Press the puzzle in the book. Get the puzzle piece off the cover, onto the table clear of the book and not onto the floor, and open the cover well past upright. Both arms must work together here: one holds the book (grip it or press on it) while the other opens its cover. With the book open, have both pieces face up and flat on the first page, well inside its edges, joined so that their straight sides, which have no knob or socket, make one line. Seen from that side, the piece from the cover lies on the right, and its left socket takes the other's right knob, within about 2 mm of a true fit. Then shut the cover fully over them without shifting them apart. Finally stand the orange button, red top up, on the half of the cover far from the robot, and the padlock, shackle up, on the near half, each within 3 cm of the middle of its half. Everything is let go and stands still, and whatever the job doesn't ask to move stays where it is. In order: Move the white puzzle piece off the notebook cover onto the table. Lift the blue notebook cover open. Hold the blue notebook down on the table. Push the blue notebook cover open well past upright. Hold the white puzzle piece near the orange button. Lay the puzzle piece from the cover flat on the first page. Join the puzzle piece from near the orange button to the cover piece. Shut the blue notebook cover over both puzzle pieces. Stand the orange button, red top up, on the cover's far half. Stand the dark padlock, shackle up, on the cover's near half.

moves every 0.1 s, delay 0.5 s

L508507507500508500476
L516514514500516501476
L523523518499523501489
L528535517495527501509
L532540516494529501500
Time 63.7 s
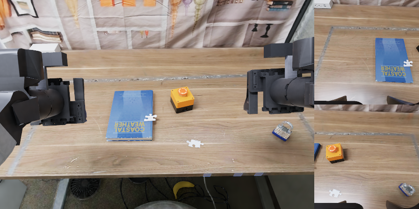C546 R567603346495566575600500507074 L444603339497566575600499506073

L533542514494531501500
L534542513494531501500
L533541512494531501500
L534539513495531501500
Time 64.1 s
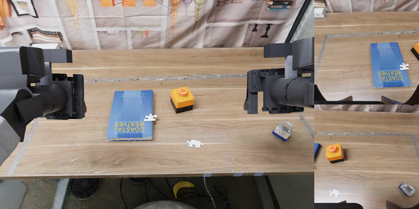C546 R567603346495566575600500507074 L447603346507562578600500491051

L533533515498531501500
L533526519500531501500
L533522520501531500500
L532523519501531500500
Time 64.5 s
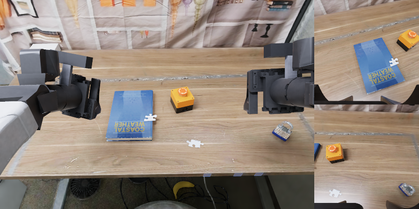C546 R567603346495566575600500507074 L454611351524564573595501468050

L532526516500531500500
L532527515500531500500
L532527516501531500500
L531526517501530500500
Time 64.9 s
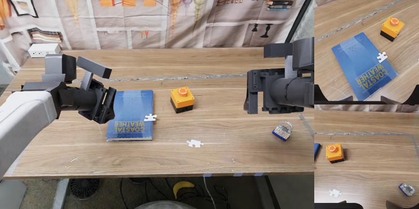C546 R567603346495566575600500507074 L462621357542567561582500443050

L531526517502530499500
L523520511502522499500
L521519510502521499500
L520518508501520499500
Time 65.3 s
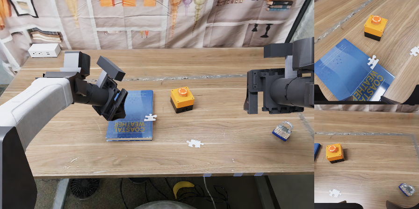C546 R567603346495566575600500507074 L471629365559568544560500420050

L520519512502519499500
L516519505501514499500
L514518503500513499500
L513516502499512499500
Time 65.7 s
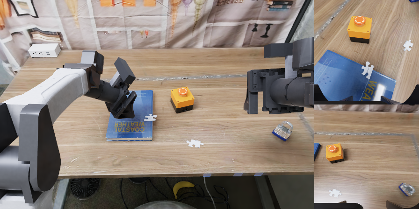C546 R567603346495566575600500507074 L477634369567568530541500409050

L513516505499511499500
L513518503499510499500
L513518502499509499500
L512517501498509499500
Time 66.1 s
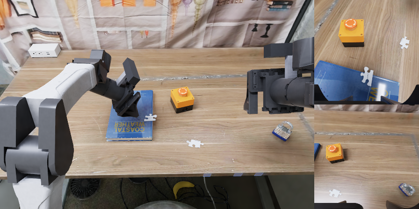C546 R567603346495566575600500507074 L481637373571568520526501403050

L512517501498509499500
L510517500498508499500
L509515498498506499500
L507514497498504499500
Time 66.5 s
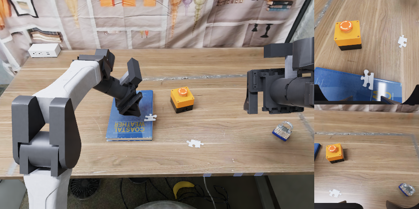C546 R567603346495566575600500507074 L483639375572568515518503402050

L506513496497503499500
L506513496497502499500
L506513496497502499500
L505512496497502499500
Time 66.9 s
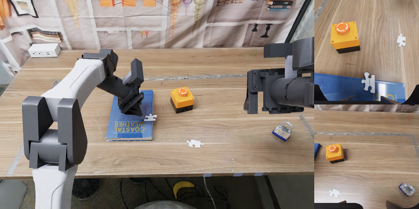C546 R567603346495566575600500507074 L485640376573568511512503401050

L504509496
L501505498
L500501498
hold
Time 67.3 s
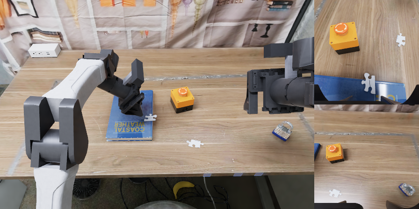C546 R567603346495566575600500507074 L485641376573567509510503401050

L499501498
L499501498
L499501498
L499501498
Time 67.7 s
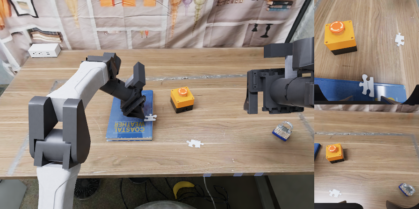C546 R567603346495566575600500507074 L487643376574567508509501400050

hold
hold
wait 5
L500498501
L507502502
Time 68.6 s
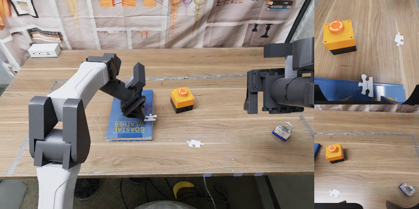C546 R567603346495566575600500507074 L487643375574567507509501400050

L513505502502500500500
L516507502
L515508498
L511505500
L506503502
L503504501
L502505501499498502500
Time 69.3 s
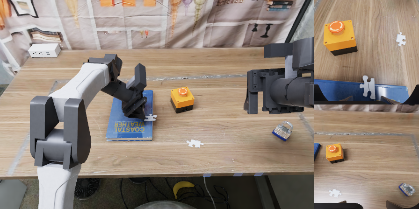C546 R567603346495566575600500507074 L489646376574567507508502400050

L502504500
L502505501
L501507501499499502500
L500508501
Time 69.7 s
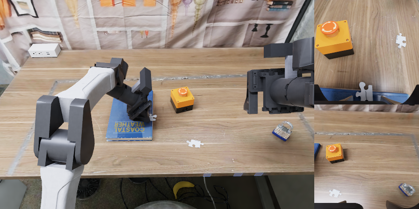C546 R567603346495566575600500507074 L492648376575566507508502400050

L500507501
L500507501
L500507501
L500507501
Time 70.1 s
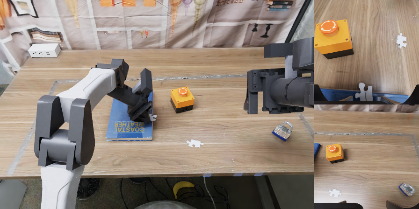C546 R567603346495566575600500507074 L492649375575566507508501400050

L500507501
L500507501
L500507500
L499506500
L499505500
L499503500
L499502500
L499502500
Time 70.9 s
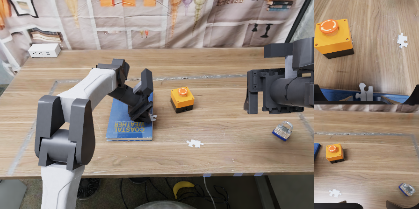C546 R567603346495566575600500507074 L492649375574567507508501400050

L499502500
L499502500
L499502500
L499502500
L499502500
L499502500
L499502500
L499501500499500500495
L499500500499500500495
L500500501500500500489
L500500501500500500489
L499500501500500500489
L499500501500500501489
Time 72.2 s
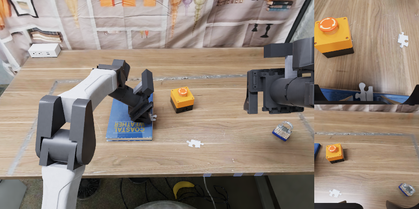C546 R567603346495566575600500507074 L492650375573567507509500400049

L499500501500500501495
L500500501500500501489
L500500501500500500489
L500500501500500500489
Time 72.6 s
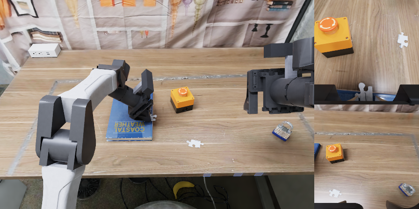C546 R567603346495566575600500507074 L492650375574567507509500400030

L500500500500500500490
L500500500500500500495
R486506501501497495474 L500487501503500500495
R473513502502494490474 L500475502506500499495
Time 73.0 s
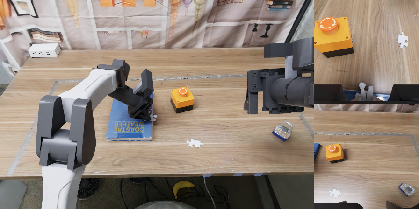C546 R567603346495566575600500507074 L492650375574567507509500400020

R471518500501493488487 L500469503507500499505
R475528496498495485508 L491458507510497499500
R478530497499496482500 L482447511513494498500
R479529498499496483500 L478440512514493498500
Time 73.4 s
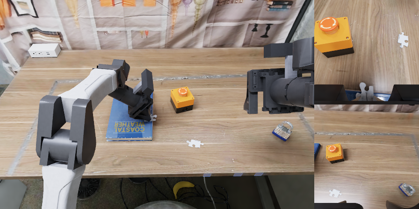C546 R567603346495566575600500507067 L492650375574567507509500400020

R481533498498497482500 L467444514512490497500
R483535499497497481500 L459455516510487497500
R480536499498496481500 L454467514507486497500
R490531499497498484500 L466473508505489497500
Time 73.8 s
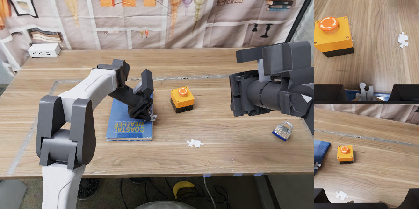C546 R554604347492561579598490518047 L492650376573568507509501400020

R490530498497499484500 L468473508505489497500
R487530499499498483500 L467470510506488497500
R479532499499495482500 L463469511506487497500
R488530497498497484500 L468468508506489497500
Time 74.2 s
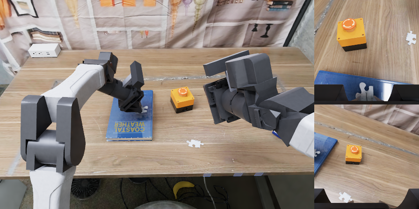C546 R543608348493559581594477526047 L482643380572567519519508402020

R490530498498497483500 L465468509506489497500
R487529499499497482500 L465469510506488498500
R479532499499495481500 L460470513507487498500
R487528498498497484500 L468471510506490498500
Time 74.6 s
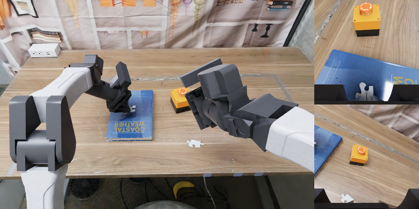C546 R533613348494557582588464531047 L469646383569567528532507405020

R486523500500496484500 L466474509505489498500
R482519502502496484500 L465476511505488498500
R475522502502494482500 L460478515506487498500
R483517502501496486500 L468479511505490498500
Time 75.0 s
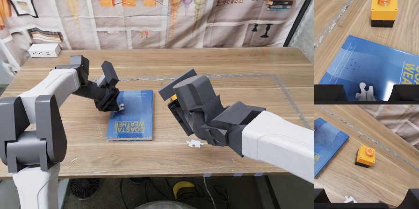C546 R525618348496556583580453536047 L458646387565567537543508410020

R481515503502495485500 L473486510504491498500
R475514505504494484500 L479492511503493497500
R472516505504494484500 L482493510502494497500
R471521502502493482500 L487496508501495497500
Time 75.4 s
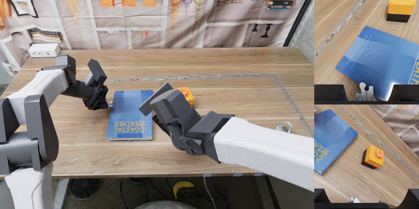C546 R519624348498556583572444540047 L449646389561567543551508415020

R471521503503493480500 L490496506502497498500
R472518504504493483500 L494493506503498498500
R471519503504492481500 L495491507503499498500
R470520503503492480500 L496491507503499498500
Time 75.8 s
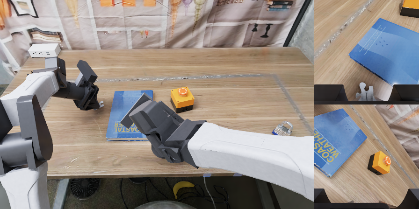C546 R510628348498554584562434543047 L441649390557567547559506419020

R473519504503493481500 L496489507503499498500
R471521503503493481500 L496488506503499498500
R472520503504493481500 L496491505503499498500
R473520503504493482500 L496492505503499498500
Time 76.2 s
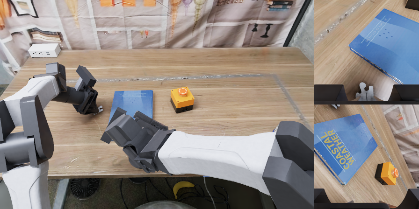C546 R498634348498551586546424546047 L439655389557569545561502421020

R485516501502495486500 L496493505503499498500
R488514501502496487500 L496494505503499498500
R489513502502497489500 L496495504503499498500
R487514502502497489500 L496496504
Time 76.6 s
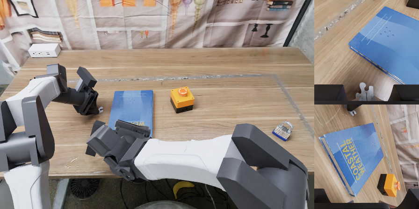C546 R486639349498548588529416546047 L439656389557569545561501421020

R489517500501497489500 L496496504
R491516500501497490500 L497497502501499499500
R493515500501498491500 L497498502
R493514500501498492500 L497498503
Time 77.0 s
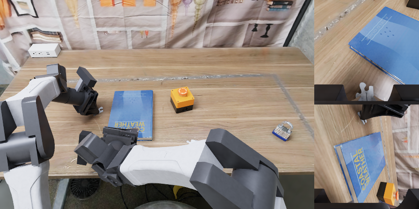C546 R480641350497546589518413546047 L439656389557569545562500421020

R493514500501498492500 L497499502
R493515499501498492500 L497499502
R496514499501499493500 L497499502
R498513499500500494500 L497499502
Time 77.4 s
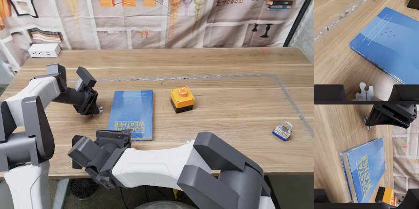C546 R476643350496545589511411545047 L439656390557568545562500421020

R500512500500500495500 L497499502
R501511500500500495500 L497499502
R503513499500500495500 L497499502
R503513499500501495500 L497499500
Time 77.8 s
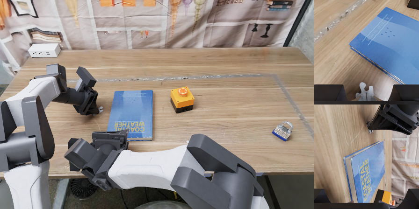C546 R474644350496544590507411544047 L439656390557568545562500421020

R502512499500501496500 L498499500
R501508499500500497500 L498499500
R500502499 L498499500
L498500499
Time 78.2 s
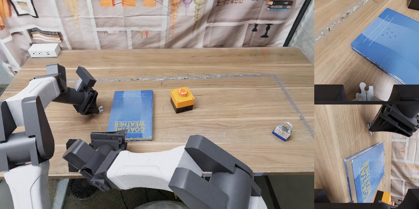C546 R473644350496544590506410544047 L439656390557568546562500422020

L498499499
L498499499
hold
hold
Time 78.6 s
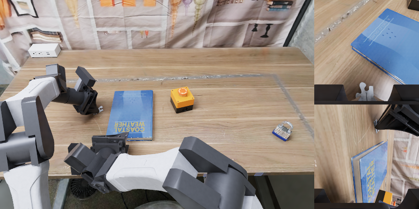C546 R474647350498544590503410544047 L438656390558567546562500422020

hold
hold
hold
hold
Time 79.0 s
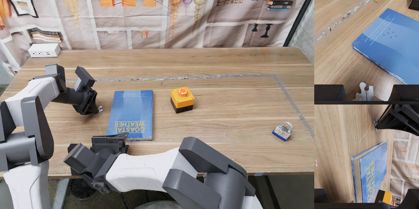C546 R474647350498544590502410544047 L438656391558567547562501422020

L501498500500501500530
L501495500501501500530
L502491501501501500520
L505488501501501500500
L505476502504501500500
L504464504507501501500
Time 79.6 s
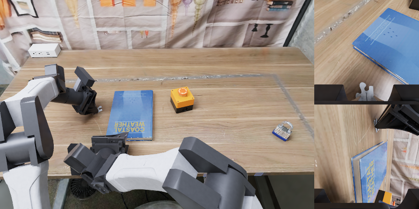C546 R474647350498544590503410544047 L437656391557567547563501422029

L507455499509504499500
L510445494512508496500
L514451488513513492500
L515461485513516489500
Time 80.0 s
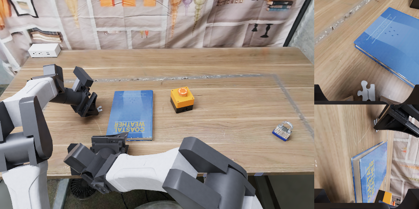C546 R473647350498544590503410544047 L436656391557567547563502422050

L513470489511513490500
L514477490510513490500
L515477491510512490500
L516479491509512490500
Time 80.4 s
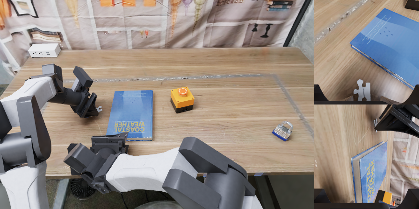C546 R473647350498544590503410544047 L437653388559566546560502420050

L513482493508511491500
L511483497509509492500
L509485501509508493500
L509488500507507493500
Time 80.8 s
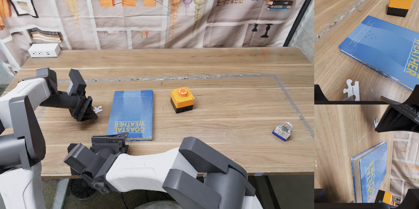C546 R473647350498544590503410544047 L440652382570559540550499413050

L508491499506506493500
L507490502507506494500
L506487504507505494500
L505486507507503495500
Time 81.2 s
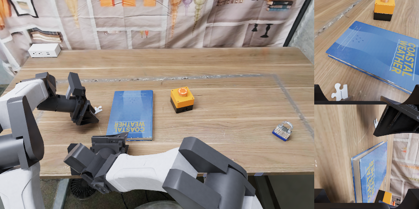C546 R473647350498544590503410544047 L442651378577554535542498409050

L503484512508502497500
L502481512508501497500
L502481512507501497500
L502481512507501497500
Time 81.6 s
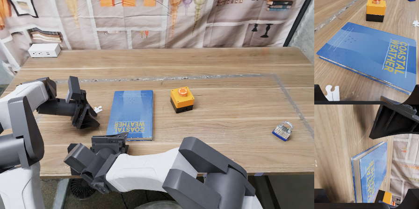C546 R474647350498544590502410544047 L444653374581551530537495407050

L502484509505500498500
L502491504503500498500
L501495502
L501496501
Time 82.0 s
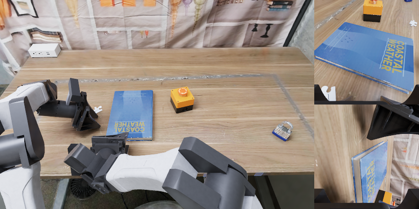C546 R474647350498544590502410544047 L444653374582550529536496407050

L500497501
L499497501
L500498500
L500498500
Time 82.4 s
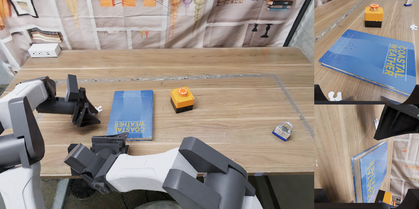C546 R474647350498544590502410544047 L445650376583546531535499406050

L500498500
L500498499
L500498499
L500498499
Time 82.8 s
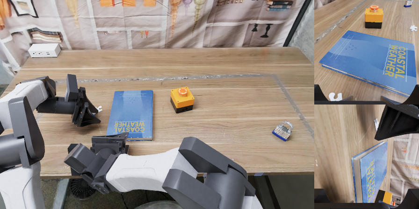C546 R474647350498544590502410544047 L445650377583546531535500406050

L500498499
L500498500
hold
R503505507 L505504500
R505510515 L509510500
R507513520 L514514497
R510517524498501497500 L518517494496500499500
R511519524497501496500 L521512494496501500500
R507520521497500496500 L521507494496501500500
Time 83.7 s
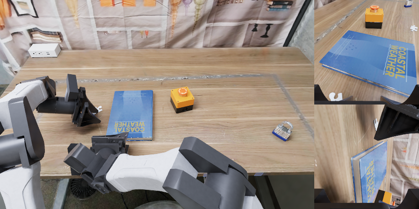C546 R473647350497543590503410543047 L444650378583546532536502407050

R501519519498499497500 L518502495497501500500
R499519520498499497500 L515500496
R500519519498500497500 L511501496
R501520517498500497500 L508503495
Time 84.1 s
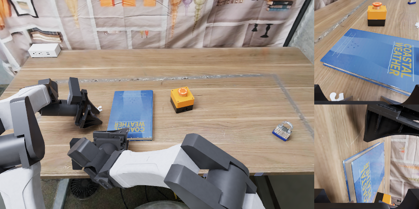C546 R474646355497542591506409542047 L446654378582545534537503407050

R502520514498501498500 L507504495
R502519513498501498500 L506504496
R502513513498501498500 L506503496
R503506513498501498500 L506503497
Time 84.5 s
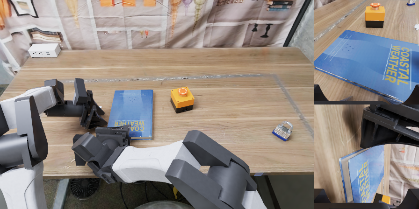C546 R475646358496542591505409542047 L450654378583545534537502407050

R504498511498501498500 L505502497
R505491509499501498500 L505501498
R506483508 L504501498
R507475508 L503501498
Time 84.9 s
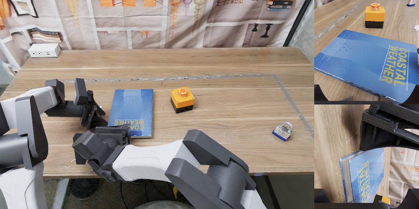C546 R474646359496542591504410542047 L450654378583545533537501407050

R505475507 L498494499
R502475506 L493487499
R501476506503502502500 L490484502
R500476506503502502500 L490479509505500500500
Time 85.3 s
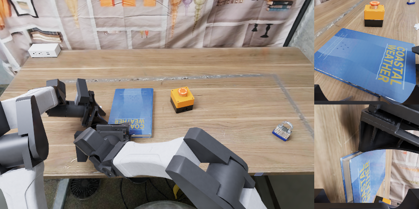C546 R475647360496545589503411545047 L451655377582546533537501407050

R500476506503502503500 L491478510506500500500
R500477506503502503500 L492477510506500500500
R500480506503502503500 L492476511507500500500
R501484505503502503500 L492477511507499500500
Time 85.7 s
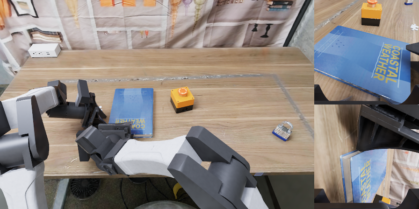C546 R477646361497546588500411547047 L452654374583548529536495407049

R501490503 L492477511507499500500
R501498500 L492478510506499500500
R501503499 L492482509505499500500
R501505498 L492485509505499499500
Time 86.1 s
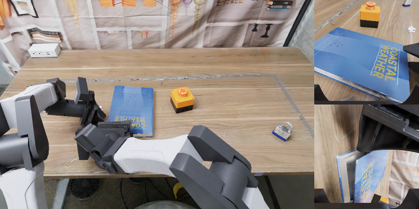C546 R476644361497546589501411546048 L452652374583548529535494407049

R501505498 L492487509505499499500
R501505498 L492487509505499499500
R501505498 L492488509504499500500
R501505498 L492488508504499500500
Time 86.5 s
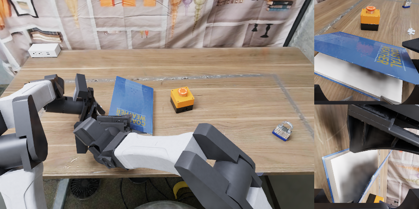C546 R476639363497544590504410544048 L451649375583548530535497406049

R501505499 L494490507504500500500
R501505498 L495495503
R500505498 L496499502
R500505498 L496501501
R500505499 L498502500
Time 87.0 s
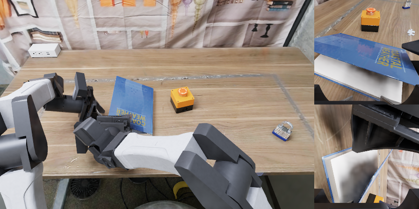C546 R476639363497544590504410544048 L451646376583547530535499406049

R500505499
R500505499
R500505499 L500502500
R501505499
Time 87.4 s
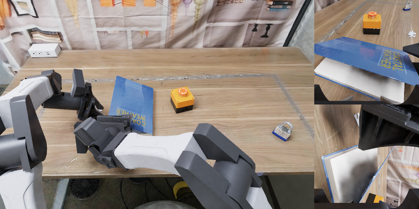C546 R477639363498544590504410544048 L450645377583546531535500406049

R501504499 L500502500
R501504499 L500503500
R501504499 L500503499
R501504499 L500503500
R501504499 L501503500
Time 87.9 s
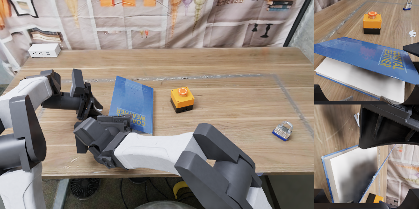C546 R477639363498544590504410544048 L450645377583546532535501406049

R500503500 L500503500
R500502500 L500503499
R499502500 L500503500
R499502500 L500503500
R499502500 L500503499
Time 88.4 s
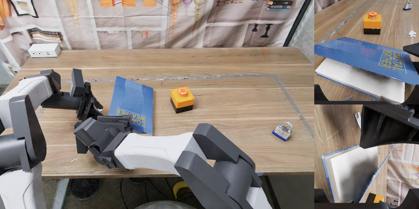C546 R477639363498544590504410544048 L450644377583546532535501406049

L501503499
L500503499
L500503499
L500503499
L500503499
L500503499
L510504503
L519505506
L520510505
L523517497494500498500
L517522493493500498500
L510524492493499499500
L506524492493499499500
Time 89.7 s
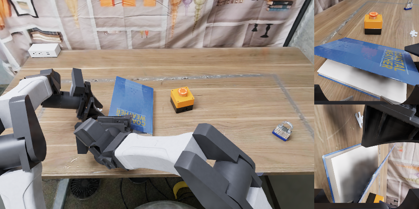C546 R477640363498544590504410544048 L450644380582546534536506407049

L506524491493500499500
R500498503 L506524491493500499500
R500498506500500502500 L506523491493500499500
R501495511500502505500 L506518491494500500500
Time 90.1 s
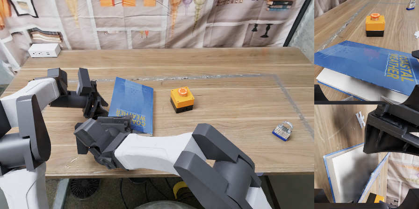C546 R477640363498544590503410544048 L454647381583545534536505407049

R504492516500504509500 L506517491494500500500
R508487517501507515500 L506517491494500500500
R513481516501510521500 L506517491494500500500
R515478512501511525500 L506517491495500500500
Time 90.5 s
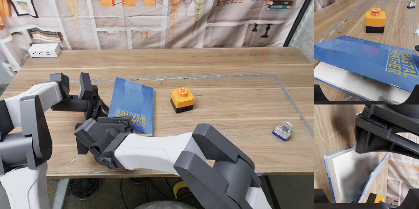C546 R477640363498544590503410544048 L454651381583545533536501407049

R516472509502512528500 L506517491495500500500
R518467505502512529500 L505516491494500501500
R521463503503513530500 L505517491494501502500
R522465502503514530500 L504516492495501503500
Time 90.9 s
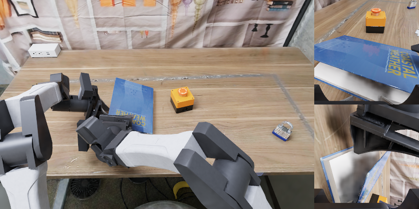C546 R478642365498545589512412545048 L454651381583545533536501407049

R522469502503514529500 L504516492495501503500
R520475501503514529500 L504516493495501503500
R519479500503513530500 L504515493496501502500
R517482500503513530500 L504515493496501502500
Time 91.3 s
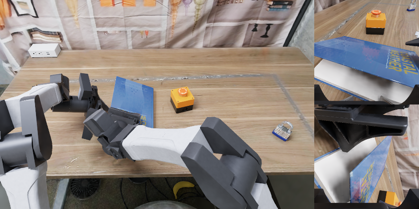C546 R482641366498547589537418544048 L455651381584543533537500407049

R516484499502513529500 L504515493495501502500
R514485499502512529500 L504515492495501502500
R512486498502512529500 L504515493496501502500
R511486497502512529500 L504515493496501502500
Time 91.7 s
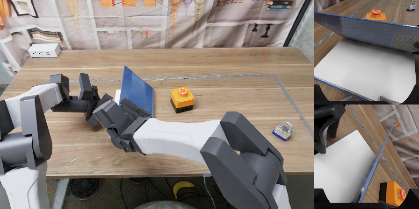C546 R488637366499545589561430536048 L455651381584543533537500407049

R511486496502512530500 L504515493496501502500
R510486496502512530500 L504515493495501502500
R509486496501512530500 L504515492495501502500
R508485497502512530500 L504515493496501502500
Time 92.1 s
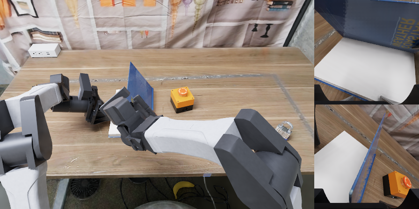C546 R492638366499545589581447527048 L455651381584543533537500407049

R506486498502512530500 L503515494496501502500
R506486499502512530500 L504515493496501502500
R506486499502512530500 L504515493496501502500
R507486500502512530500 L504515493495500502500
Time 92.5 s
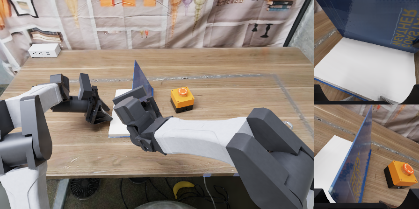C546 R495639365500545589592466517048 L455651381584543533537500407049

R508486500502511530500 L504515492495501502500
R510486501503511531500 L504515492495501502500
R512487500502511530500 L504515493495501502500
R512489499502511530500 L503515494496501502500
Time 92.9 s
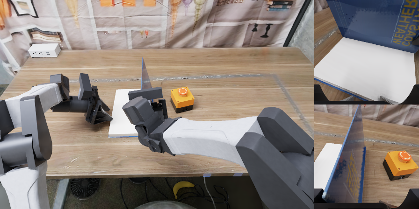C546 R497640365501545589600492503048 L455651381584543533537500407049

R511491499502511530500 L504515494496501502500
R510492496502510529500 L504515494496501502500
R509493493501510528500 L504515493496501502500
R506490487502507522500 L504515493495500502500
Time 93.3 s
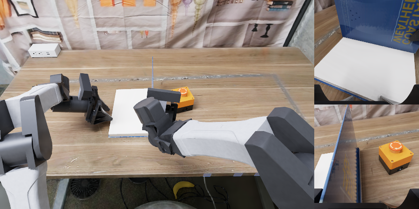C546 R500641365501545589599514492048 L455651381584543533537500407049

R501486484503504516500 L504515493495501502500
R499482484503501512500 L504515492495501502500
R498481486503501509500 L504515493496501502500
R497483486503500507500 L504515494496501502500
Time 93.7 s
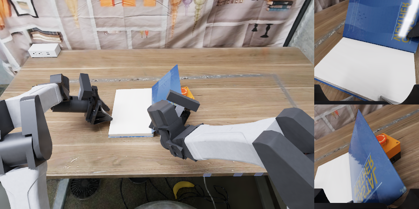C546 R506645365502546589589540478048 L455651380584543533537500407049

R496485487503499505500 L504515493495500502500
R499487487503500504500 L504515493495501502500
R500486489503500504500 L504515492495501502500
R500485489503501504500 L504515493496501502500
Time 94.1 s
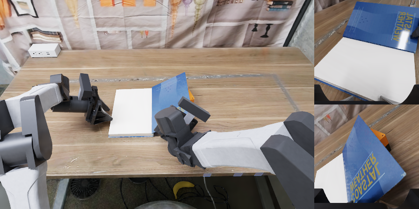C546 R508645361502546589584548474048 L455651380584543533537500407049

R500483492504501504500 L504515494496501502500
R501483494504501504500 L504515493495500502500
R502485496503501503500 L504515493495501502500
R501485497503501503500 L504515492495501502500
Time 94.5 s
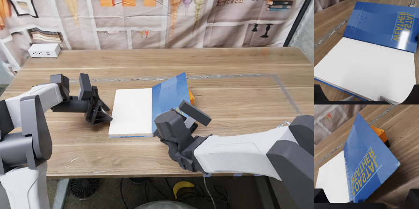C546 R507646357500547588583549474048 L455651380584543533537500407049

R501485497503501503500 L504515493496501502500
R501485498503500503500 L504515494496501502500
R501488498503500503500 L504515493495501502500
R500494498 L504515493495501502500
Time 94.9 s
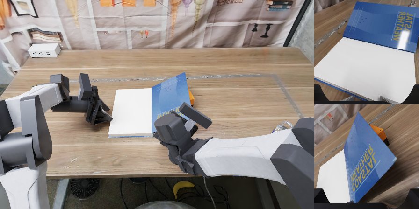C546 R507645356500547588583550474048 L455651380584543533537500407049

L503515494496501502500
L503515494496501502500
L503515494496500502500
L504515494496501502500
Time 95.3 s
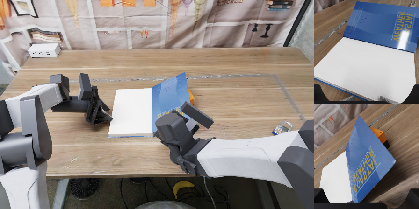C546 R507642356499544590581553475048 L455651380584543533537500407049

L504515492495501502500
L504515493495501502500
L504515494496501502500
R504500498501497499500 L502500497500500502500
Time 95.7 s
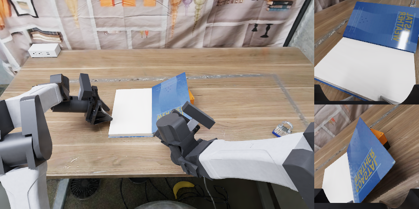C546 R507642355499544590581553475048 L455651380584543533537500407049

R507501495502493498500 L501485500503500502500
R510502493503490496500 L500471501506500501500
R506503494501491496500 L500472502506500501500
R511506493502487494500 L491461506507497505500
R514506491504483493500 L482449511508494508500
R513506491502484493500 L482448512508494507500
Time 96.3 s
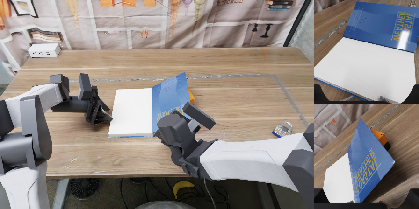C546 R508641354497542591581555478048 L455651380584543533537501407049

R513508489503481491500 L472455518507490509500
R512506488505478492500 L463463522504487510500
R515508487506475490500 L454471524501483512500
R514511486506473489500 L448477526499481513500
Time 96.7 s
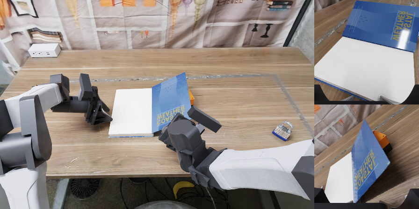C546 R511641352489536593583555489048 L454651379582546533538499407048

R511510487507472489500 L448485523497481512500
R509510487507471489500 L452493521495482511500
R507509488507470489500 L465492516497487507500
R506508488508469490500 L476485513502492504500
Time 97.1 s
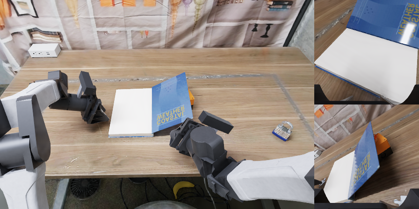C546 R517641350478531592586551503048 L450650380576555536544499410048

R505508489508469490500 L484477513505495501500
R505512488507469490500 L487472513507497500500
R504515488507469490500 L488471514508497500500
R504516488507469491500 L488472514508498500500
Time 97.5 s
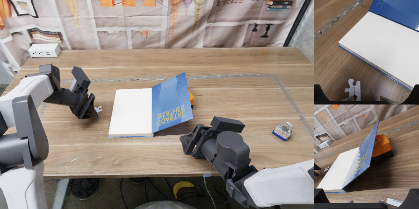C546 R525643347460526588586543527048 L437653384560569541559496419048

R504514490508469491500 L490475511507498499500
R503510494509469492500 L494480508506499499500
R503505500511469493500 L500487503503500499500
R503503504512469493500 L504489503503501499500
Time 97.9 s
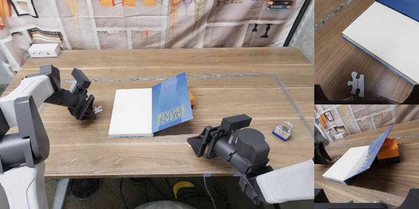C546 R529643347444522580581534548048 L436654384558570541561496421048

R503502505512469494500 L504489503503501499500
R503501507513470494500 L504490503503501499500
R502498507513477497500 L503490502
R502497508515480498500 L502491501
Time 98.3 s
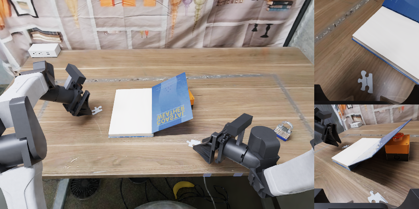C546 R533647345425523563567524571048 L432651386557569545563499422048

R503500508512482498500 L500493501
R505502510510482497500 L500497500
R505499512511486498500
R505497515515486499500 L500503499
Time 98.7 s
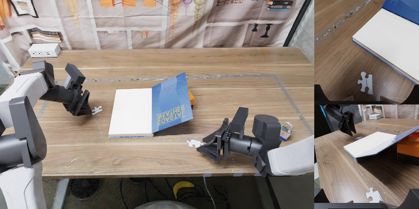C546 R535649346414525544548516586048 L432650387558568546563499422048

R505498514513486499500 L500503499
R506500514512487499500 L500503499
R505498515513491500500 L500503499
R504497515513495501500 L500503499
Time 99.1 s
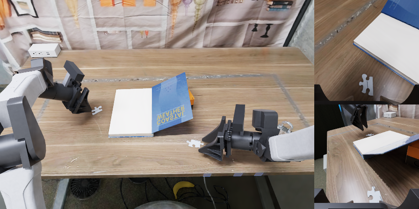C546 R535650346409527530534512593048 L432647387558567547562501422048

R503499510508497502500 L500503499
R503501508504498502500 L500503499
R503501507502499502500 L500503499
R503501507 L499503499
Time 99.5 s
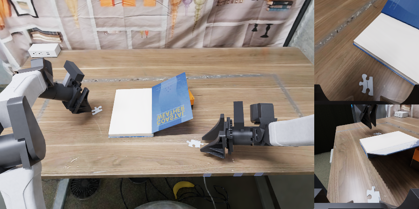C546 R536650347406527521524506597048 L432647387558567547562501422048

R503501505 L500503499
R501500504 L500503499
R500499502 L500503499
L500503499
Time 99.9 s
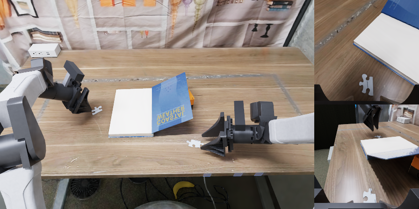C546 R536649349406526521521500598048 L432647387558567547562501422048

L500503499
L500503499
L500503499
R495506502501499500500 L506508504500500501500
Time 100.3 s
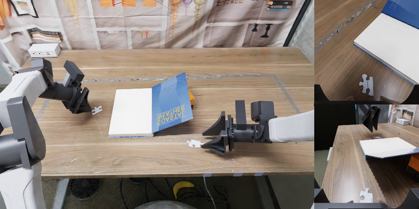C546 R537649350405525521521500598048 L432647387558567547562501422048

R490510503502498499500 L512512508
R488510503 L515515506499501501500
R489510500 L517520503497501500500
R491510498 L515524501496501500500
R493512496497500499500 L511525500495500500500
R495513494496500499500 L508528497494500500500
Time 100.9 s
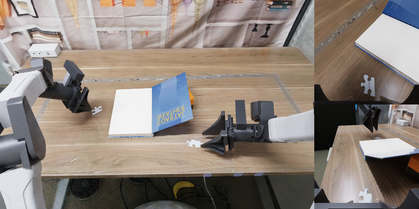C546 R537650351405524521521497598048 L432647389557566549563504422048

R495514492495500499500 L506531496493500500500
R496513493495500499500 L505531495493500499500
R496513493495500499500 L504531495493500499500
R496513493495500499500 L504530495494500499500
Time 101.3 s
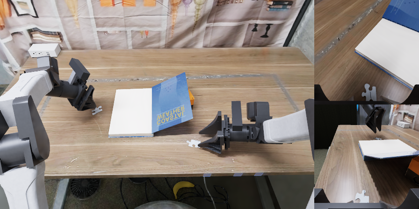C546 R534652353405523520519495598048 L436647392557565550561506421048

R496511493496500499500 L504527495494500500500
R496508494497500499500 L504525494494500500500
R496507494497500498500 L504524494494500500500
R496507494 L505523495494500500500
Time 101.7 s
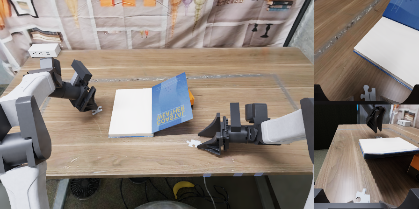C546 R534654352405523519519498598048 L437649392558566549562505421048

R497507494 L505523494494500499500
R496507494 L505523495494500499500
R497507494 L504520495495500500500
R497507494 L503512496
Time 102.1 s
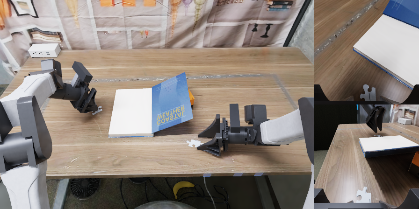C546 R534655352405523519519499598048 L437651392557566549562505421048

R497507495 L501504498
R497507495
R497507495
R497507495
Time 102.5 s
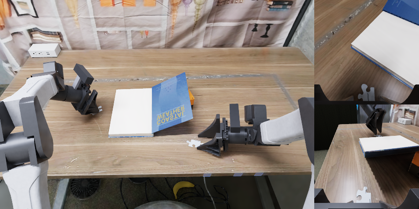C546 R534655352405523519519499598048 L438655391558567546562501421048

R497507495
R497507495
R497507495
R497507495
R498505496499500499495 L500503499
R499502498499500500495 L500504499
R501501500500500500489 L501505498
R503501501500501500489 L500505498
R503500501500501500489 L500506498
R504501501500501500489 L501505498
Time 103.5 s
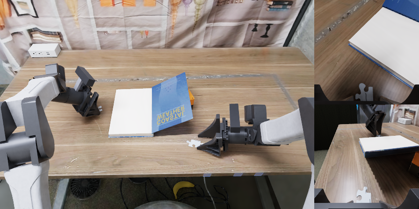C546 R534655352405523519519500598044 L438656391558568546562500421048

R503501501500501500495 L501506498
R503501501500501500489 L501505499
R504501501500501500495 L500505498
R503501501500501500495 L500505498
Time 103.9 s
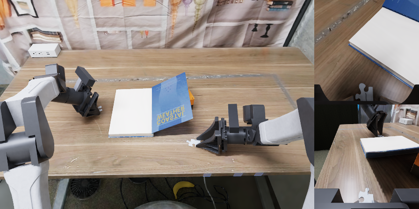C546 R533655352404523518518500598028 L438656391558567546562501421048

R503501501500501500495 L501506498
R502501500500500500505 L501505499
L500505498
L500505499
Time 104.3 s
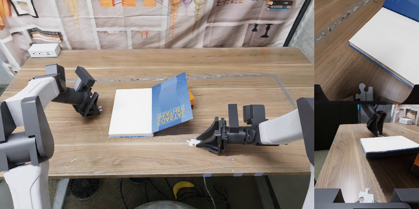C546 R533655351404523518518500598024 L438656391558567546562501421048

L500505499
L500505499
L501503499498500500495
L500501499498500500495
L500500499499500500489
L499500501500500500489
L499500501499500500489
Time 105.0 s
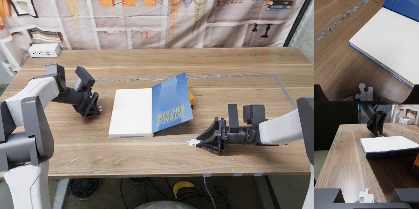C546 R533655351404523518518499598024 L438656391558567546562501421048

L499500501500500500489
L499500501500500500495
L499500501500500500489
L499500501500500500489
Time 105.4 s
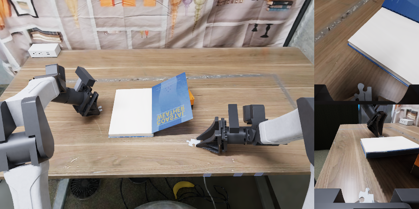C546 R533655351404523518518499598024 L438656390558568545562500422028

L499500501500500500495
L499500501500500500490
L499500501500500500495
L499484503503500501495
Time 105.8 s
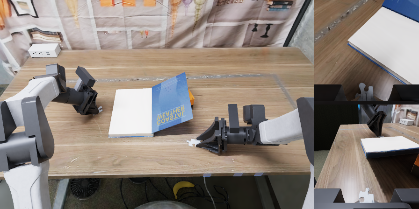C546 R533655351404523518518499598024 L438656390558568546562500422021

L499467505507501501495
L503453506510494501505
L507439506513488501500
L513437503512481500500
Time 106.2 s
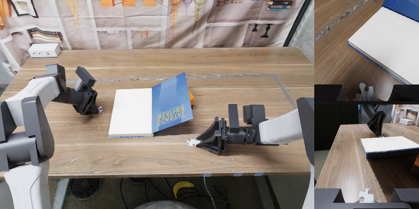C546 R533655351404523518518499598025 L438656390558568545562500422020

L518439499509477497500
L518452495506474495500
L517467491502472493500
L514475489500470493500
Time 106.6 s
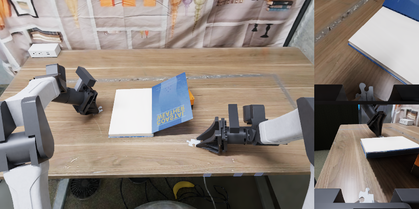C546 R533655351404523518518499598025 L438655390556568548564502423020

L513475490501469493500
L513470493503469493500
L513466495505469493500
L512465495506469493500
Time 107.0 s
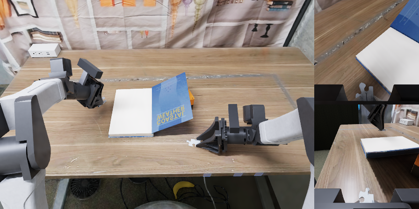C546 R533655351404523518518499598025 L445645391544563564577510437020

L511466494506469494500
L511467494506469494500
L510467496507469493500
L510466496508469493500
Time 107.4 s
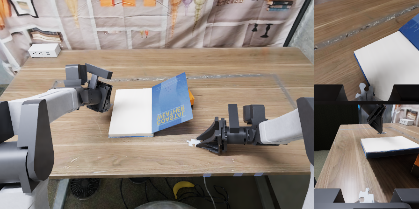C546 R533655351404523518518499598025 L453646388526564572593504463020

L509466496509468493500
L510466495509468493500
L510467494508469493500
L510466496509469493500
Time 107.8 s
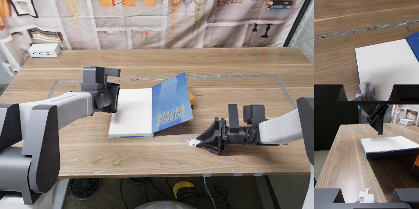C546 R533655351404523518518499598025 L458646385509565575599502486020

L512462502512468492500
L513465508513469493500
L513475508511471493500
L507492508508478495500
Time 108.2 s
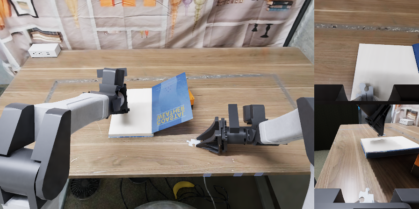C546 R533655351404523518518499598025 L465647381486567573599501517020

L501502508506485496500
L498500509505491496500
L499495509504495496500
L501491510505497496500
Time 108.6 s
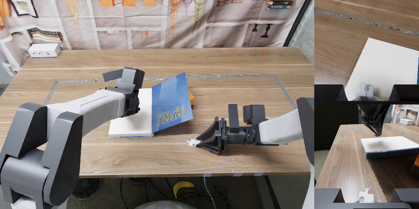C546 R533655351404523518518499598025 L469643378469566568592501540020

L502489511505498496500
L502490511505498496500
L502493510504499496500
L502494509504499496500
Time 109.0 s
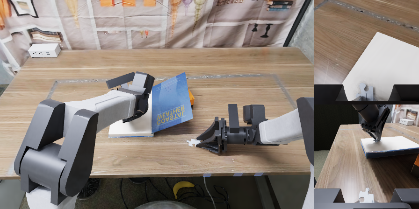C546 R533655351404523518518499598025 L470650376459567562585503552020

L502497508503499497500
L502500507502499497500
L502501507502499497500
L502500506502500496500
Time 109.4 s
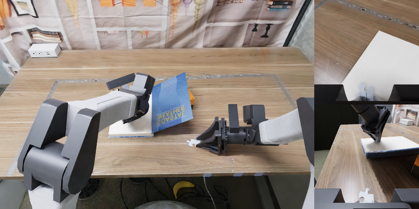C546 R533655351404523518518499598025 L470651377458567561584503554020

L502501506501500496500
L502501506501500496500
L502500506502500496500
L502500506502500496500
L503501505501500496500
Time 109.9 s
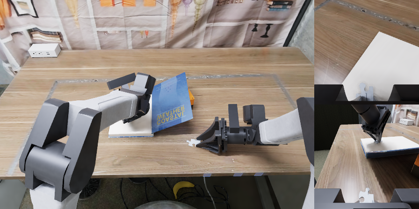C546 R533655351404523518518499598025 L470651377457566562584504554020

L503501504501500496500
L504501504501501496500
L503500502501501496500
L502500501500501497500
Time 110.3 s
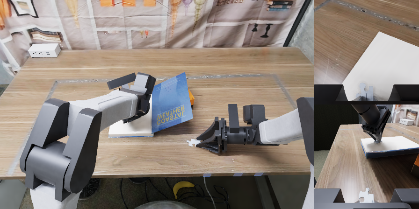C546 R533655351404523518518499598025 L470651378457566562584504554020

hold
hold
hold
R500485503505500500500 L501498499500500498528
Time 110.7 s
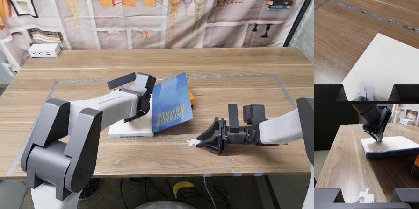C546 R533655351404523518518499598025 L470651379458566563584502554020

R500470506509500499500 L501496500500500498528
R500469506510500499500 L501496500500501498519
R492458502513502498500 L504493501501501498500
R482449495514503499500 L504490501502502498500
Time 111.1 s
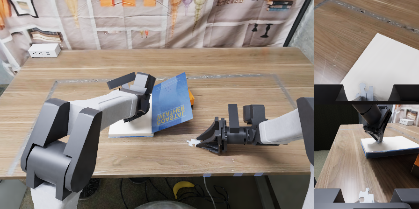C546 R533655351404523518518499598025 L470651379458566563584501554020

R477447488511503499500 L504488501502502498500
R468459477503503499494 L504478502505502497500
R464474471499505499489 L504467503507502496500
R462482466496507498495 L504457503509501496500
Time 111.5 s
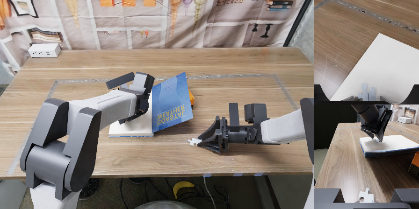C546 R535653353406526522521495598025 L469651379458566562583501555048

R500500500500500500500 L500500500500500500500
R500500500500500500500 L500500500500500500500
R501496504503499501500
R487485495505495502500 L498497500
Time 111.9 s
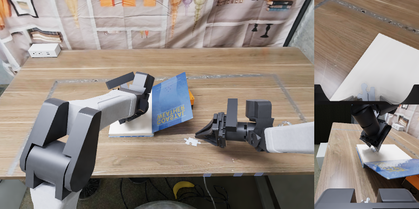C546 R528643348408528529526486595003 L471651379461567563584499554048

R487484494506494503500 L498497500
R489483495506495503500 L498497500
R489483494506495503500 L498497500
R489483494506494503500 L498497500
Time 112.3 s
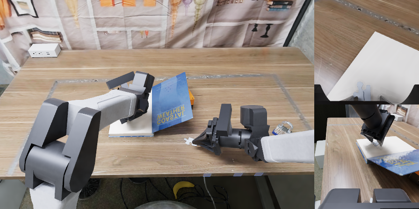C546 R528648347412534533532492594000 L472651379462568563584497553048

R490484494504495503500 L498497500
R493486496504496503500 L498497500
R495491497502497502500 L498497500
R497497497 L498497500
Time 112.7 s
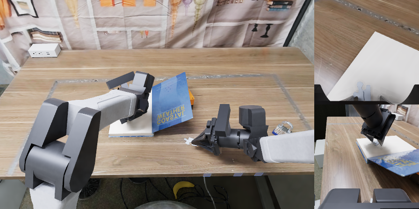C546 R527648346412534533532491594000 L472651379462568563584497554048

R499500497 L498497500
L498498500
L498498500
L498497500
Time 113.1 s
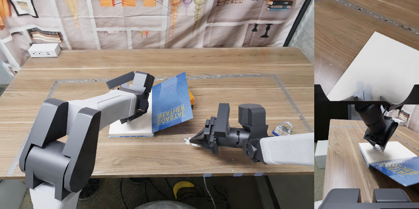C546 R525644346410530531529487595000 L472651379462568563584497553048

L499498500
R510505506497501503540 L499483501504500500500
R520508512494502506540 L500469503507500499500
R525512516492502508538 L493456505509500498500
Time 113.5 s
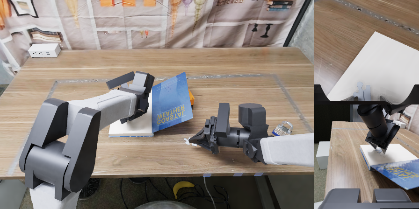C546 R525643345409530530528487595000 L472651379462568563584497553048

R526512521492502508516 L486443507511500497500
R519506520495500507500 L482437507513500497500
R511500516498499505500 L469445507510500500500
R505500511499499503500 L460462504506501502500
R502501509 L455478501501501504500
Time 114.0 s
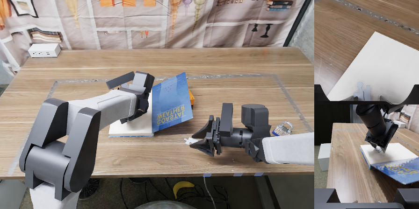C546 R529646346409528530530494595047 L472650379463568563585497553048

R503502509 L452485499499502505500
R503502510 L454484500499502505500
R504503510 L457484500500503505500
R504502508 L456483501500503505500
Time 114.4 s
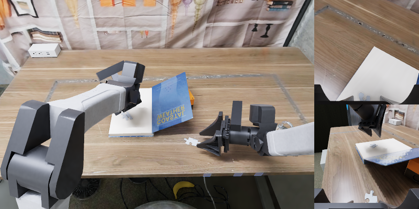C546 R533647349407524529530501595048 L465639383465564569584488554048

R503502504 L456485501499504505500
R501501502 L456486501499503505500
L456486503499503505500
L458486505499503505500
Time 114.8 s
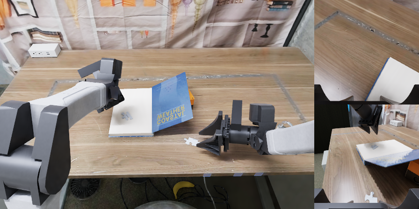C546 R533647349407524528529501596048 L451640384464566566583491555048

L462486508500504505500
L471486507500504505500
L477486506500503505500
L480486506501503505500
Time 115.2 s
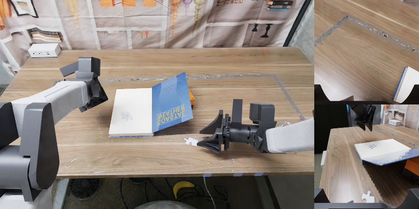C546 R534647351407524529530501595048 L437641384463567564584494555048

L481485505501502505500
L481485504501501505500
L482484505501501505500
L484484504501501504500
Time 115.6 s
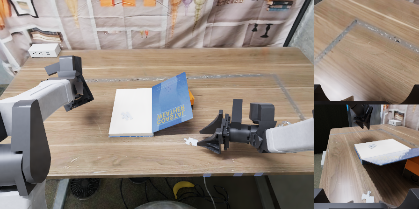C546 R534647351407524529530501595048 L425641385463568563584497554048

L485485504501501504500
L486485504501501504500
L486486504501501504500
L488485503502500504500
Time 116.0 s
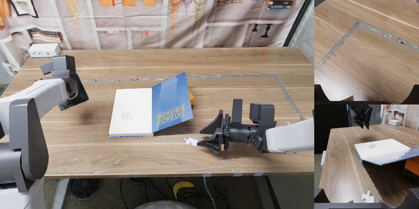C546 R534647351407524529530501595048 L420642386463569562585498553048

L491485502502500504500
L493484502502500504500
L494484502502500504500
L493484502502500504500
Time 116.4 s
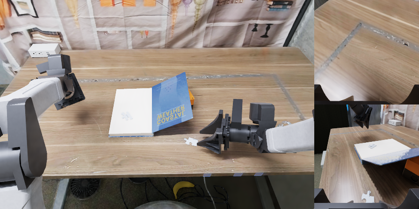C546 R534647351407524529530501595048 L418642387463569562585498552048

L493484502502500504500
L494485502502500504500
L495487501502499503500
L496490500
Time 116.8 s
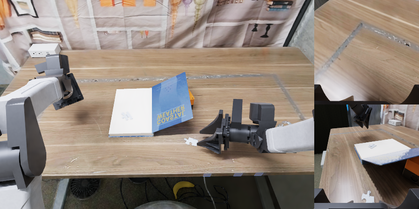C546 R534647351407524529530501595048 L417642387464570562585498552048

L497491500
L497491500
L498491500
L499492500
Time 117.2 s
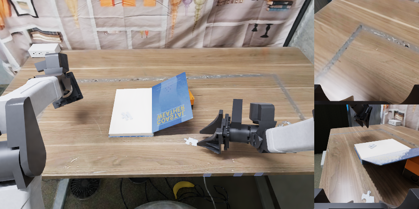C546 R534647351407524529530501595048 L416640387463569563586500551048

L500493500
L500494500
L501495500
L501498500
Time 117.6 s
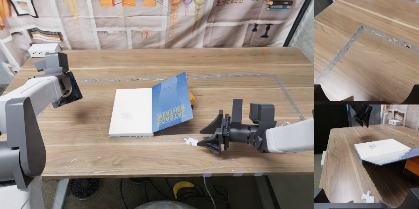C546 R534647351407524529530501595048 L415640387462568562586501552048

hold
hold
hold
hold
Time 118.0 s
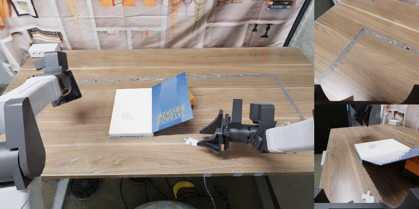C546 R534647351407524529530501595048 L415638387461567563585501552048

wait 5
R496506503502501499500
R492512506503501499500
R491516503501501499500
R491521497496501499500
R491519494495501499500
R493517493495501499500
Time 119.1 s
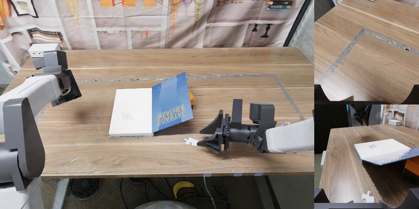C546 R534647352407523530530499595048 L415638387461567563585501552048

R494516491494501499500
R495516490494501499500
R496514490494501499500
R496515488494500499500
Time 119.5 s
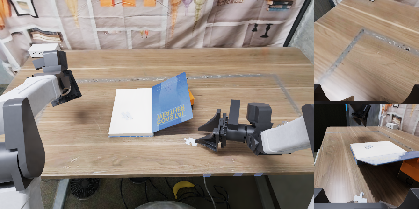C546 R532650355408522532531494595048 L415638387461567563585501552048

R496517488493500499500
R496516488493500500500
R496513488494500500500
R496510489495500499500
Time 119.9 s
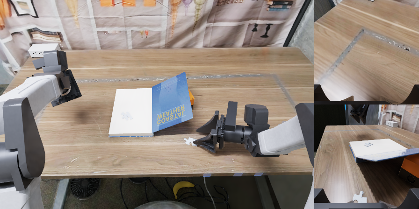C546 R532652356408523532532495595048 L415638387461567563585501552048

R496508490496500499500
R496508490496500499500
R496508490496500499500
R497507490497500500500
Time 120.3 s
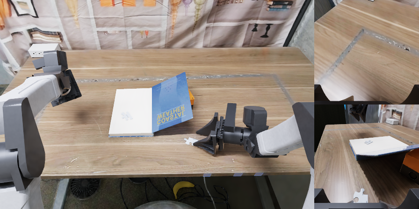C546 R532655355408523532532498595048 L415638387461567563585501552048

R498505492
R498506492497500500500
R498505493496500500500
R498505493497499500500
R498505493497499500500
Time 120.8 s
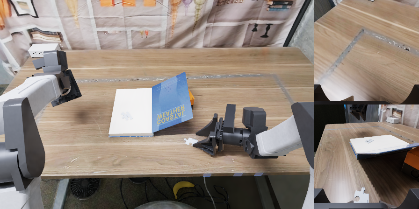C546 R532655354408524532532498595047 L415638387461567563585501552048

R498505493
R498505493
R498505493
R498505493
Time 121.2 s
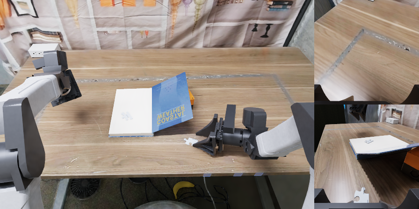C546 R532655354408524532533498595047 L415638387461567563585501552048

R498505493
R498505493
R498505493
R499502497499500500495
R500500500500500500495
R501500501501501500489
R501500503501501499489
R502500503501501499489
R502499505502501499489
R502499505502501499495
R502499505502501499489
R502499505501501499495
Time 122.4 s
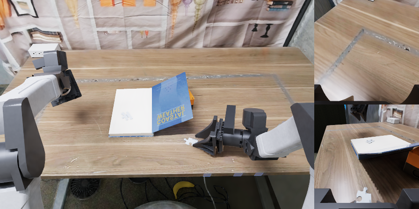C546 R531655353408523531532500595032 L415638387461567563585501552048

R502499505501501499495
R502499505501501499495
R502499505501501499505
R502499505
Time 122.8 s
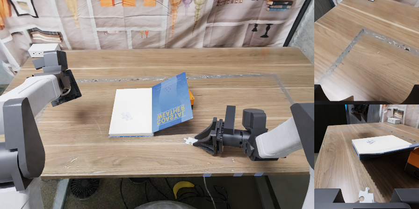C546 R531655353408523531531500595025 L415638387461567563585501552048

R502499505
R502499505
R501483506506501499500
R500466507511500500500
R500451495512504498500
R500438483512507496500
R496446472505511493500
R494461469499514492500
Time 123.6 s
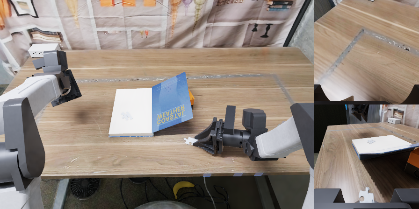C546 R531655353408523531531500595024 L415638387461567563585501552048

R497478479498513494500
R492484490495516494500
R485484496492518493500
R473481503491520493500
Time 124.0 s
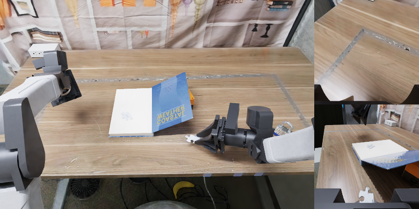C546 R530642346411527538537492593024 L415638387461567563585501552048

R469473517493521493500
R476468528498520496500
R475468535500519498500
R473477534497518498500
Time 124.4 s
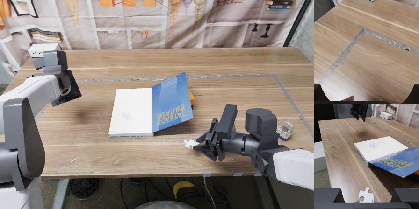C546 R526640337420541544547497588024 L415638387461567563585501552048

R467481534494517497500
R475479529498513500500
R474476532500512501500
R472477533499511501500
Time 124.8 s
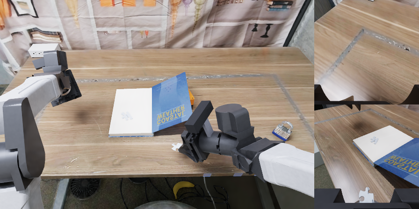C546 R516637338432553551559499581025 L415638387461567563585501552048

R463478537498511501500
R470479531500508503500
R471479532500508503500
R470480534499508502500
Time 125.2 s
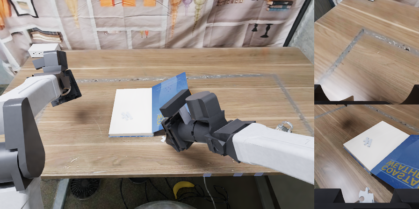C546 R508636344443562554568499573025 L415638387461567563585501552048

R463479539499508503500
R469480531501506504500
R470480531501506504500
R469481532499506503500
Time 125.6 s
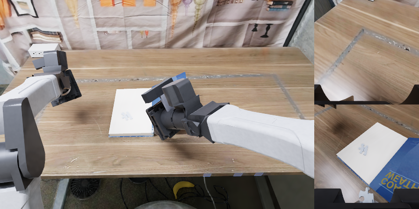C546 R499635351450567555574499568025 L415638387461567563585501552048

R462482538499506503500
R470484530500505504500
R473490527500505504500
R476496523498504503500
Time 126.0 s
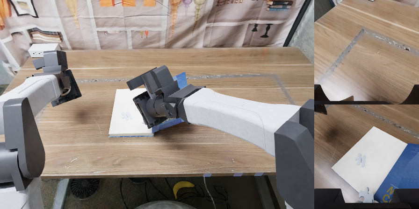C546 R491634359456571556578499563025 L415638387461567563585501552048

R475498525499504503500
R479500520499503503500
R484501514500502504500
R489500510500501504500
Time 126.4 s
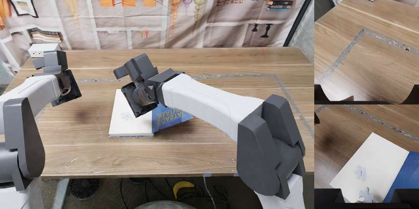C546 R482633368463575555582498558025 L415638387461567563585501552048

R492499507500501504500
R492499507500500504500
R492500506500500504500
R492500506500500504500
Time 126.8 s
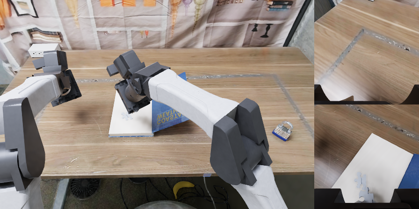C546 R477637373467578553583497555025 L415638387461567563585501552048

R493501506500500504500
R492499506500500504500
R492497506501500505500
R492495506501500505500
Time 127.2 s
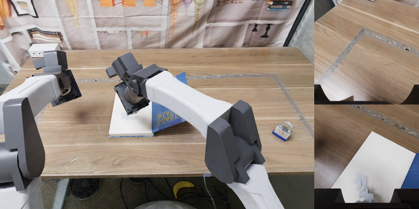C546 R477639373468579552584497555025 L415638387461567563585501552048

R493493506501500505500
R492493506501500505500
R492493506501500505500
R492493506501500505500
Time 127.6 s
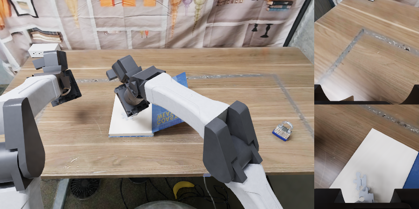C546 R477641373469580551584497555025 L415638387461567563585501552048

R494494505501500505500
R495495503501499504500
R497497502
R498499500
hold
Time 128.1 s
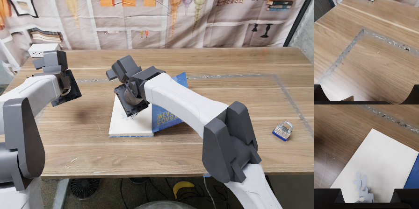C546 R477641373469580552584497554025 L415638387461567563585501552048

hold
hold
hold
hold
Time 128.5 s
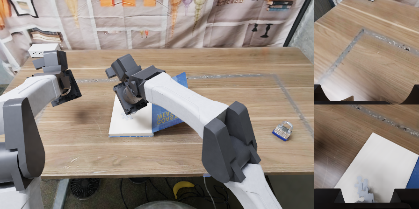C546 R475640374467578553584499554025 L415638387461567563585501552048

hold
R501501496
R500502493499499499500
R501502490
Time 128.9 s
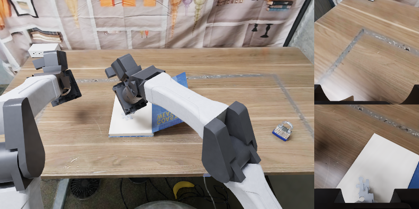C546 R475640374466578553584500555025 L415638387461567563585501552048

R501497490
R500494491
R499487493
R498486494
R498486494
R498486494
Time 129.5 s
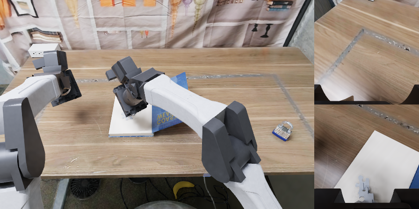C546 R476644373467580551584500555025 L415638387461567563585501552048

R498485494
R499486496
R500487499
R502491501
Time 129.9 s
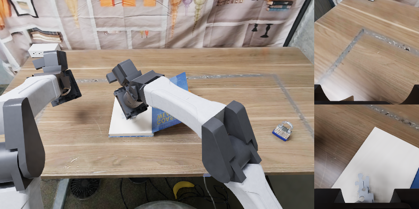C546 R476645373467580551584499555025 L415638387461567563585501552048

R502497501
R502502501
R502503501
R502503501
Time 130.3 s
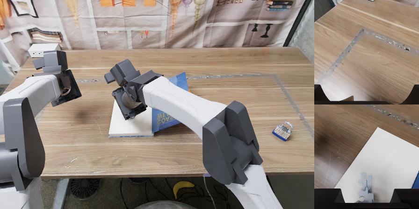C546 R474642371466579551583500556025 L415638387461567563585501552048

R501502501
R500502500
R500502500
R500502501
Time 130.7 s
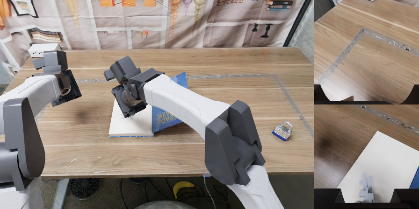C546 R474640371465578552583500556025 L415638387461567563585501552048

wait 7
R500504500499500499508
R500506500
R499507501
R498509502499500499500
R499511502
R498513502
R499516501
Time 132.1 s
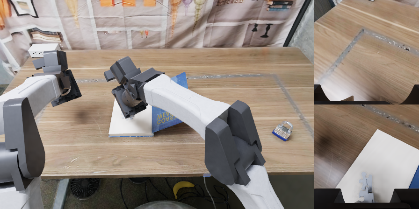C546 R475641371466579551583500556025 L415638387461567563585501552048

R499519501498500498500
R500521501497500498500
R500523500497500497500
R500523500497500497500
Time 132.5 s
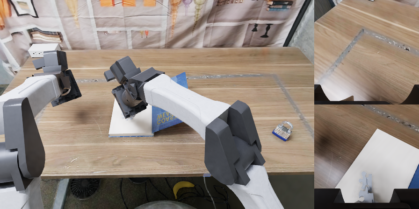C546 R475641371466579551583500556025 L415638387461567563585501552048

R500520500498500498500
R500518501498500498500
R500518500498500498500
R500520500497500498500
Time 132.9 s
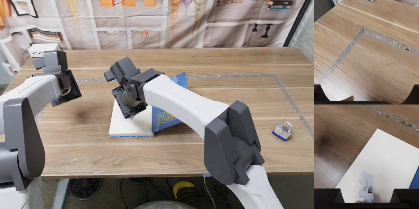C546 R475642371467580550583500556025 L415638387461567563585501552048

R500522500497500498500
R500522500497500498500
R500523499497500497500
R501523500497500497500
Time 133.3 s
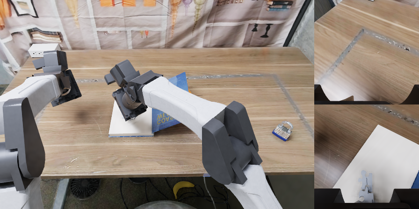C546 R475644370467581549583500556025 L415638387461567563585501552048

R501523500497500497500
R501522499497500497500
R501522499497500497500
R501522499497500497500
R502522499497500497500
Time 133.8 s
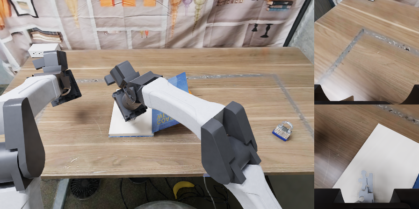C546 R475645371467581549583500556025 L415638387461567563585501552048

R502521498497500497500
R502516498498500498500
R502509499
R502503499
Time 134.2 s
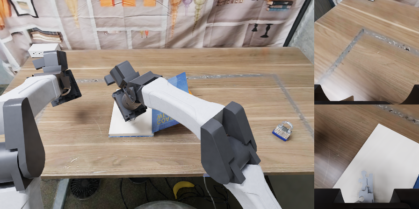C546 R475645371467581549583500556025 L415638387461567563585501552048

R501502499
R501502499
hold
hold
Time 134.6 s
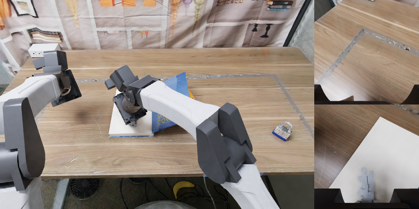C546 R475650370469583547583499556025 L415638387461567563585501552048

hold
R501499499500500500518
R501498499500500500518
R501498499500500500511
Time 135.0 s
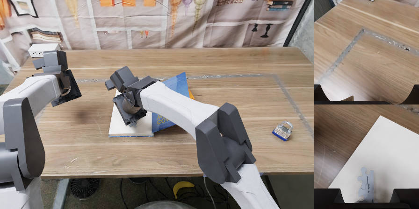C546 R475651370469583547583499556025 L415638387461567563585501552048

R507498503
R506498503
R506498503
R506498503
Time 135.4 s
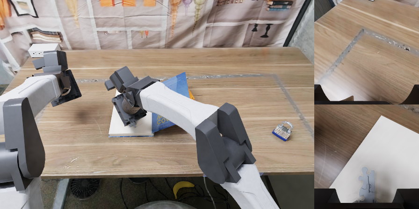C546 R473651369468583546582500557046 L415638387461567563585501552048

R506498503
R505498502
R505498502
R505498502
R505498502
R505498502
R504498502
R504498502
R504498502
R504498502
R504498502
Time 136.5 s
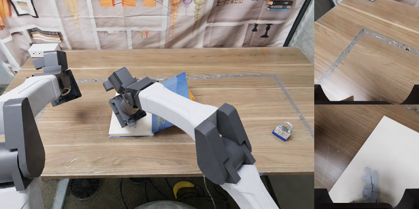C546 R473651369468583546582500557043 L415638387461567563585501552048

R504498502
R503498502
R503499502
R502499501
R501499501
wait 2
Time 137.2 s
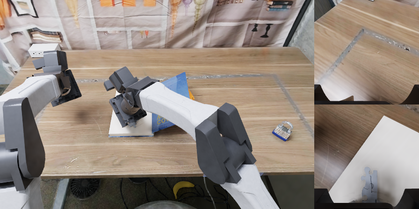C546 R474651370468583546582501557042 L415638387461567563585501552048

hold
hold
hold
hold
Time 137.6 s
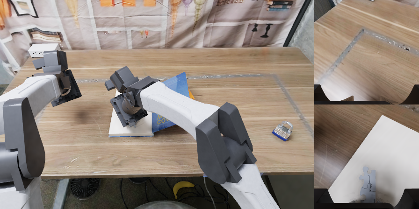C546 R474651370468583546583501556042 L415638387461567563585501552048

R499482502503500501506
R498466503506500503506
R500451498509503509500
R497438492512506515500
R494439482512510521500
R491447475511513524500
R495465469507515523500
R497480467504516522500
R495486469504516522500
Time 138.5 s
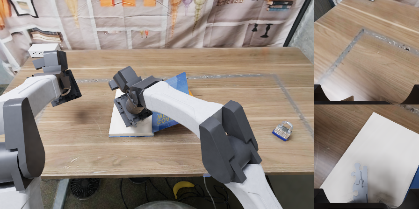C546 R481648370472582551586497551048 L415638387461567563585501552048

R494484471504516523500
R495479476505516524500
R495476479506517525500
R496475483507517525500
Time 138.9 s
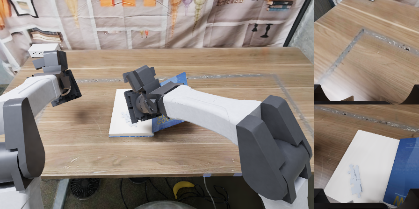C546 R487639365470570565594508534048 L415638387461567563585501552048

R496478484506516524500
R497480487506516524500
R498480489506516524500
R498480491507516524500
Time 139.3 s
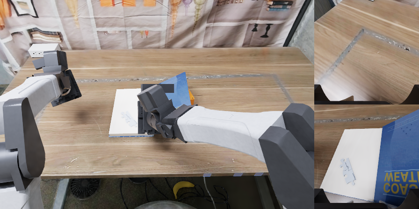C546 R493641358475562574597521515048 L415638387461567563585501552048

R498479494507516525500
R498479498507516525500
R500479500507515525500
R501481504508515524500
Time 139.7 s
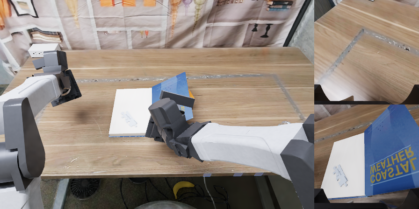C546 R500642354483555582593536495048 L415638387461567563585501552048

R499482505507514523500
R497483505506511519500
R492486504505506515500
R487489503504502512500
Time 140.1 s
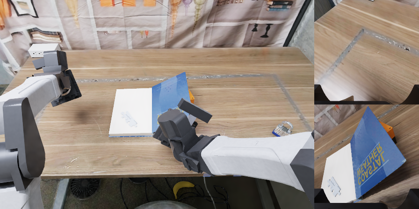C546 R507642353492548587583551479048 L415638387461567563585501552048

R484492502502499510500
R484495501501498508500
R483498501501497507500
R483501500501497506500
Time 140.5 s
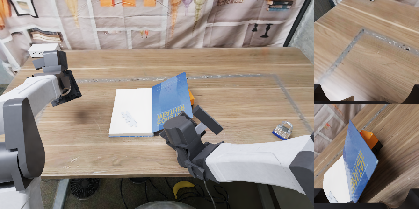C546 R511643354501545590573561469048 L415638387461567563585501552048

R484504500500497506500
R483503499500496505500
R482499500500496506500
R481496500501495506500
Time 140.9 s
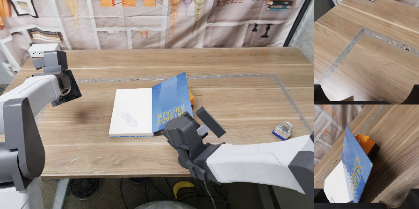C546 R513642355503543590569564466048 L415638387461567563585501552048

R480495500501495506500
R480496500501495506500
R480495500501495506500
R481496499500495505500
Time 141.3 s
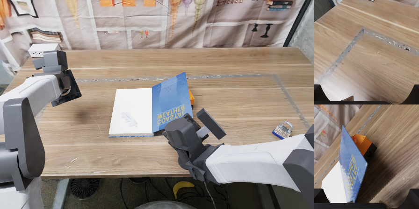C546 R513644355505544590568564465048 L415638387461567563585501552048

R484496500500495504500
R486495500501496503500
R489494501501497503500
R492494502
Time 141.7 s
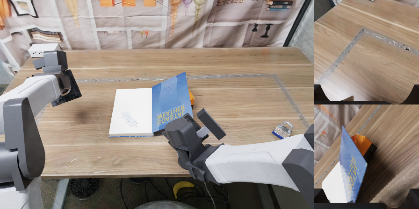C546 R513644355505544590567565465048 L415638387461567563585501552048

R496494503
R498496502
hold
hold
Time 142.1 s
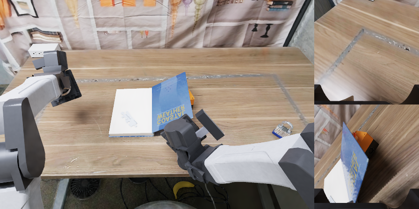C546 R511645355501544590567566466048 L415638387461567563585501552048

hold
R502500511
R502499523500499499500
R502498530
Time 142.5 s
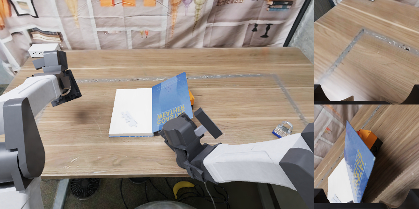C546 R509643355499544590566568468048 L415638387461567563585501552048

R505498533500498498500
R501492521500497496500
R496487509500496494500
R492485501500495490500
R491482502501494488500
R486478502502492484500
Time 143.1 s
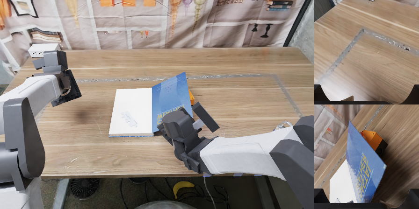C546 R508642363498543590565569468048 L415638387461567563585501552048

R485477501503491480500
R485481500504490477500
R488486499503490475500
R495495499502492475500
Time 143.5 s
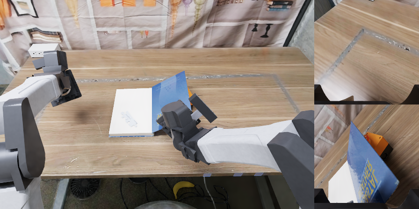C546 R506640365498546589571563470048 L415638387461567563585501552048

R499499499502493476500
R501502499501494477500
R502502499501494477500
R501501499501494479500
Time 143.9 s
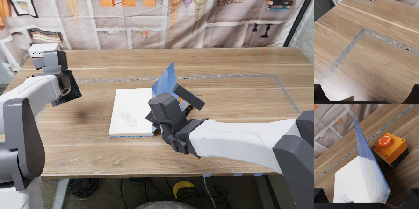C546 R498633365494544590584550481048 L415638387461567563585501552048

R501501500501494479500
R502502500501494479500
R502502501501494480500
R502503501501494480500
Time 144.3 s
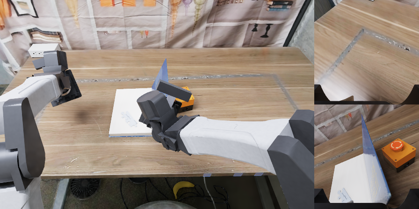C546 R496633364495544590594533490048 L415638387461567563585501552048

R502503502501495480500
R502504502501494479500
R502504502501494478500
R502504501501494478500
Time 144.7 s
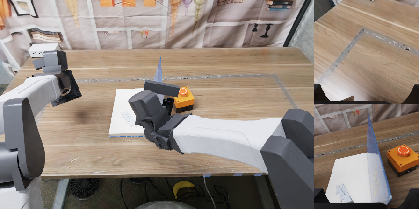C546 R493632363494544590599517498048 L415638387461567563585501552048

R502504501501494478500
R502504501501494479500
R503503502501494480500
R499505502501493477500
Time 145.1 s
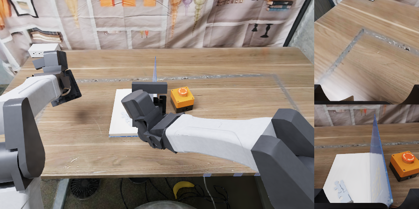C546 R491633364494544590600501506048 L415638387461567563585501552048

R495507502501492475500
R491511501501491472500
R491513500501490471500
R493514500501490471500
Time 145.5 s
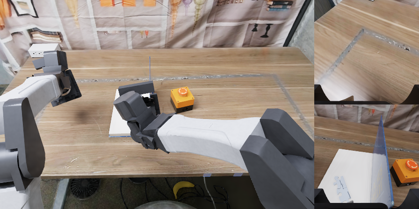C546 R489633364494543590598484514048 L415638387461567563585501552048

R495515501502491471500
R496515501502491470500
R497516501502491470500
R499515501502492473500
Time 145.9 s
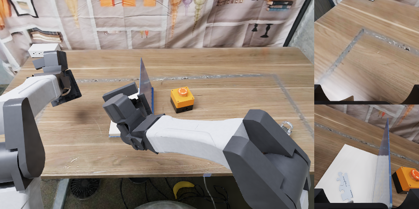C546 R485635364494544590591466523048 L415638387461567563585501552048

R501513501502493475500
R503510499502496481500
R505508497503498487500
R506503493503500492500
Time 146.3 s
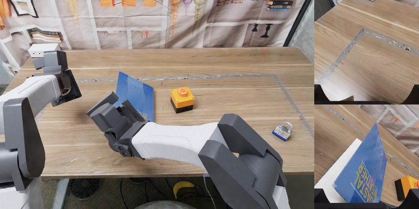C546 R479642363494544589574442534048 L415638387461567563585501552048

R507504489502501494500
R510506490501501494500
R512506489500502494500
R513503490501502495500
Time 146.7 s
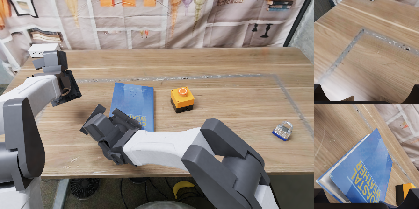C546 R477646362494545589560430539048 L415638387461567563585501552048

R513502489501503496500
R513502487500502496500
R511498488501502497500
R511496488501502498500
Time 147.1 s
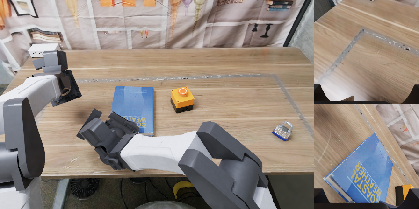C546 R476646360494544590558429539048 L415638387461567563585501552048

R511493491501503498500
R511491494502503499500
R511489497502503499500
R511489498502503499500
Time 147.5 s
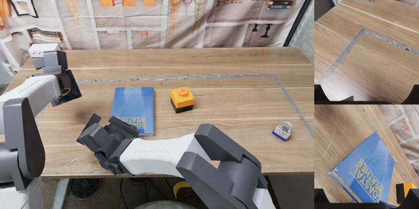C546 R476648357494545589557428540048 L415638387461567563586501552048

R511489498502502499500
R511489498502502499500
R509490498
R505491500
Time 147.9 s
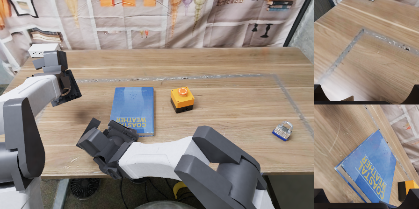C546 R476650355495545589556427540048 L415638387461567563586501552048

R503494500
R502499500
R501502500
R500502500
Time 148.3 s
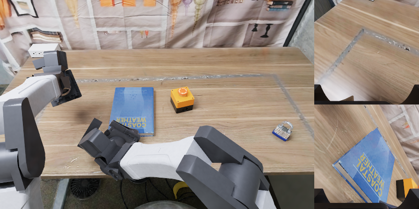C546 R479648355497544590556426538048 L415638387461567563586501552048

hold
hold
R503489504500499504522
R505477507501499508522
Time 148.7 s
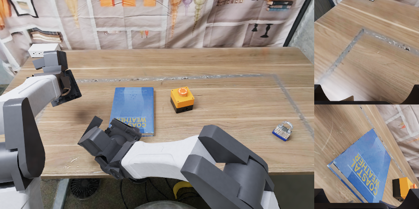C546 R479647355497543590556426537048 L415638387461567563586501552048

R514473513500497513511
R522473522499495517500
R527482524497494515500
R528492524494492513500
R525498521493489513500
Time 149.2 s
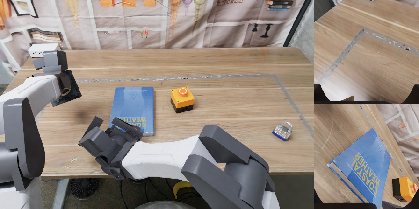C546 R480645354496543590557427537073 L415638387461567563586501552048

R520499518493488513500
R521496519494488515500
R520493520494488516500
R518493518494488516500
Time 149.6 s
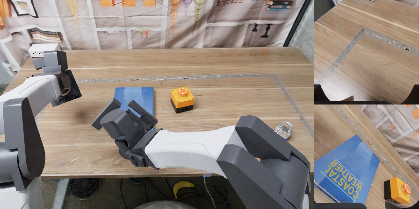C546 R490635362489540591570438536070 L415638387461567563586501552048

R519493519494488517500
R519493518494488518500
R517494516494488517500
R518493516495488518500
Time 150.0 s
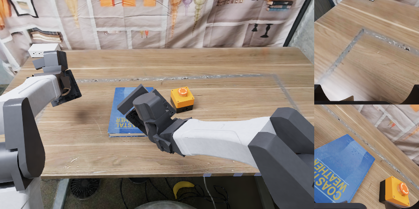C546 R501634370478542588575450543070 L415638387461567563586501552048

R518492516495487519500
R517492514494488518500
R516492514494488517500
R510490513495488516500
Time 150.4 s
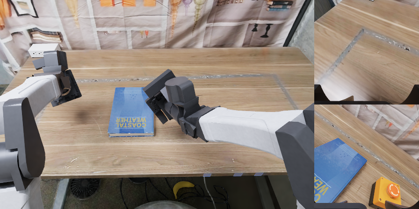C546 R512631378467542585579464549070 L415638387461567563586501552048

R507489514496489515500
R504490514497490513500
R501497511496492510500
R498508508495493508500
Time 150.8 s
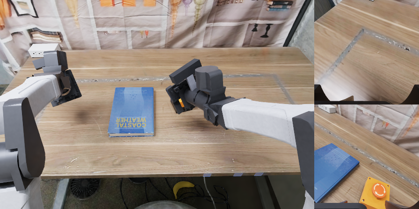C546 R522629384456540581581479555070 L415638387461567563586501552048

R496516507494495506500
R497520507493496504500
R498518508494497504500
R500515509495497503500
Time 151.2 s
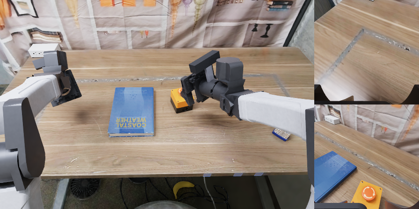C546 R527624388447534578580489560070 L415638387461567563586501552048

R501515509495497503500
R501514509495498503500
R499513508496498503500
R498511507496498502500
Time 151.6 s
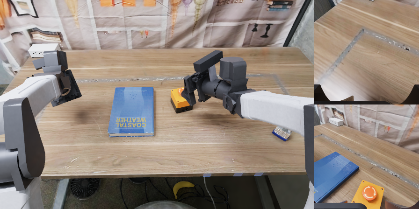C546 R527626388443535575578493562070 L415638387461567563586501552048

R498510506496498502500
R498508507497498502500
R499509507497499502500
R500509504497499502500
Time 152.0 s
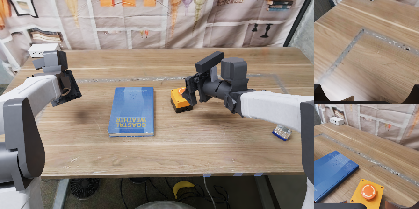C546 R528629389442536573578496563070 L415638387461567563586501552048

R500506502
R499501501
R499498501
hold
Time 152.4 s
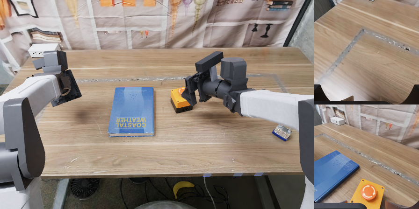C546 R528629390441536572577497564070 L415638387461567563586501552048

hold
hold
hold
R495505509
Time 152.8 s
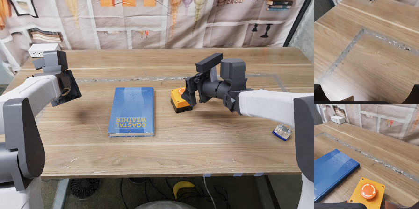C546 R528631390440537571577500564070 L415638387461567563586501552048

R491509517
R492510516
R492512513
R491509512
R489507513
R490506509
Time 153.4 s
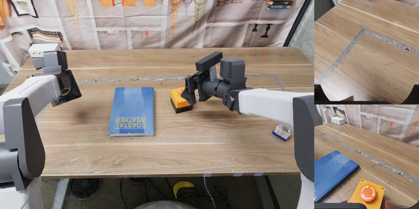C546 R527631393440536571576500564070 L415638387461567563586501552048

R491506507
R492506507
R492505507
R491506507
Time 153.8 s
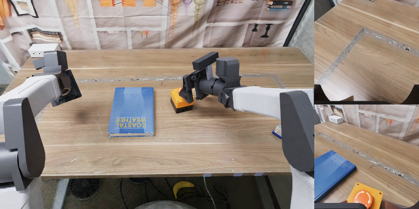C546 R526635397440537571576501564070 L415638387461567563586501552048

R491506507
R493504507
R495502505
R496500504502502499500
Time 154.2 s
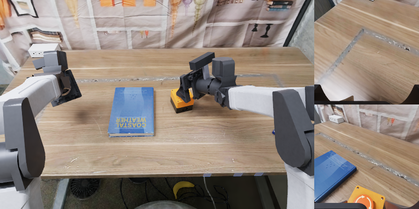C546 R524637399439537570576501565070 L415638387461567563586501552048

R497499503502502499500
R496500503
R496500503
R497501502
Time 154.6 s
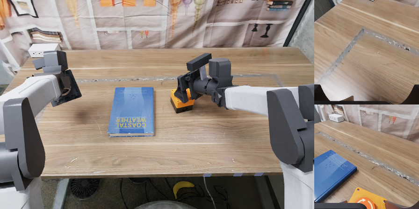C546 R522639401439538570576502565070 L415638387461567563586501552048

hold
hold
hold
hold
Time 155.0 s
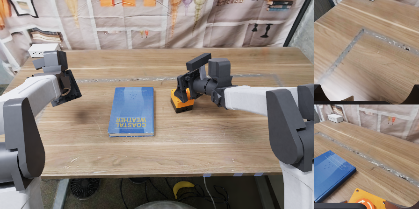C546 R521638401440537571576501565070 L415638387461567563586501552048

hold
hold
R500500500500500500492
R500500500500500500492
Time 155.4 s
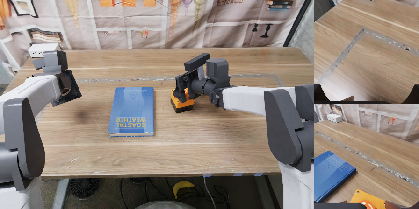C546 R521639401441537571577500564070 L415638387461567563586501552048

R500500500500500500483
R500500500500500500483
R500500500500500500483
R500500500500500500483
R500500500500500500483
R501500500500500500483
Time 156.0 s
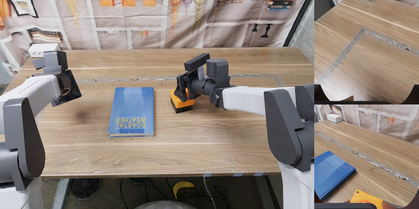C546 R521639401441537571577500564057 L415638387461567563586501552048

R501500500500500500483
R500500500500500500492
R500500500500500500492
R500500500500500500492
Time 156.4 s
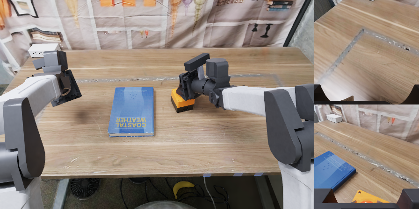C546 R521638401441537571577500564036 L415638387461567563586501552048

hold
hold
hold
R500485499503500500490
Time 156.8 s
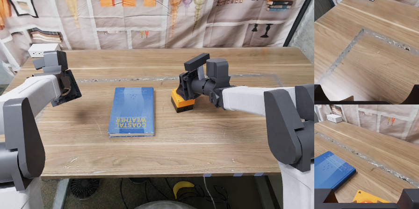C546 R521638402441537571577500564035 L415638387461567563586501552048

R500470499506500501490
R491452500509500502490
R481435501512500503490
R467434502511500503490
R457434503511499504490
R454439504509500504490
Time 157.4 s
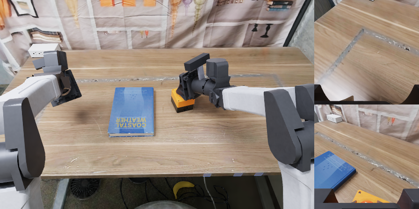C546 R521638402441537571577500564035 L415638387461567563586501552048

R456451504507501504490
R459463505505502503490
R461476506502502502490
R461488505
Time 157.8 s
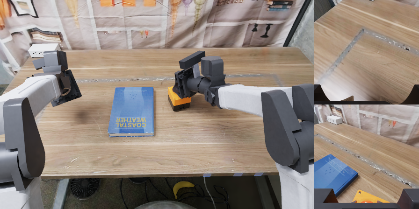C546 R513633402440535573577498564035 L415638387461567563586501552048

R460492505
R460490505500502502490
R459485505501502502490
R459483505501502503490
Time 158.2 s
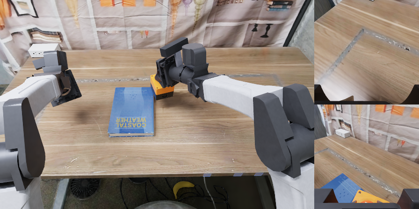C546 R499621403438528573576496565035 L415638387461567563586501552048

R466483505501502502490
R476494504500502501490
R484504504499502500490
R493504504
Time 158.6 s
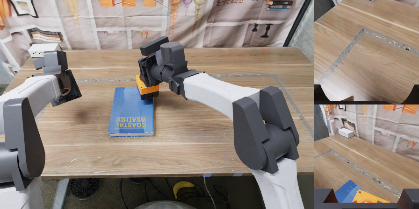C546 R483623404438531572575498566035 L415638387461567563586501552048

R498508503498502500490
R499506502498501500490
R498500502
R498498501
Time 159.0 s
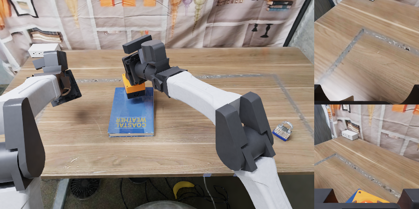C546 R472623405438532572576498565035 L415638387461567563586501552048

R499497501500500501490
R499495501
R499497501
R499498501500500500490
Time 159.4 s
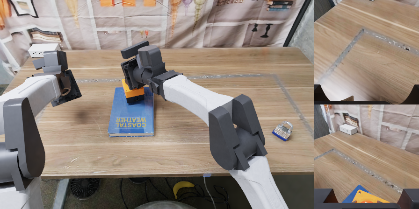C546 R472630405440536571576499565035 L415638387461567563586501552048

R499496501
R499498501
R499501500
R499502500
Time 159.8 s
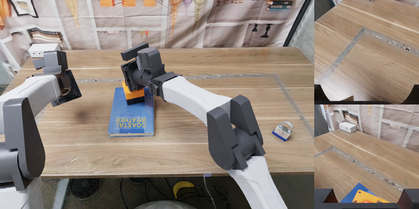C546 R472632405440537571576500564035 L415638387461567563586501552048

hold
R500502500
hold
R500502499
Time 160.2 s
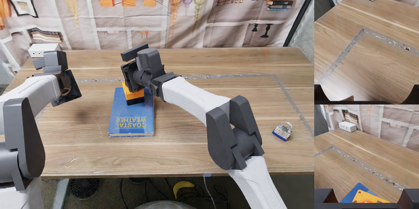C546 R472632406440537571576500564035 L415638387461567563586501552048

hold
R500502499
R500502499
R500502499
R501502499
R500502499
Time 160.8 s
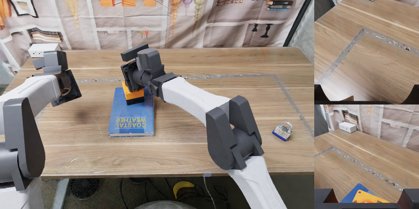C546 R472632406440536571576500564035 L415638387461567563586501552048

R500502499
R501502499
R501502499
R500499499499500499538
R500496499499500499538
R500491499500500500528
R500485500502500501507
R500470499504500502500
R501455498506500504500
R513449493506500503500
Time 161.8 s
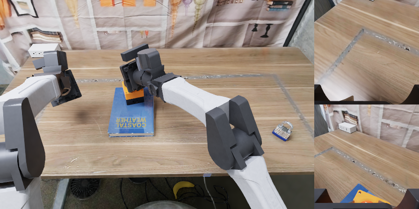C546 R472633406440537571577500564065 L415638387461567563586501552048

R525443488506500503500
R529441488507499503500
R535448488506499502500
R543463489503499500500
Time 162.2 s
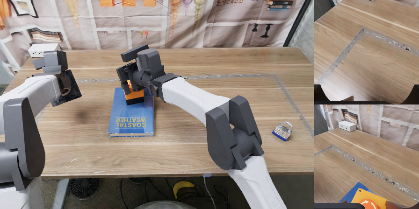C546 R472633406441537571577500564072 L415638387461567563586501552048

R547477486501498499500
R532481490
R530480488501497499500
R531478485501496499500
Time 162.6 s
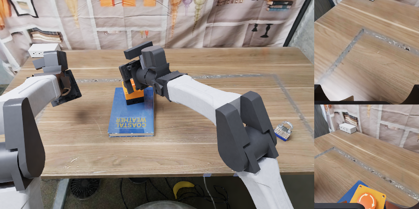C546 R478624401441535573577499564072 L415638387461567563586501552048

R537476481501496499500
R530473488503497500500
R532474489503497500500
R533479485501496499500
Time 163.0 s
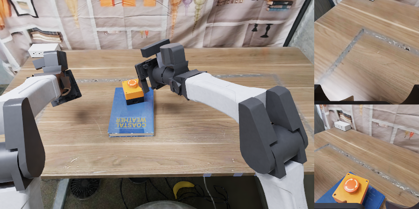C546 R490625399443539573578499562072 L415638387461567563586501552048

R538483481500496498500
R529481486501497499500
R530480486502497499500
R532482483501496499500
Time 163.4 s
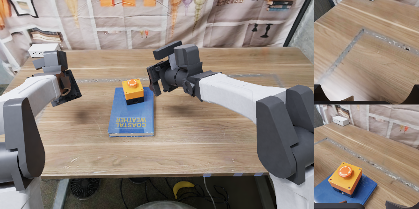C546 R502625395444542571578498562072 L415638387461567563586501552048

R538485480500496498500
R530483486501496499500
R529483486501496499500
R530484483501496499500
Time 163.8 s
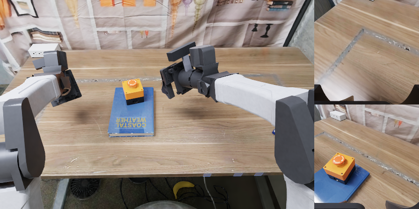C546 R512625392446546570578497562072 L415638387461567563586501552048

R537486479500496498500
R529484485501496499500
R529484486502496499500
R530485483501495498500
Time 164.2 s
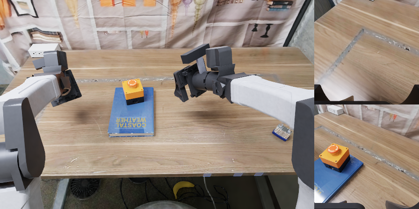C546 R523626388447549569578497563072 L415638387461567563586501552048

R536488479500496498500
R528485486502496499500
R528485486502496499500
R529487483501495498500
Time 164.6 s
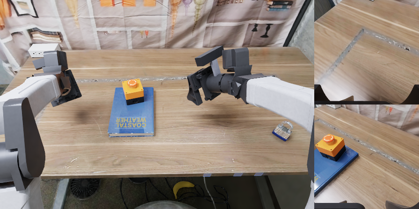C546 R533627384448553567578497563072 L415638387461567563586501552048

R536488480501496498500
R527486486503496498500
R527485486503496498500
R529487483501496498500
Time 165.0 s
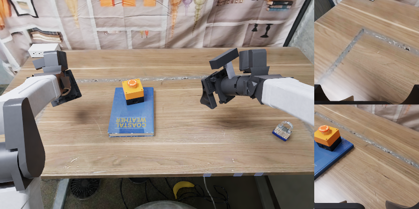C546 R545628380449557565577497563072 L415638387461567563586501552048

R535488481501496498500
R527486487503496499500
R527486487503496498500
R528487484502495498500
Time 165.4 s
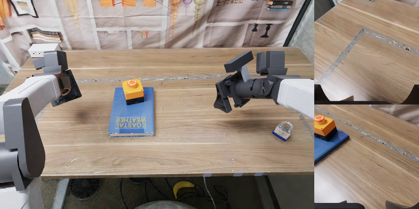C546 R556629376451560563577496564072 L415638387461567563586501552048

R534487483502495498500
R527482490505496498500
R527480493506496497500
R529480491505496497500
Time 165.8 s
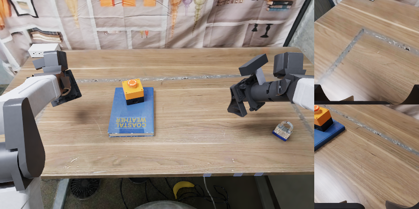C546 R566630372453564561577497563072 L415638387461567563586501552048

R536480490504496497500
R530477498507497497500
R531479500507496496500
R532484495505495496500
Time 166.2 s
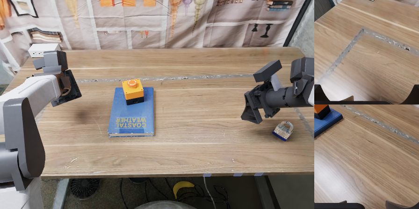C546 R577633366454568557577499564072 L415638387461567563586501552048

R538487493503495496500
R531489498504497497500
R531492498504496497500
R532492495503496497500
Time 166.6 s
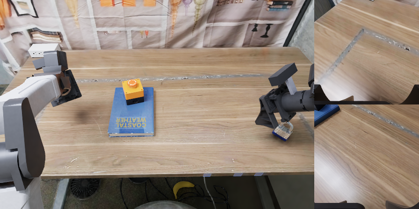C546 R587633361455570555576498565072 L415638387461567563586501552048

R540492493502497497500
R532491497504497497500
R530492498504497496500
R527493497503496497500
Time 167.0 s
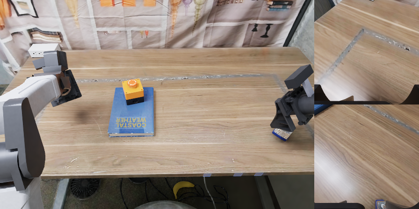C546 R598633357457573553575497566072 L415638387461567563586501552048

R528494497502497498500
R528495498502498498500
R520494500503498498500
R513496502502498499500
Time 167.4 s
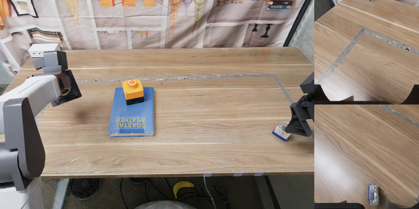C546 R607633354458575551575497566072 L415638387461567563586501552048

R510498502
R509500502501499500500
R509501501500499501500
R508500501
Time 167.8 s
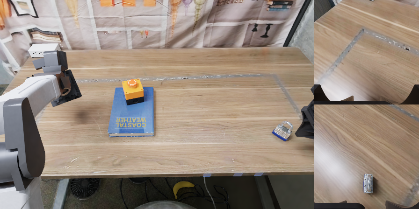C546 R615635352458576549574497567072 L415638387461567563586501552048

R509500502500500501500
R509499502
R508497502
R507494502
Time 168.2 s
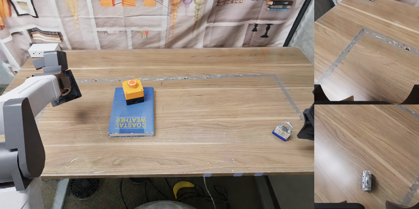C546 R616637351458577548573498568072 L415638387461567563586501552048

R507493503
R507493503
R506493503
R506492503
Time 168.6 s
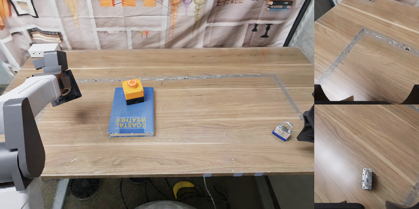C546 R617640351456577546573500569072 L415638387461567563586501552048

R505493502
R503495502
R500498501
hold
hold
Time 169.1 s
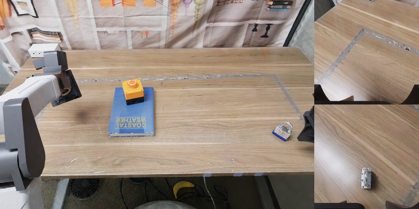C546 R618640351457577546573500569072 L415638387461567563586501552048

hold
hold
hold
hold
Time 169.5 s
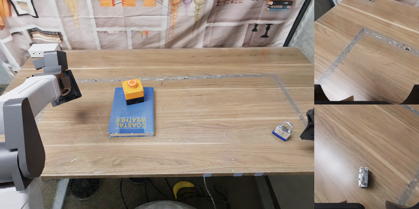C546 R619638351457577547573498568072 L415638387461567563586501552048

R493508505
R487515510499501500500
R481522513499502501500
R474528509496503503500
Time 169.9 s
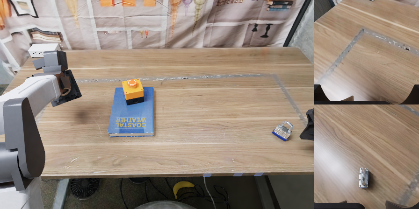C546 R619638352457577548573499568072 L415638387461567563586501552048

R477524503495503503500
R482521501495503503500
R487519501495503502500
R488519502496502501500
R489518499495501501500
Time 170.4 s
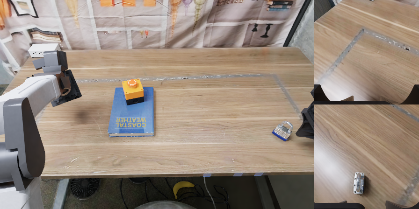C546 R618641356458575551573494568072 L415638387461567563586501552048

R490517498495501501500
R492516499496501500500
R492516500496501500500
R491516499496501500500
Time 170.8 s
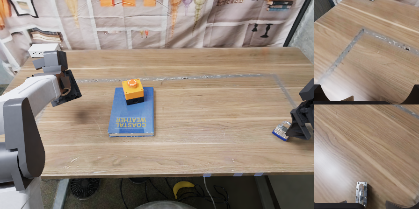C546 R613644359458575551574496567072 L415638387461567563586501552048

R490517499496501500500
R492515498496501499500
R493514496496502499500
R495512494496502499500
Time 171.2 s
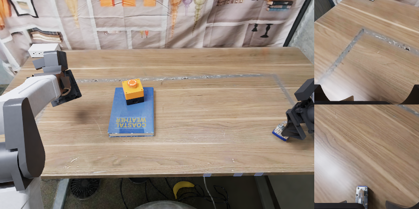C546 R611647361457575551574497567072 L415638387461567563586501552048

R495511493496502500500
R496509494496501499500
R496509495496501499500
R497507496497501499500
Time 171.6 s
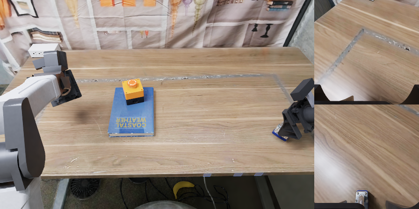C546 R610649362457575551574497567072 L415638387461567563586501552048

R498505497
R500502498
hold
hold
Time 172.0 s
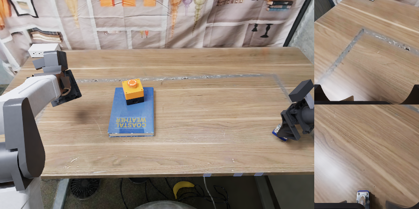C546 R609650361457576549575499567072 L415638387461567563586501552048

R500498501
R500498501
hold
hold
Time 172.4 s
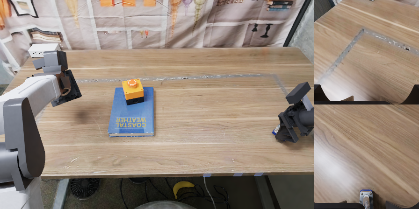C546 R609652360458577548575500566072 L415638387461567563586501552048

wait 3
R500498501501499500460
R500499501501499500460
R500498501501499500460
R500499501500500500464
R500498501500500500479
R500498501500500500481
R500498501501500500481
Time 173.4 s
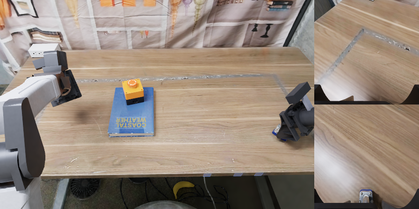C546 R609652360458577548575500566036 L415638387461567563586501552048

R500499501501500500481
hold
hold
hold
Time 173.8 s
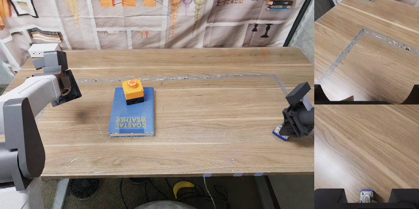C546 R609652360458577548575500566020 L415638387461567563586501552048

hold
R501483502504500498490
R502467503508499495490
R490450506512499494490
R479436509515500492490
R466447510512500494490
R458467507506500498490
R456489502500502502490
R471499498497503502490
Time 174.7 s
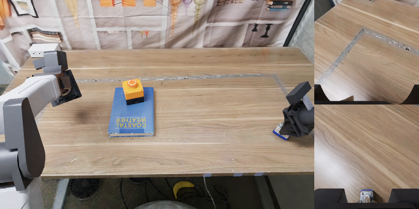C546 R609650361459576550575497566020 L415638387461567563586501552048

R473497498497504502490
R471490502500504501490
R465488503501504501490
R471487501501503501490
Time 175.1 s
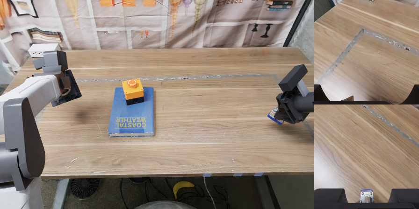C546 R595635365461571558571484568020 L415638387461567563586501552048

R471487501501504501490
R470488502501504501490
R465489503501505501490
R472489501501503501490
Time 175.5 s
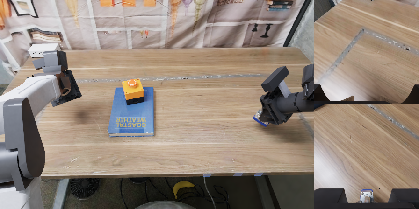C546 R586637365460573556572488568020 L415638387461567563586501552048

R472489501500504501490
R470488502501504501490
R466488504502505501490
R472488502502504501490
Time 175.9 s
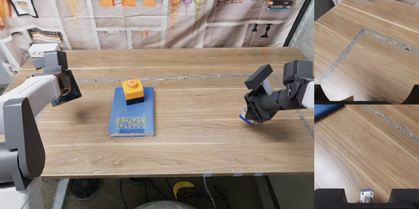C546 R572636367459572555572489569020 L415638387461567563586501552048

R473489501501504501490
R471489503501504501490
R467488506501505501490
R473488506502504501490
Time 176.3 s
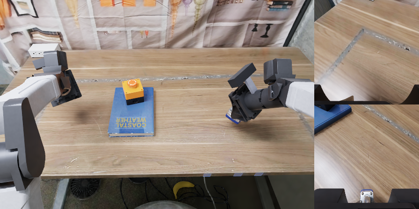C546 R561636368458572554572490569020 L415638387461567563586501552048

R472487509502504502490
R470486513503505501490
R466486516502505501490
R471488516503504502490
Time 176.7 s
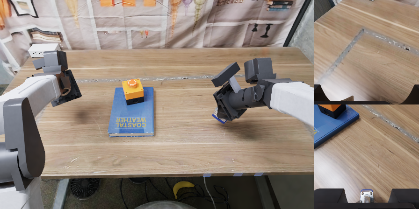C546 R551636367457573553572492569020 L415638387461567563586501552048

R471490515502504502490
R469491514501504501490
R464490517502505501490
R470490513502504502490
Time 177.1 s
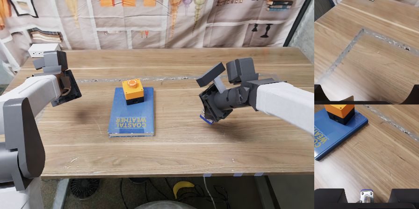C546 R538635366456573553572493569020 L415638387461567563586501552048

R470491512501504502490
R468490515501504502490
R462490517502504502490
R471491512502504501490
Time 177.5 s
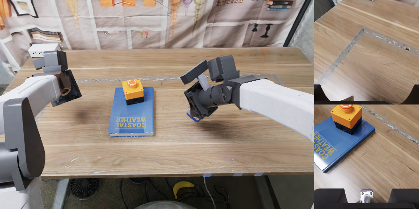C546 R528635368455572553572494569020 L415638387461567563586501552048

R469492510501503502490
R467492512501504502490
R462491515501504502490
R470492511501504501490
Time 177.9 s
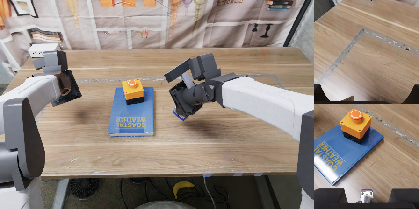C546 R515634370454571553572495570020 L415638387461567563586501552048

R469492511501504501490
R467492512501504501490
R461491515501504502490
R470492511501504502490
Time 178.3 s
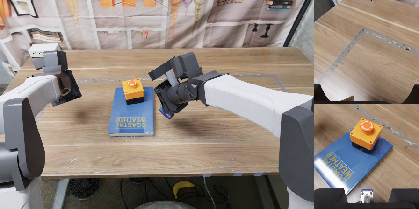C546 R503633371452571552571496570020 L415638387461567563586501552048

R469492510501503502490
R467493511501504502490
R462492515502504502490
R465502511500503501490
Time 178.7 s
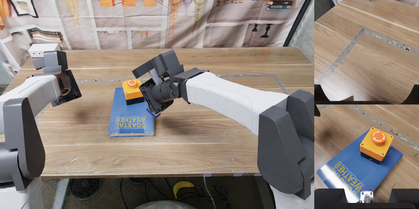C546 R492633372452571551571497570020 L415638387461567563586501552048

R471510508498503500490
R484510508499504499490
R494513508499504498490
R500512508499504498490
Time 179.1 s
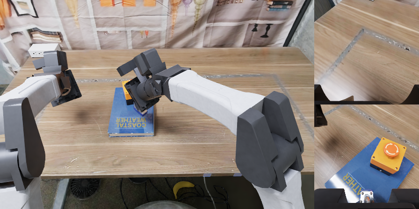C546 R480632373451571551571499570020 L415638387461567563586501552048

R501509509500504499490
R500508508500503499490
R501508507500503499490
R500505508
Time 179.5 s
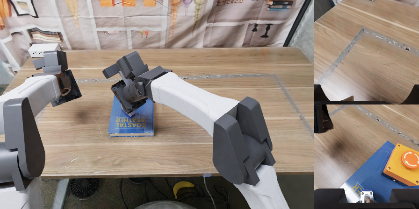C546 R473637373452573548571500571020 L415638387461567563586501552048

R500504507
R501505507500503499490
R501504507
R500506507
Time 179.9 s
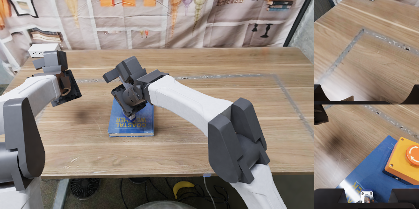C546 R473641373454575547571500570020 L415638387461567563586501552048

R501507507500502499490
R501505507
R501503507
R501500507
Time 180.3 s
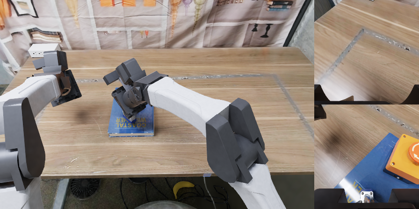C546 R473643373454576546572500570020 L415638387461567563586501552048

R501500507
R501500507
R501500507
R501500506
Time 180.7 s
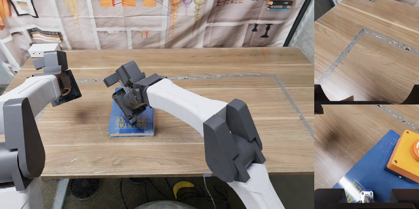C546 R473646373455577545572501570020 L415638387461567563586501552048

R501500504
R501500502
hold
hold
hold
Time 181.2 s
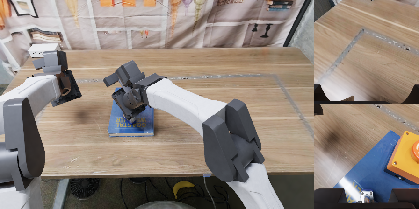C546 R472646373455577546572500570020 L415638387461567563586501552048

hold
R500498500500500500540
R500496500500500500540
R499492501501500501540
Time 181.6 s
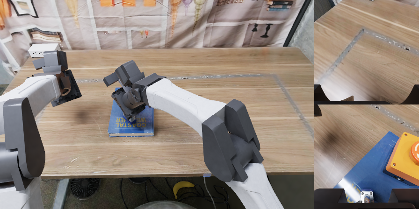C546 R472646374455576547572500569020 L415638387461567563586501552048

R500493499501500501522
R502482497502500502500
R502467496504500504500
R504446495507500506500
R506426494510500509500
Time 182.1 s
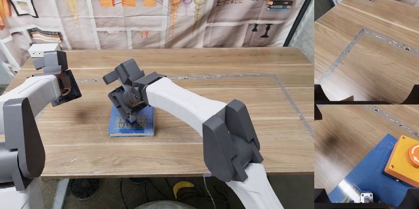C546 R472644375455575548573499569055 L415638387461567563586501552048

R520432490509500508500
R533451485506500505500
R539476484
R543502485498499498500
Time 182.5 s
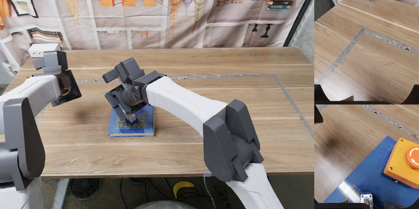C546 R472642375454574549573499569066 L415638387461567563586501552048

R542517484497498497500
R541521480495496497500
R540517478496496497500
R539511479497495499500
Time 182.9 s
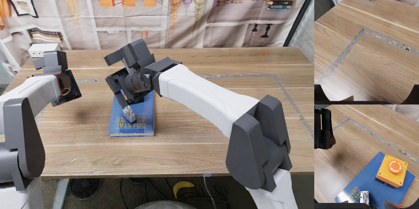C546 R478621373450565557574499567066 L415638387461567563586501552048

R539508480498495499500
R539509480498495499500
R537512479497495499500
R533512479497495499500
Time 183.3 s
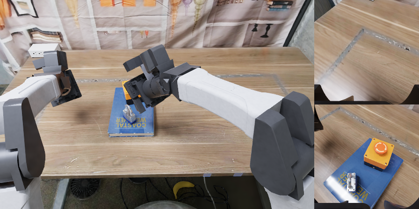C546 R492630370455571555576498565066 L415638387461567563586501552048

R525509482498495499500
R520506484499495500500
R517504485499496501500
R517503485499496501500
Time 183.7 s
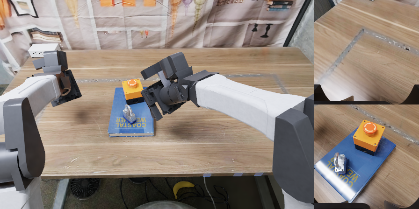C546 R505634367457573552576498565066 L415638387461567563586501552048

R515502486499496501500
R512501486500496501500
R510501487500496501500
R510501487499496501500
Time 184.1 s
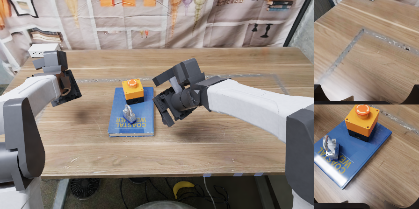C546 R512638365458576550575498566066 L415638387461567563586501552048

R510501487499497501500
R511501487499497501500
R508501486500497501500
R505499488500496501500
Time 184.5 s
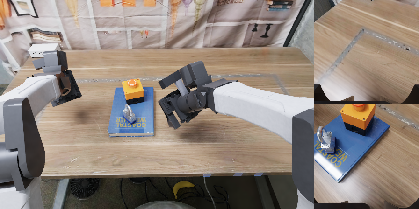C546 R516640363459577549575498566066 L415638387461567563586501552048

R503498489500496502500
R503497489500497502500
R503497489500497502500
R503497489500497502500
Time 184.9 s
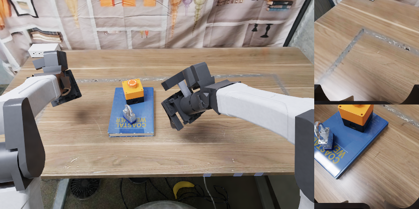C546 R518641363459577548575498566066 L415638387461567563586501552048

R502497492
R500499495
R500502497
R500502499
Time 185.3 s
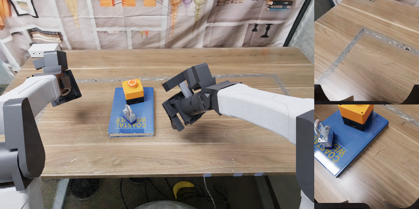C546 R519641362459577548574498567066 L415638387461567563586501552048

hold
hold
hold
hold
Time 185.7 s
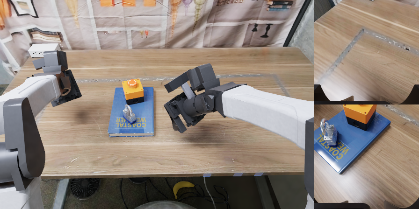C546 R519640360456577547573500568066 L415638387461567563586501552048

hold
hold
hold
hold
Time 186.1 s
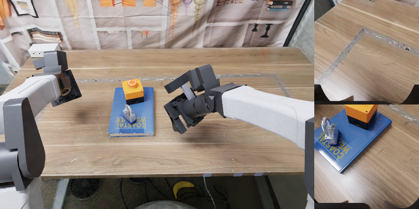C546 R519640360456577547573500569066 L415638387461567563586501552048

hold
hold
hold
hold
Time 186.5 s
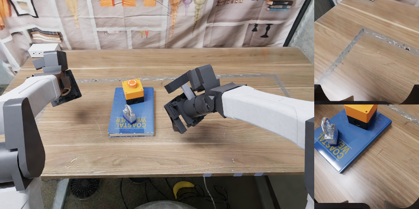C546 R519640360456577547573500569066 L415638387461567563586501552048

hold
hold
hold
hold
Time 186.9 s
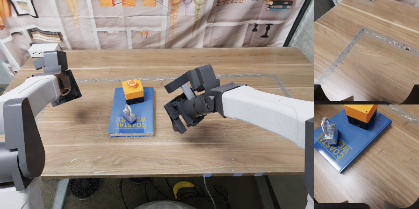C546 R519640360456577547573500569066 L415638387461567563586501552048

done
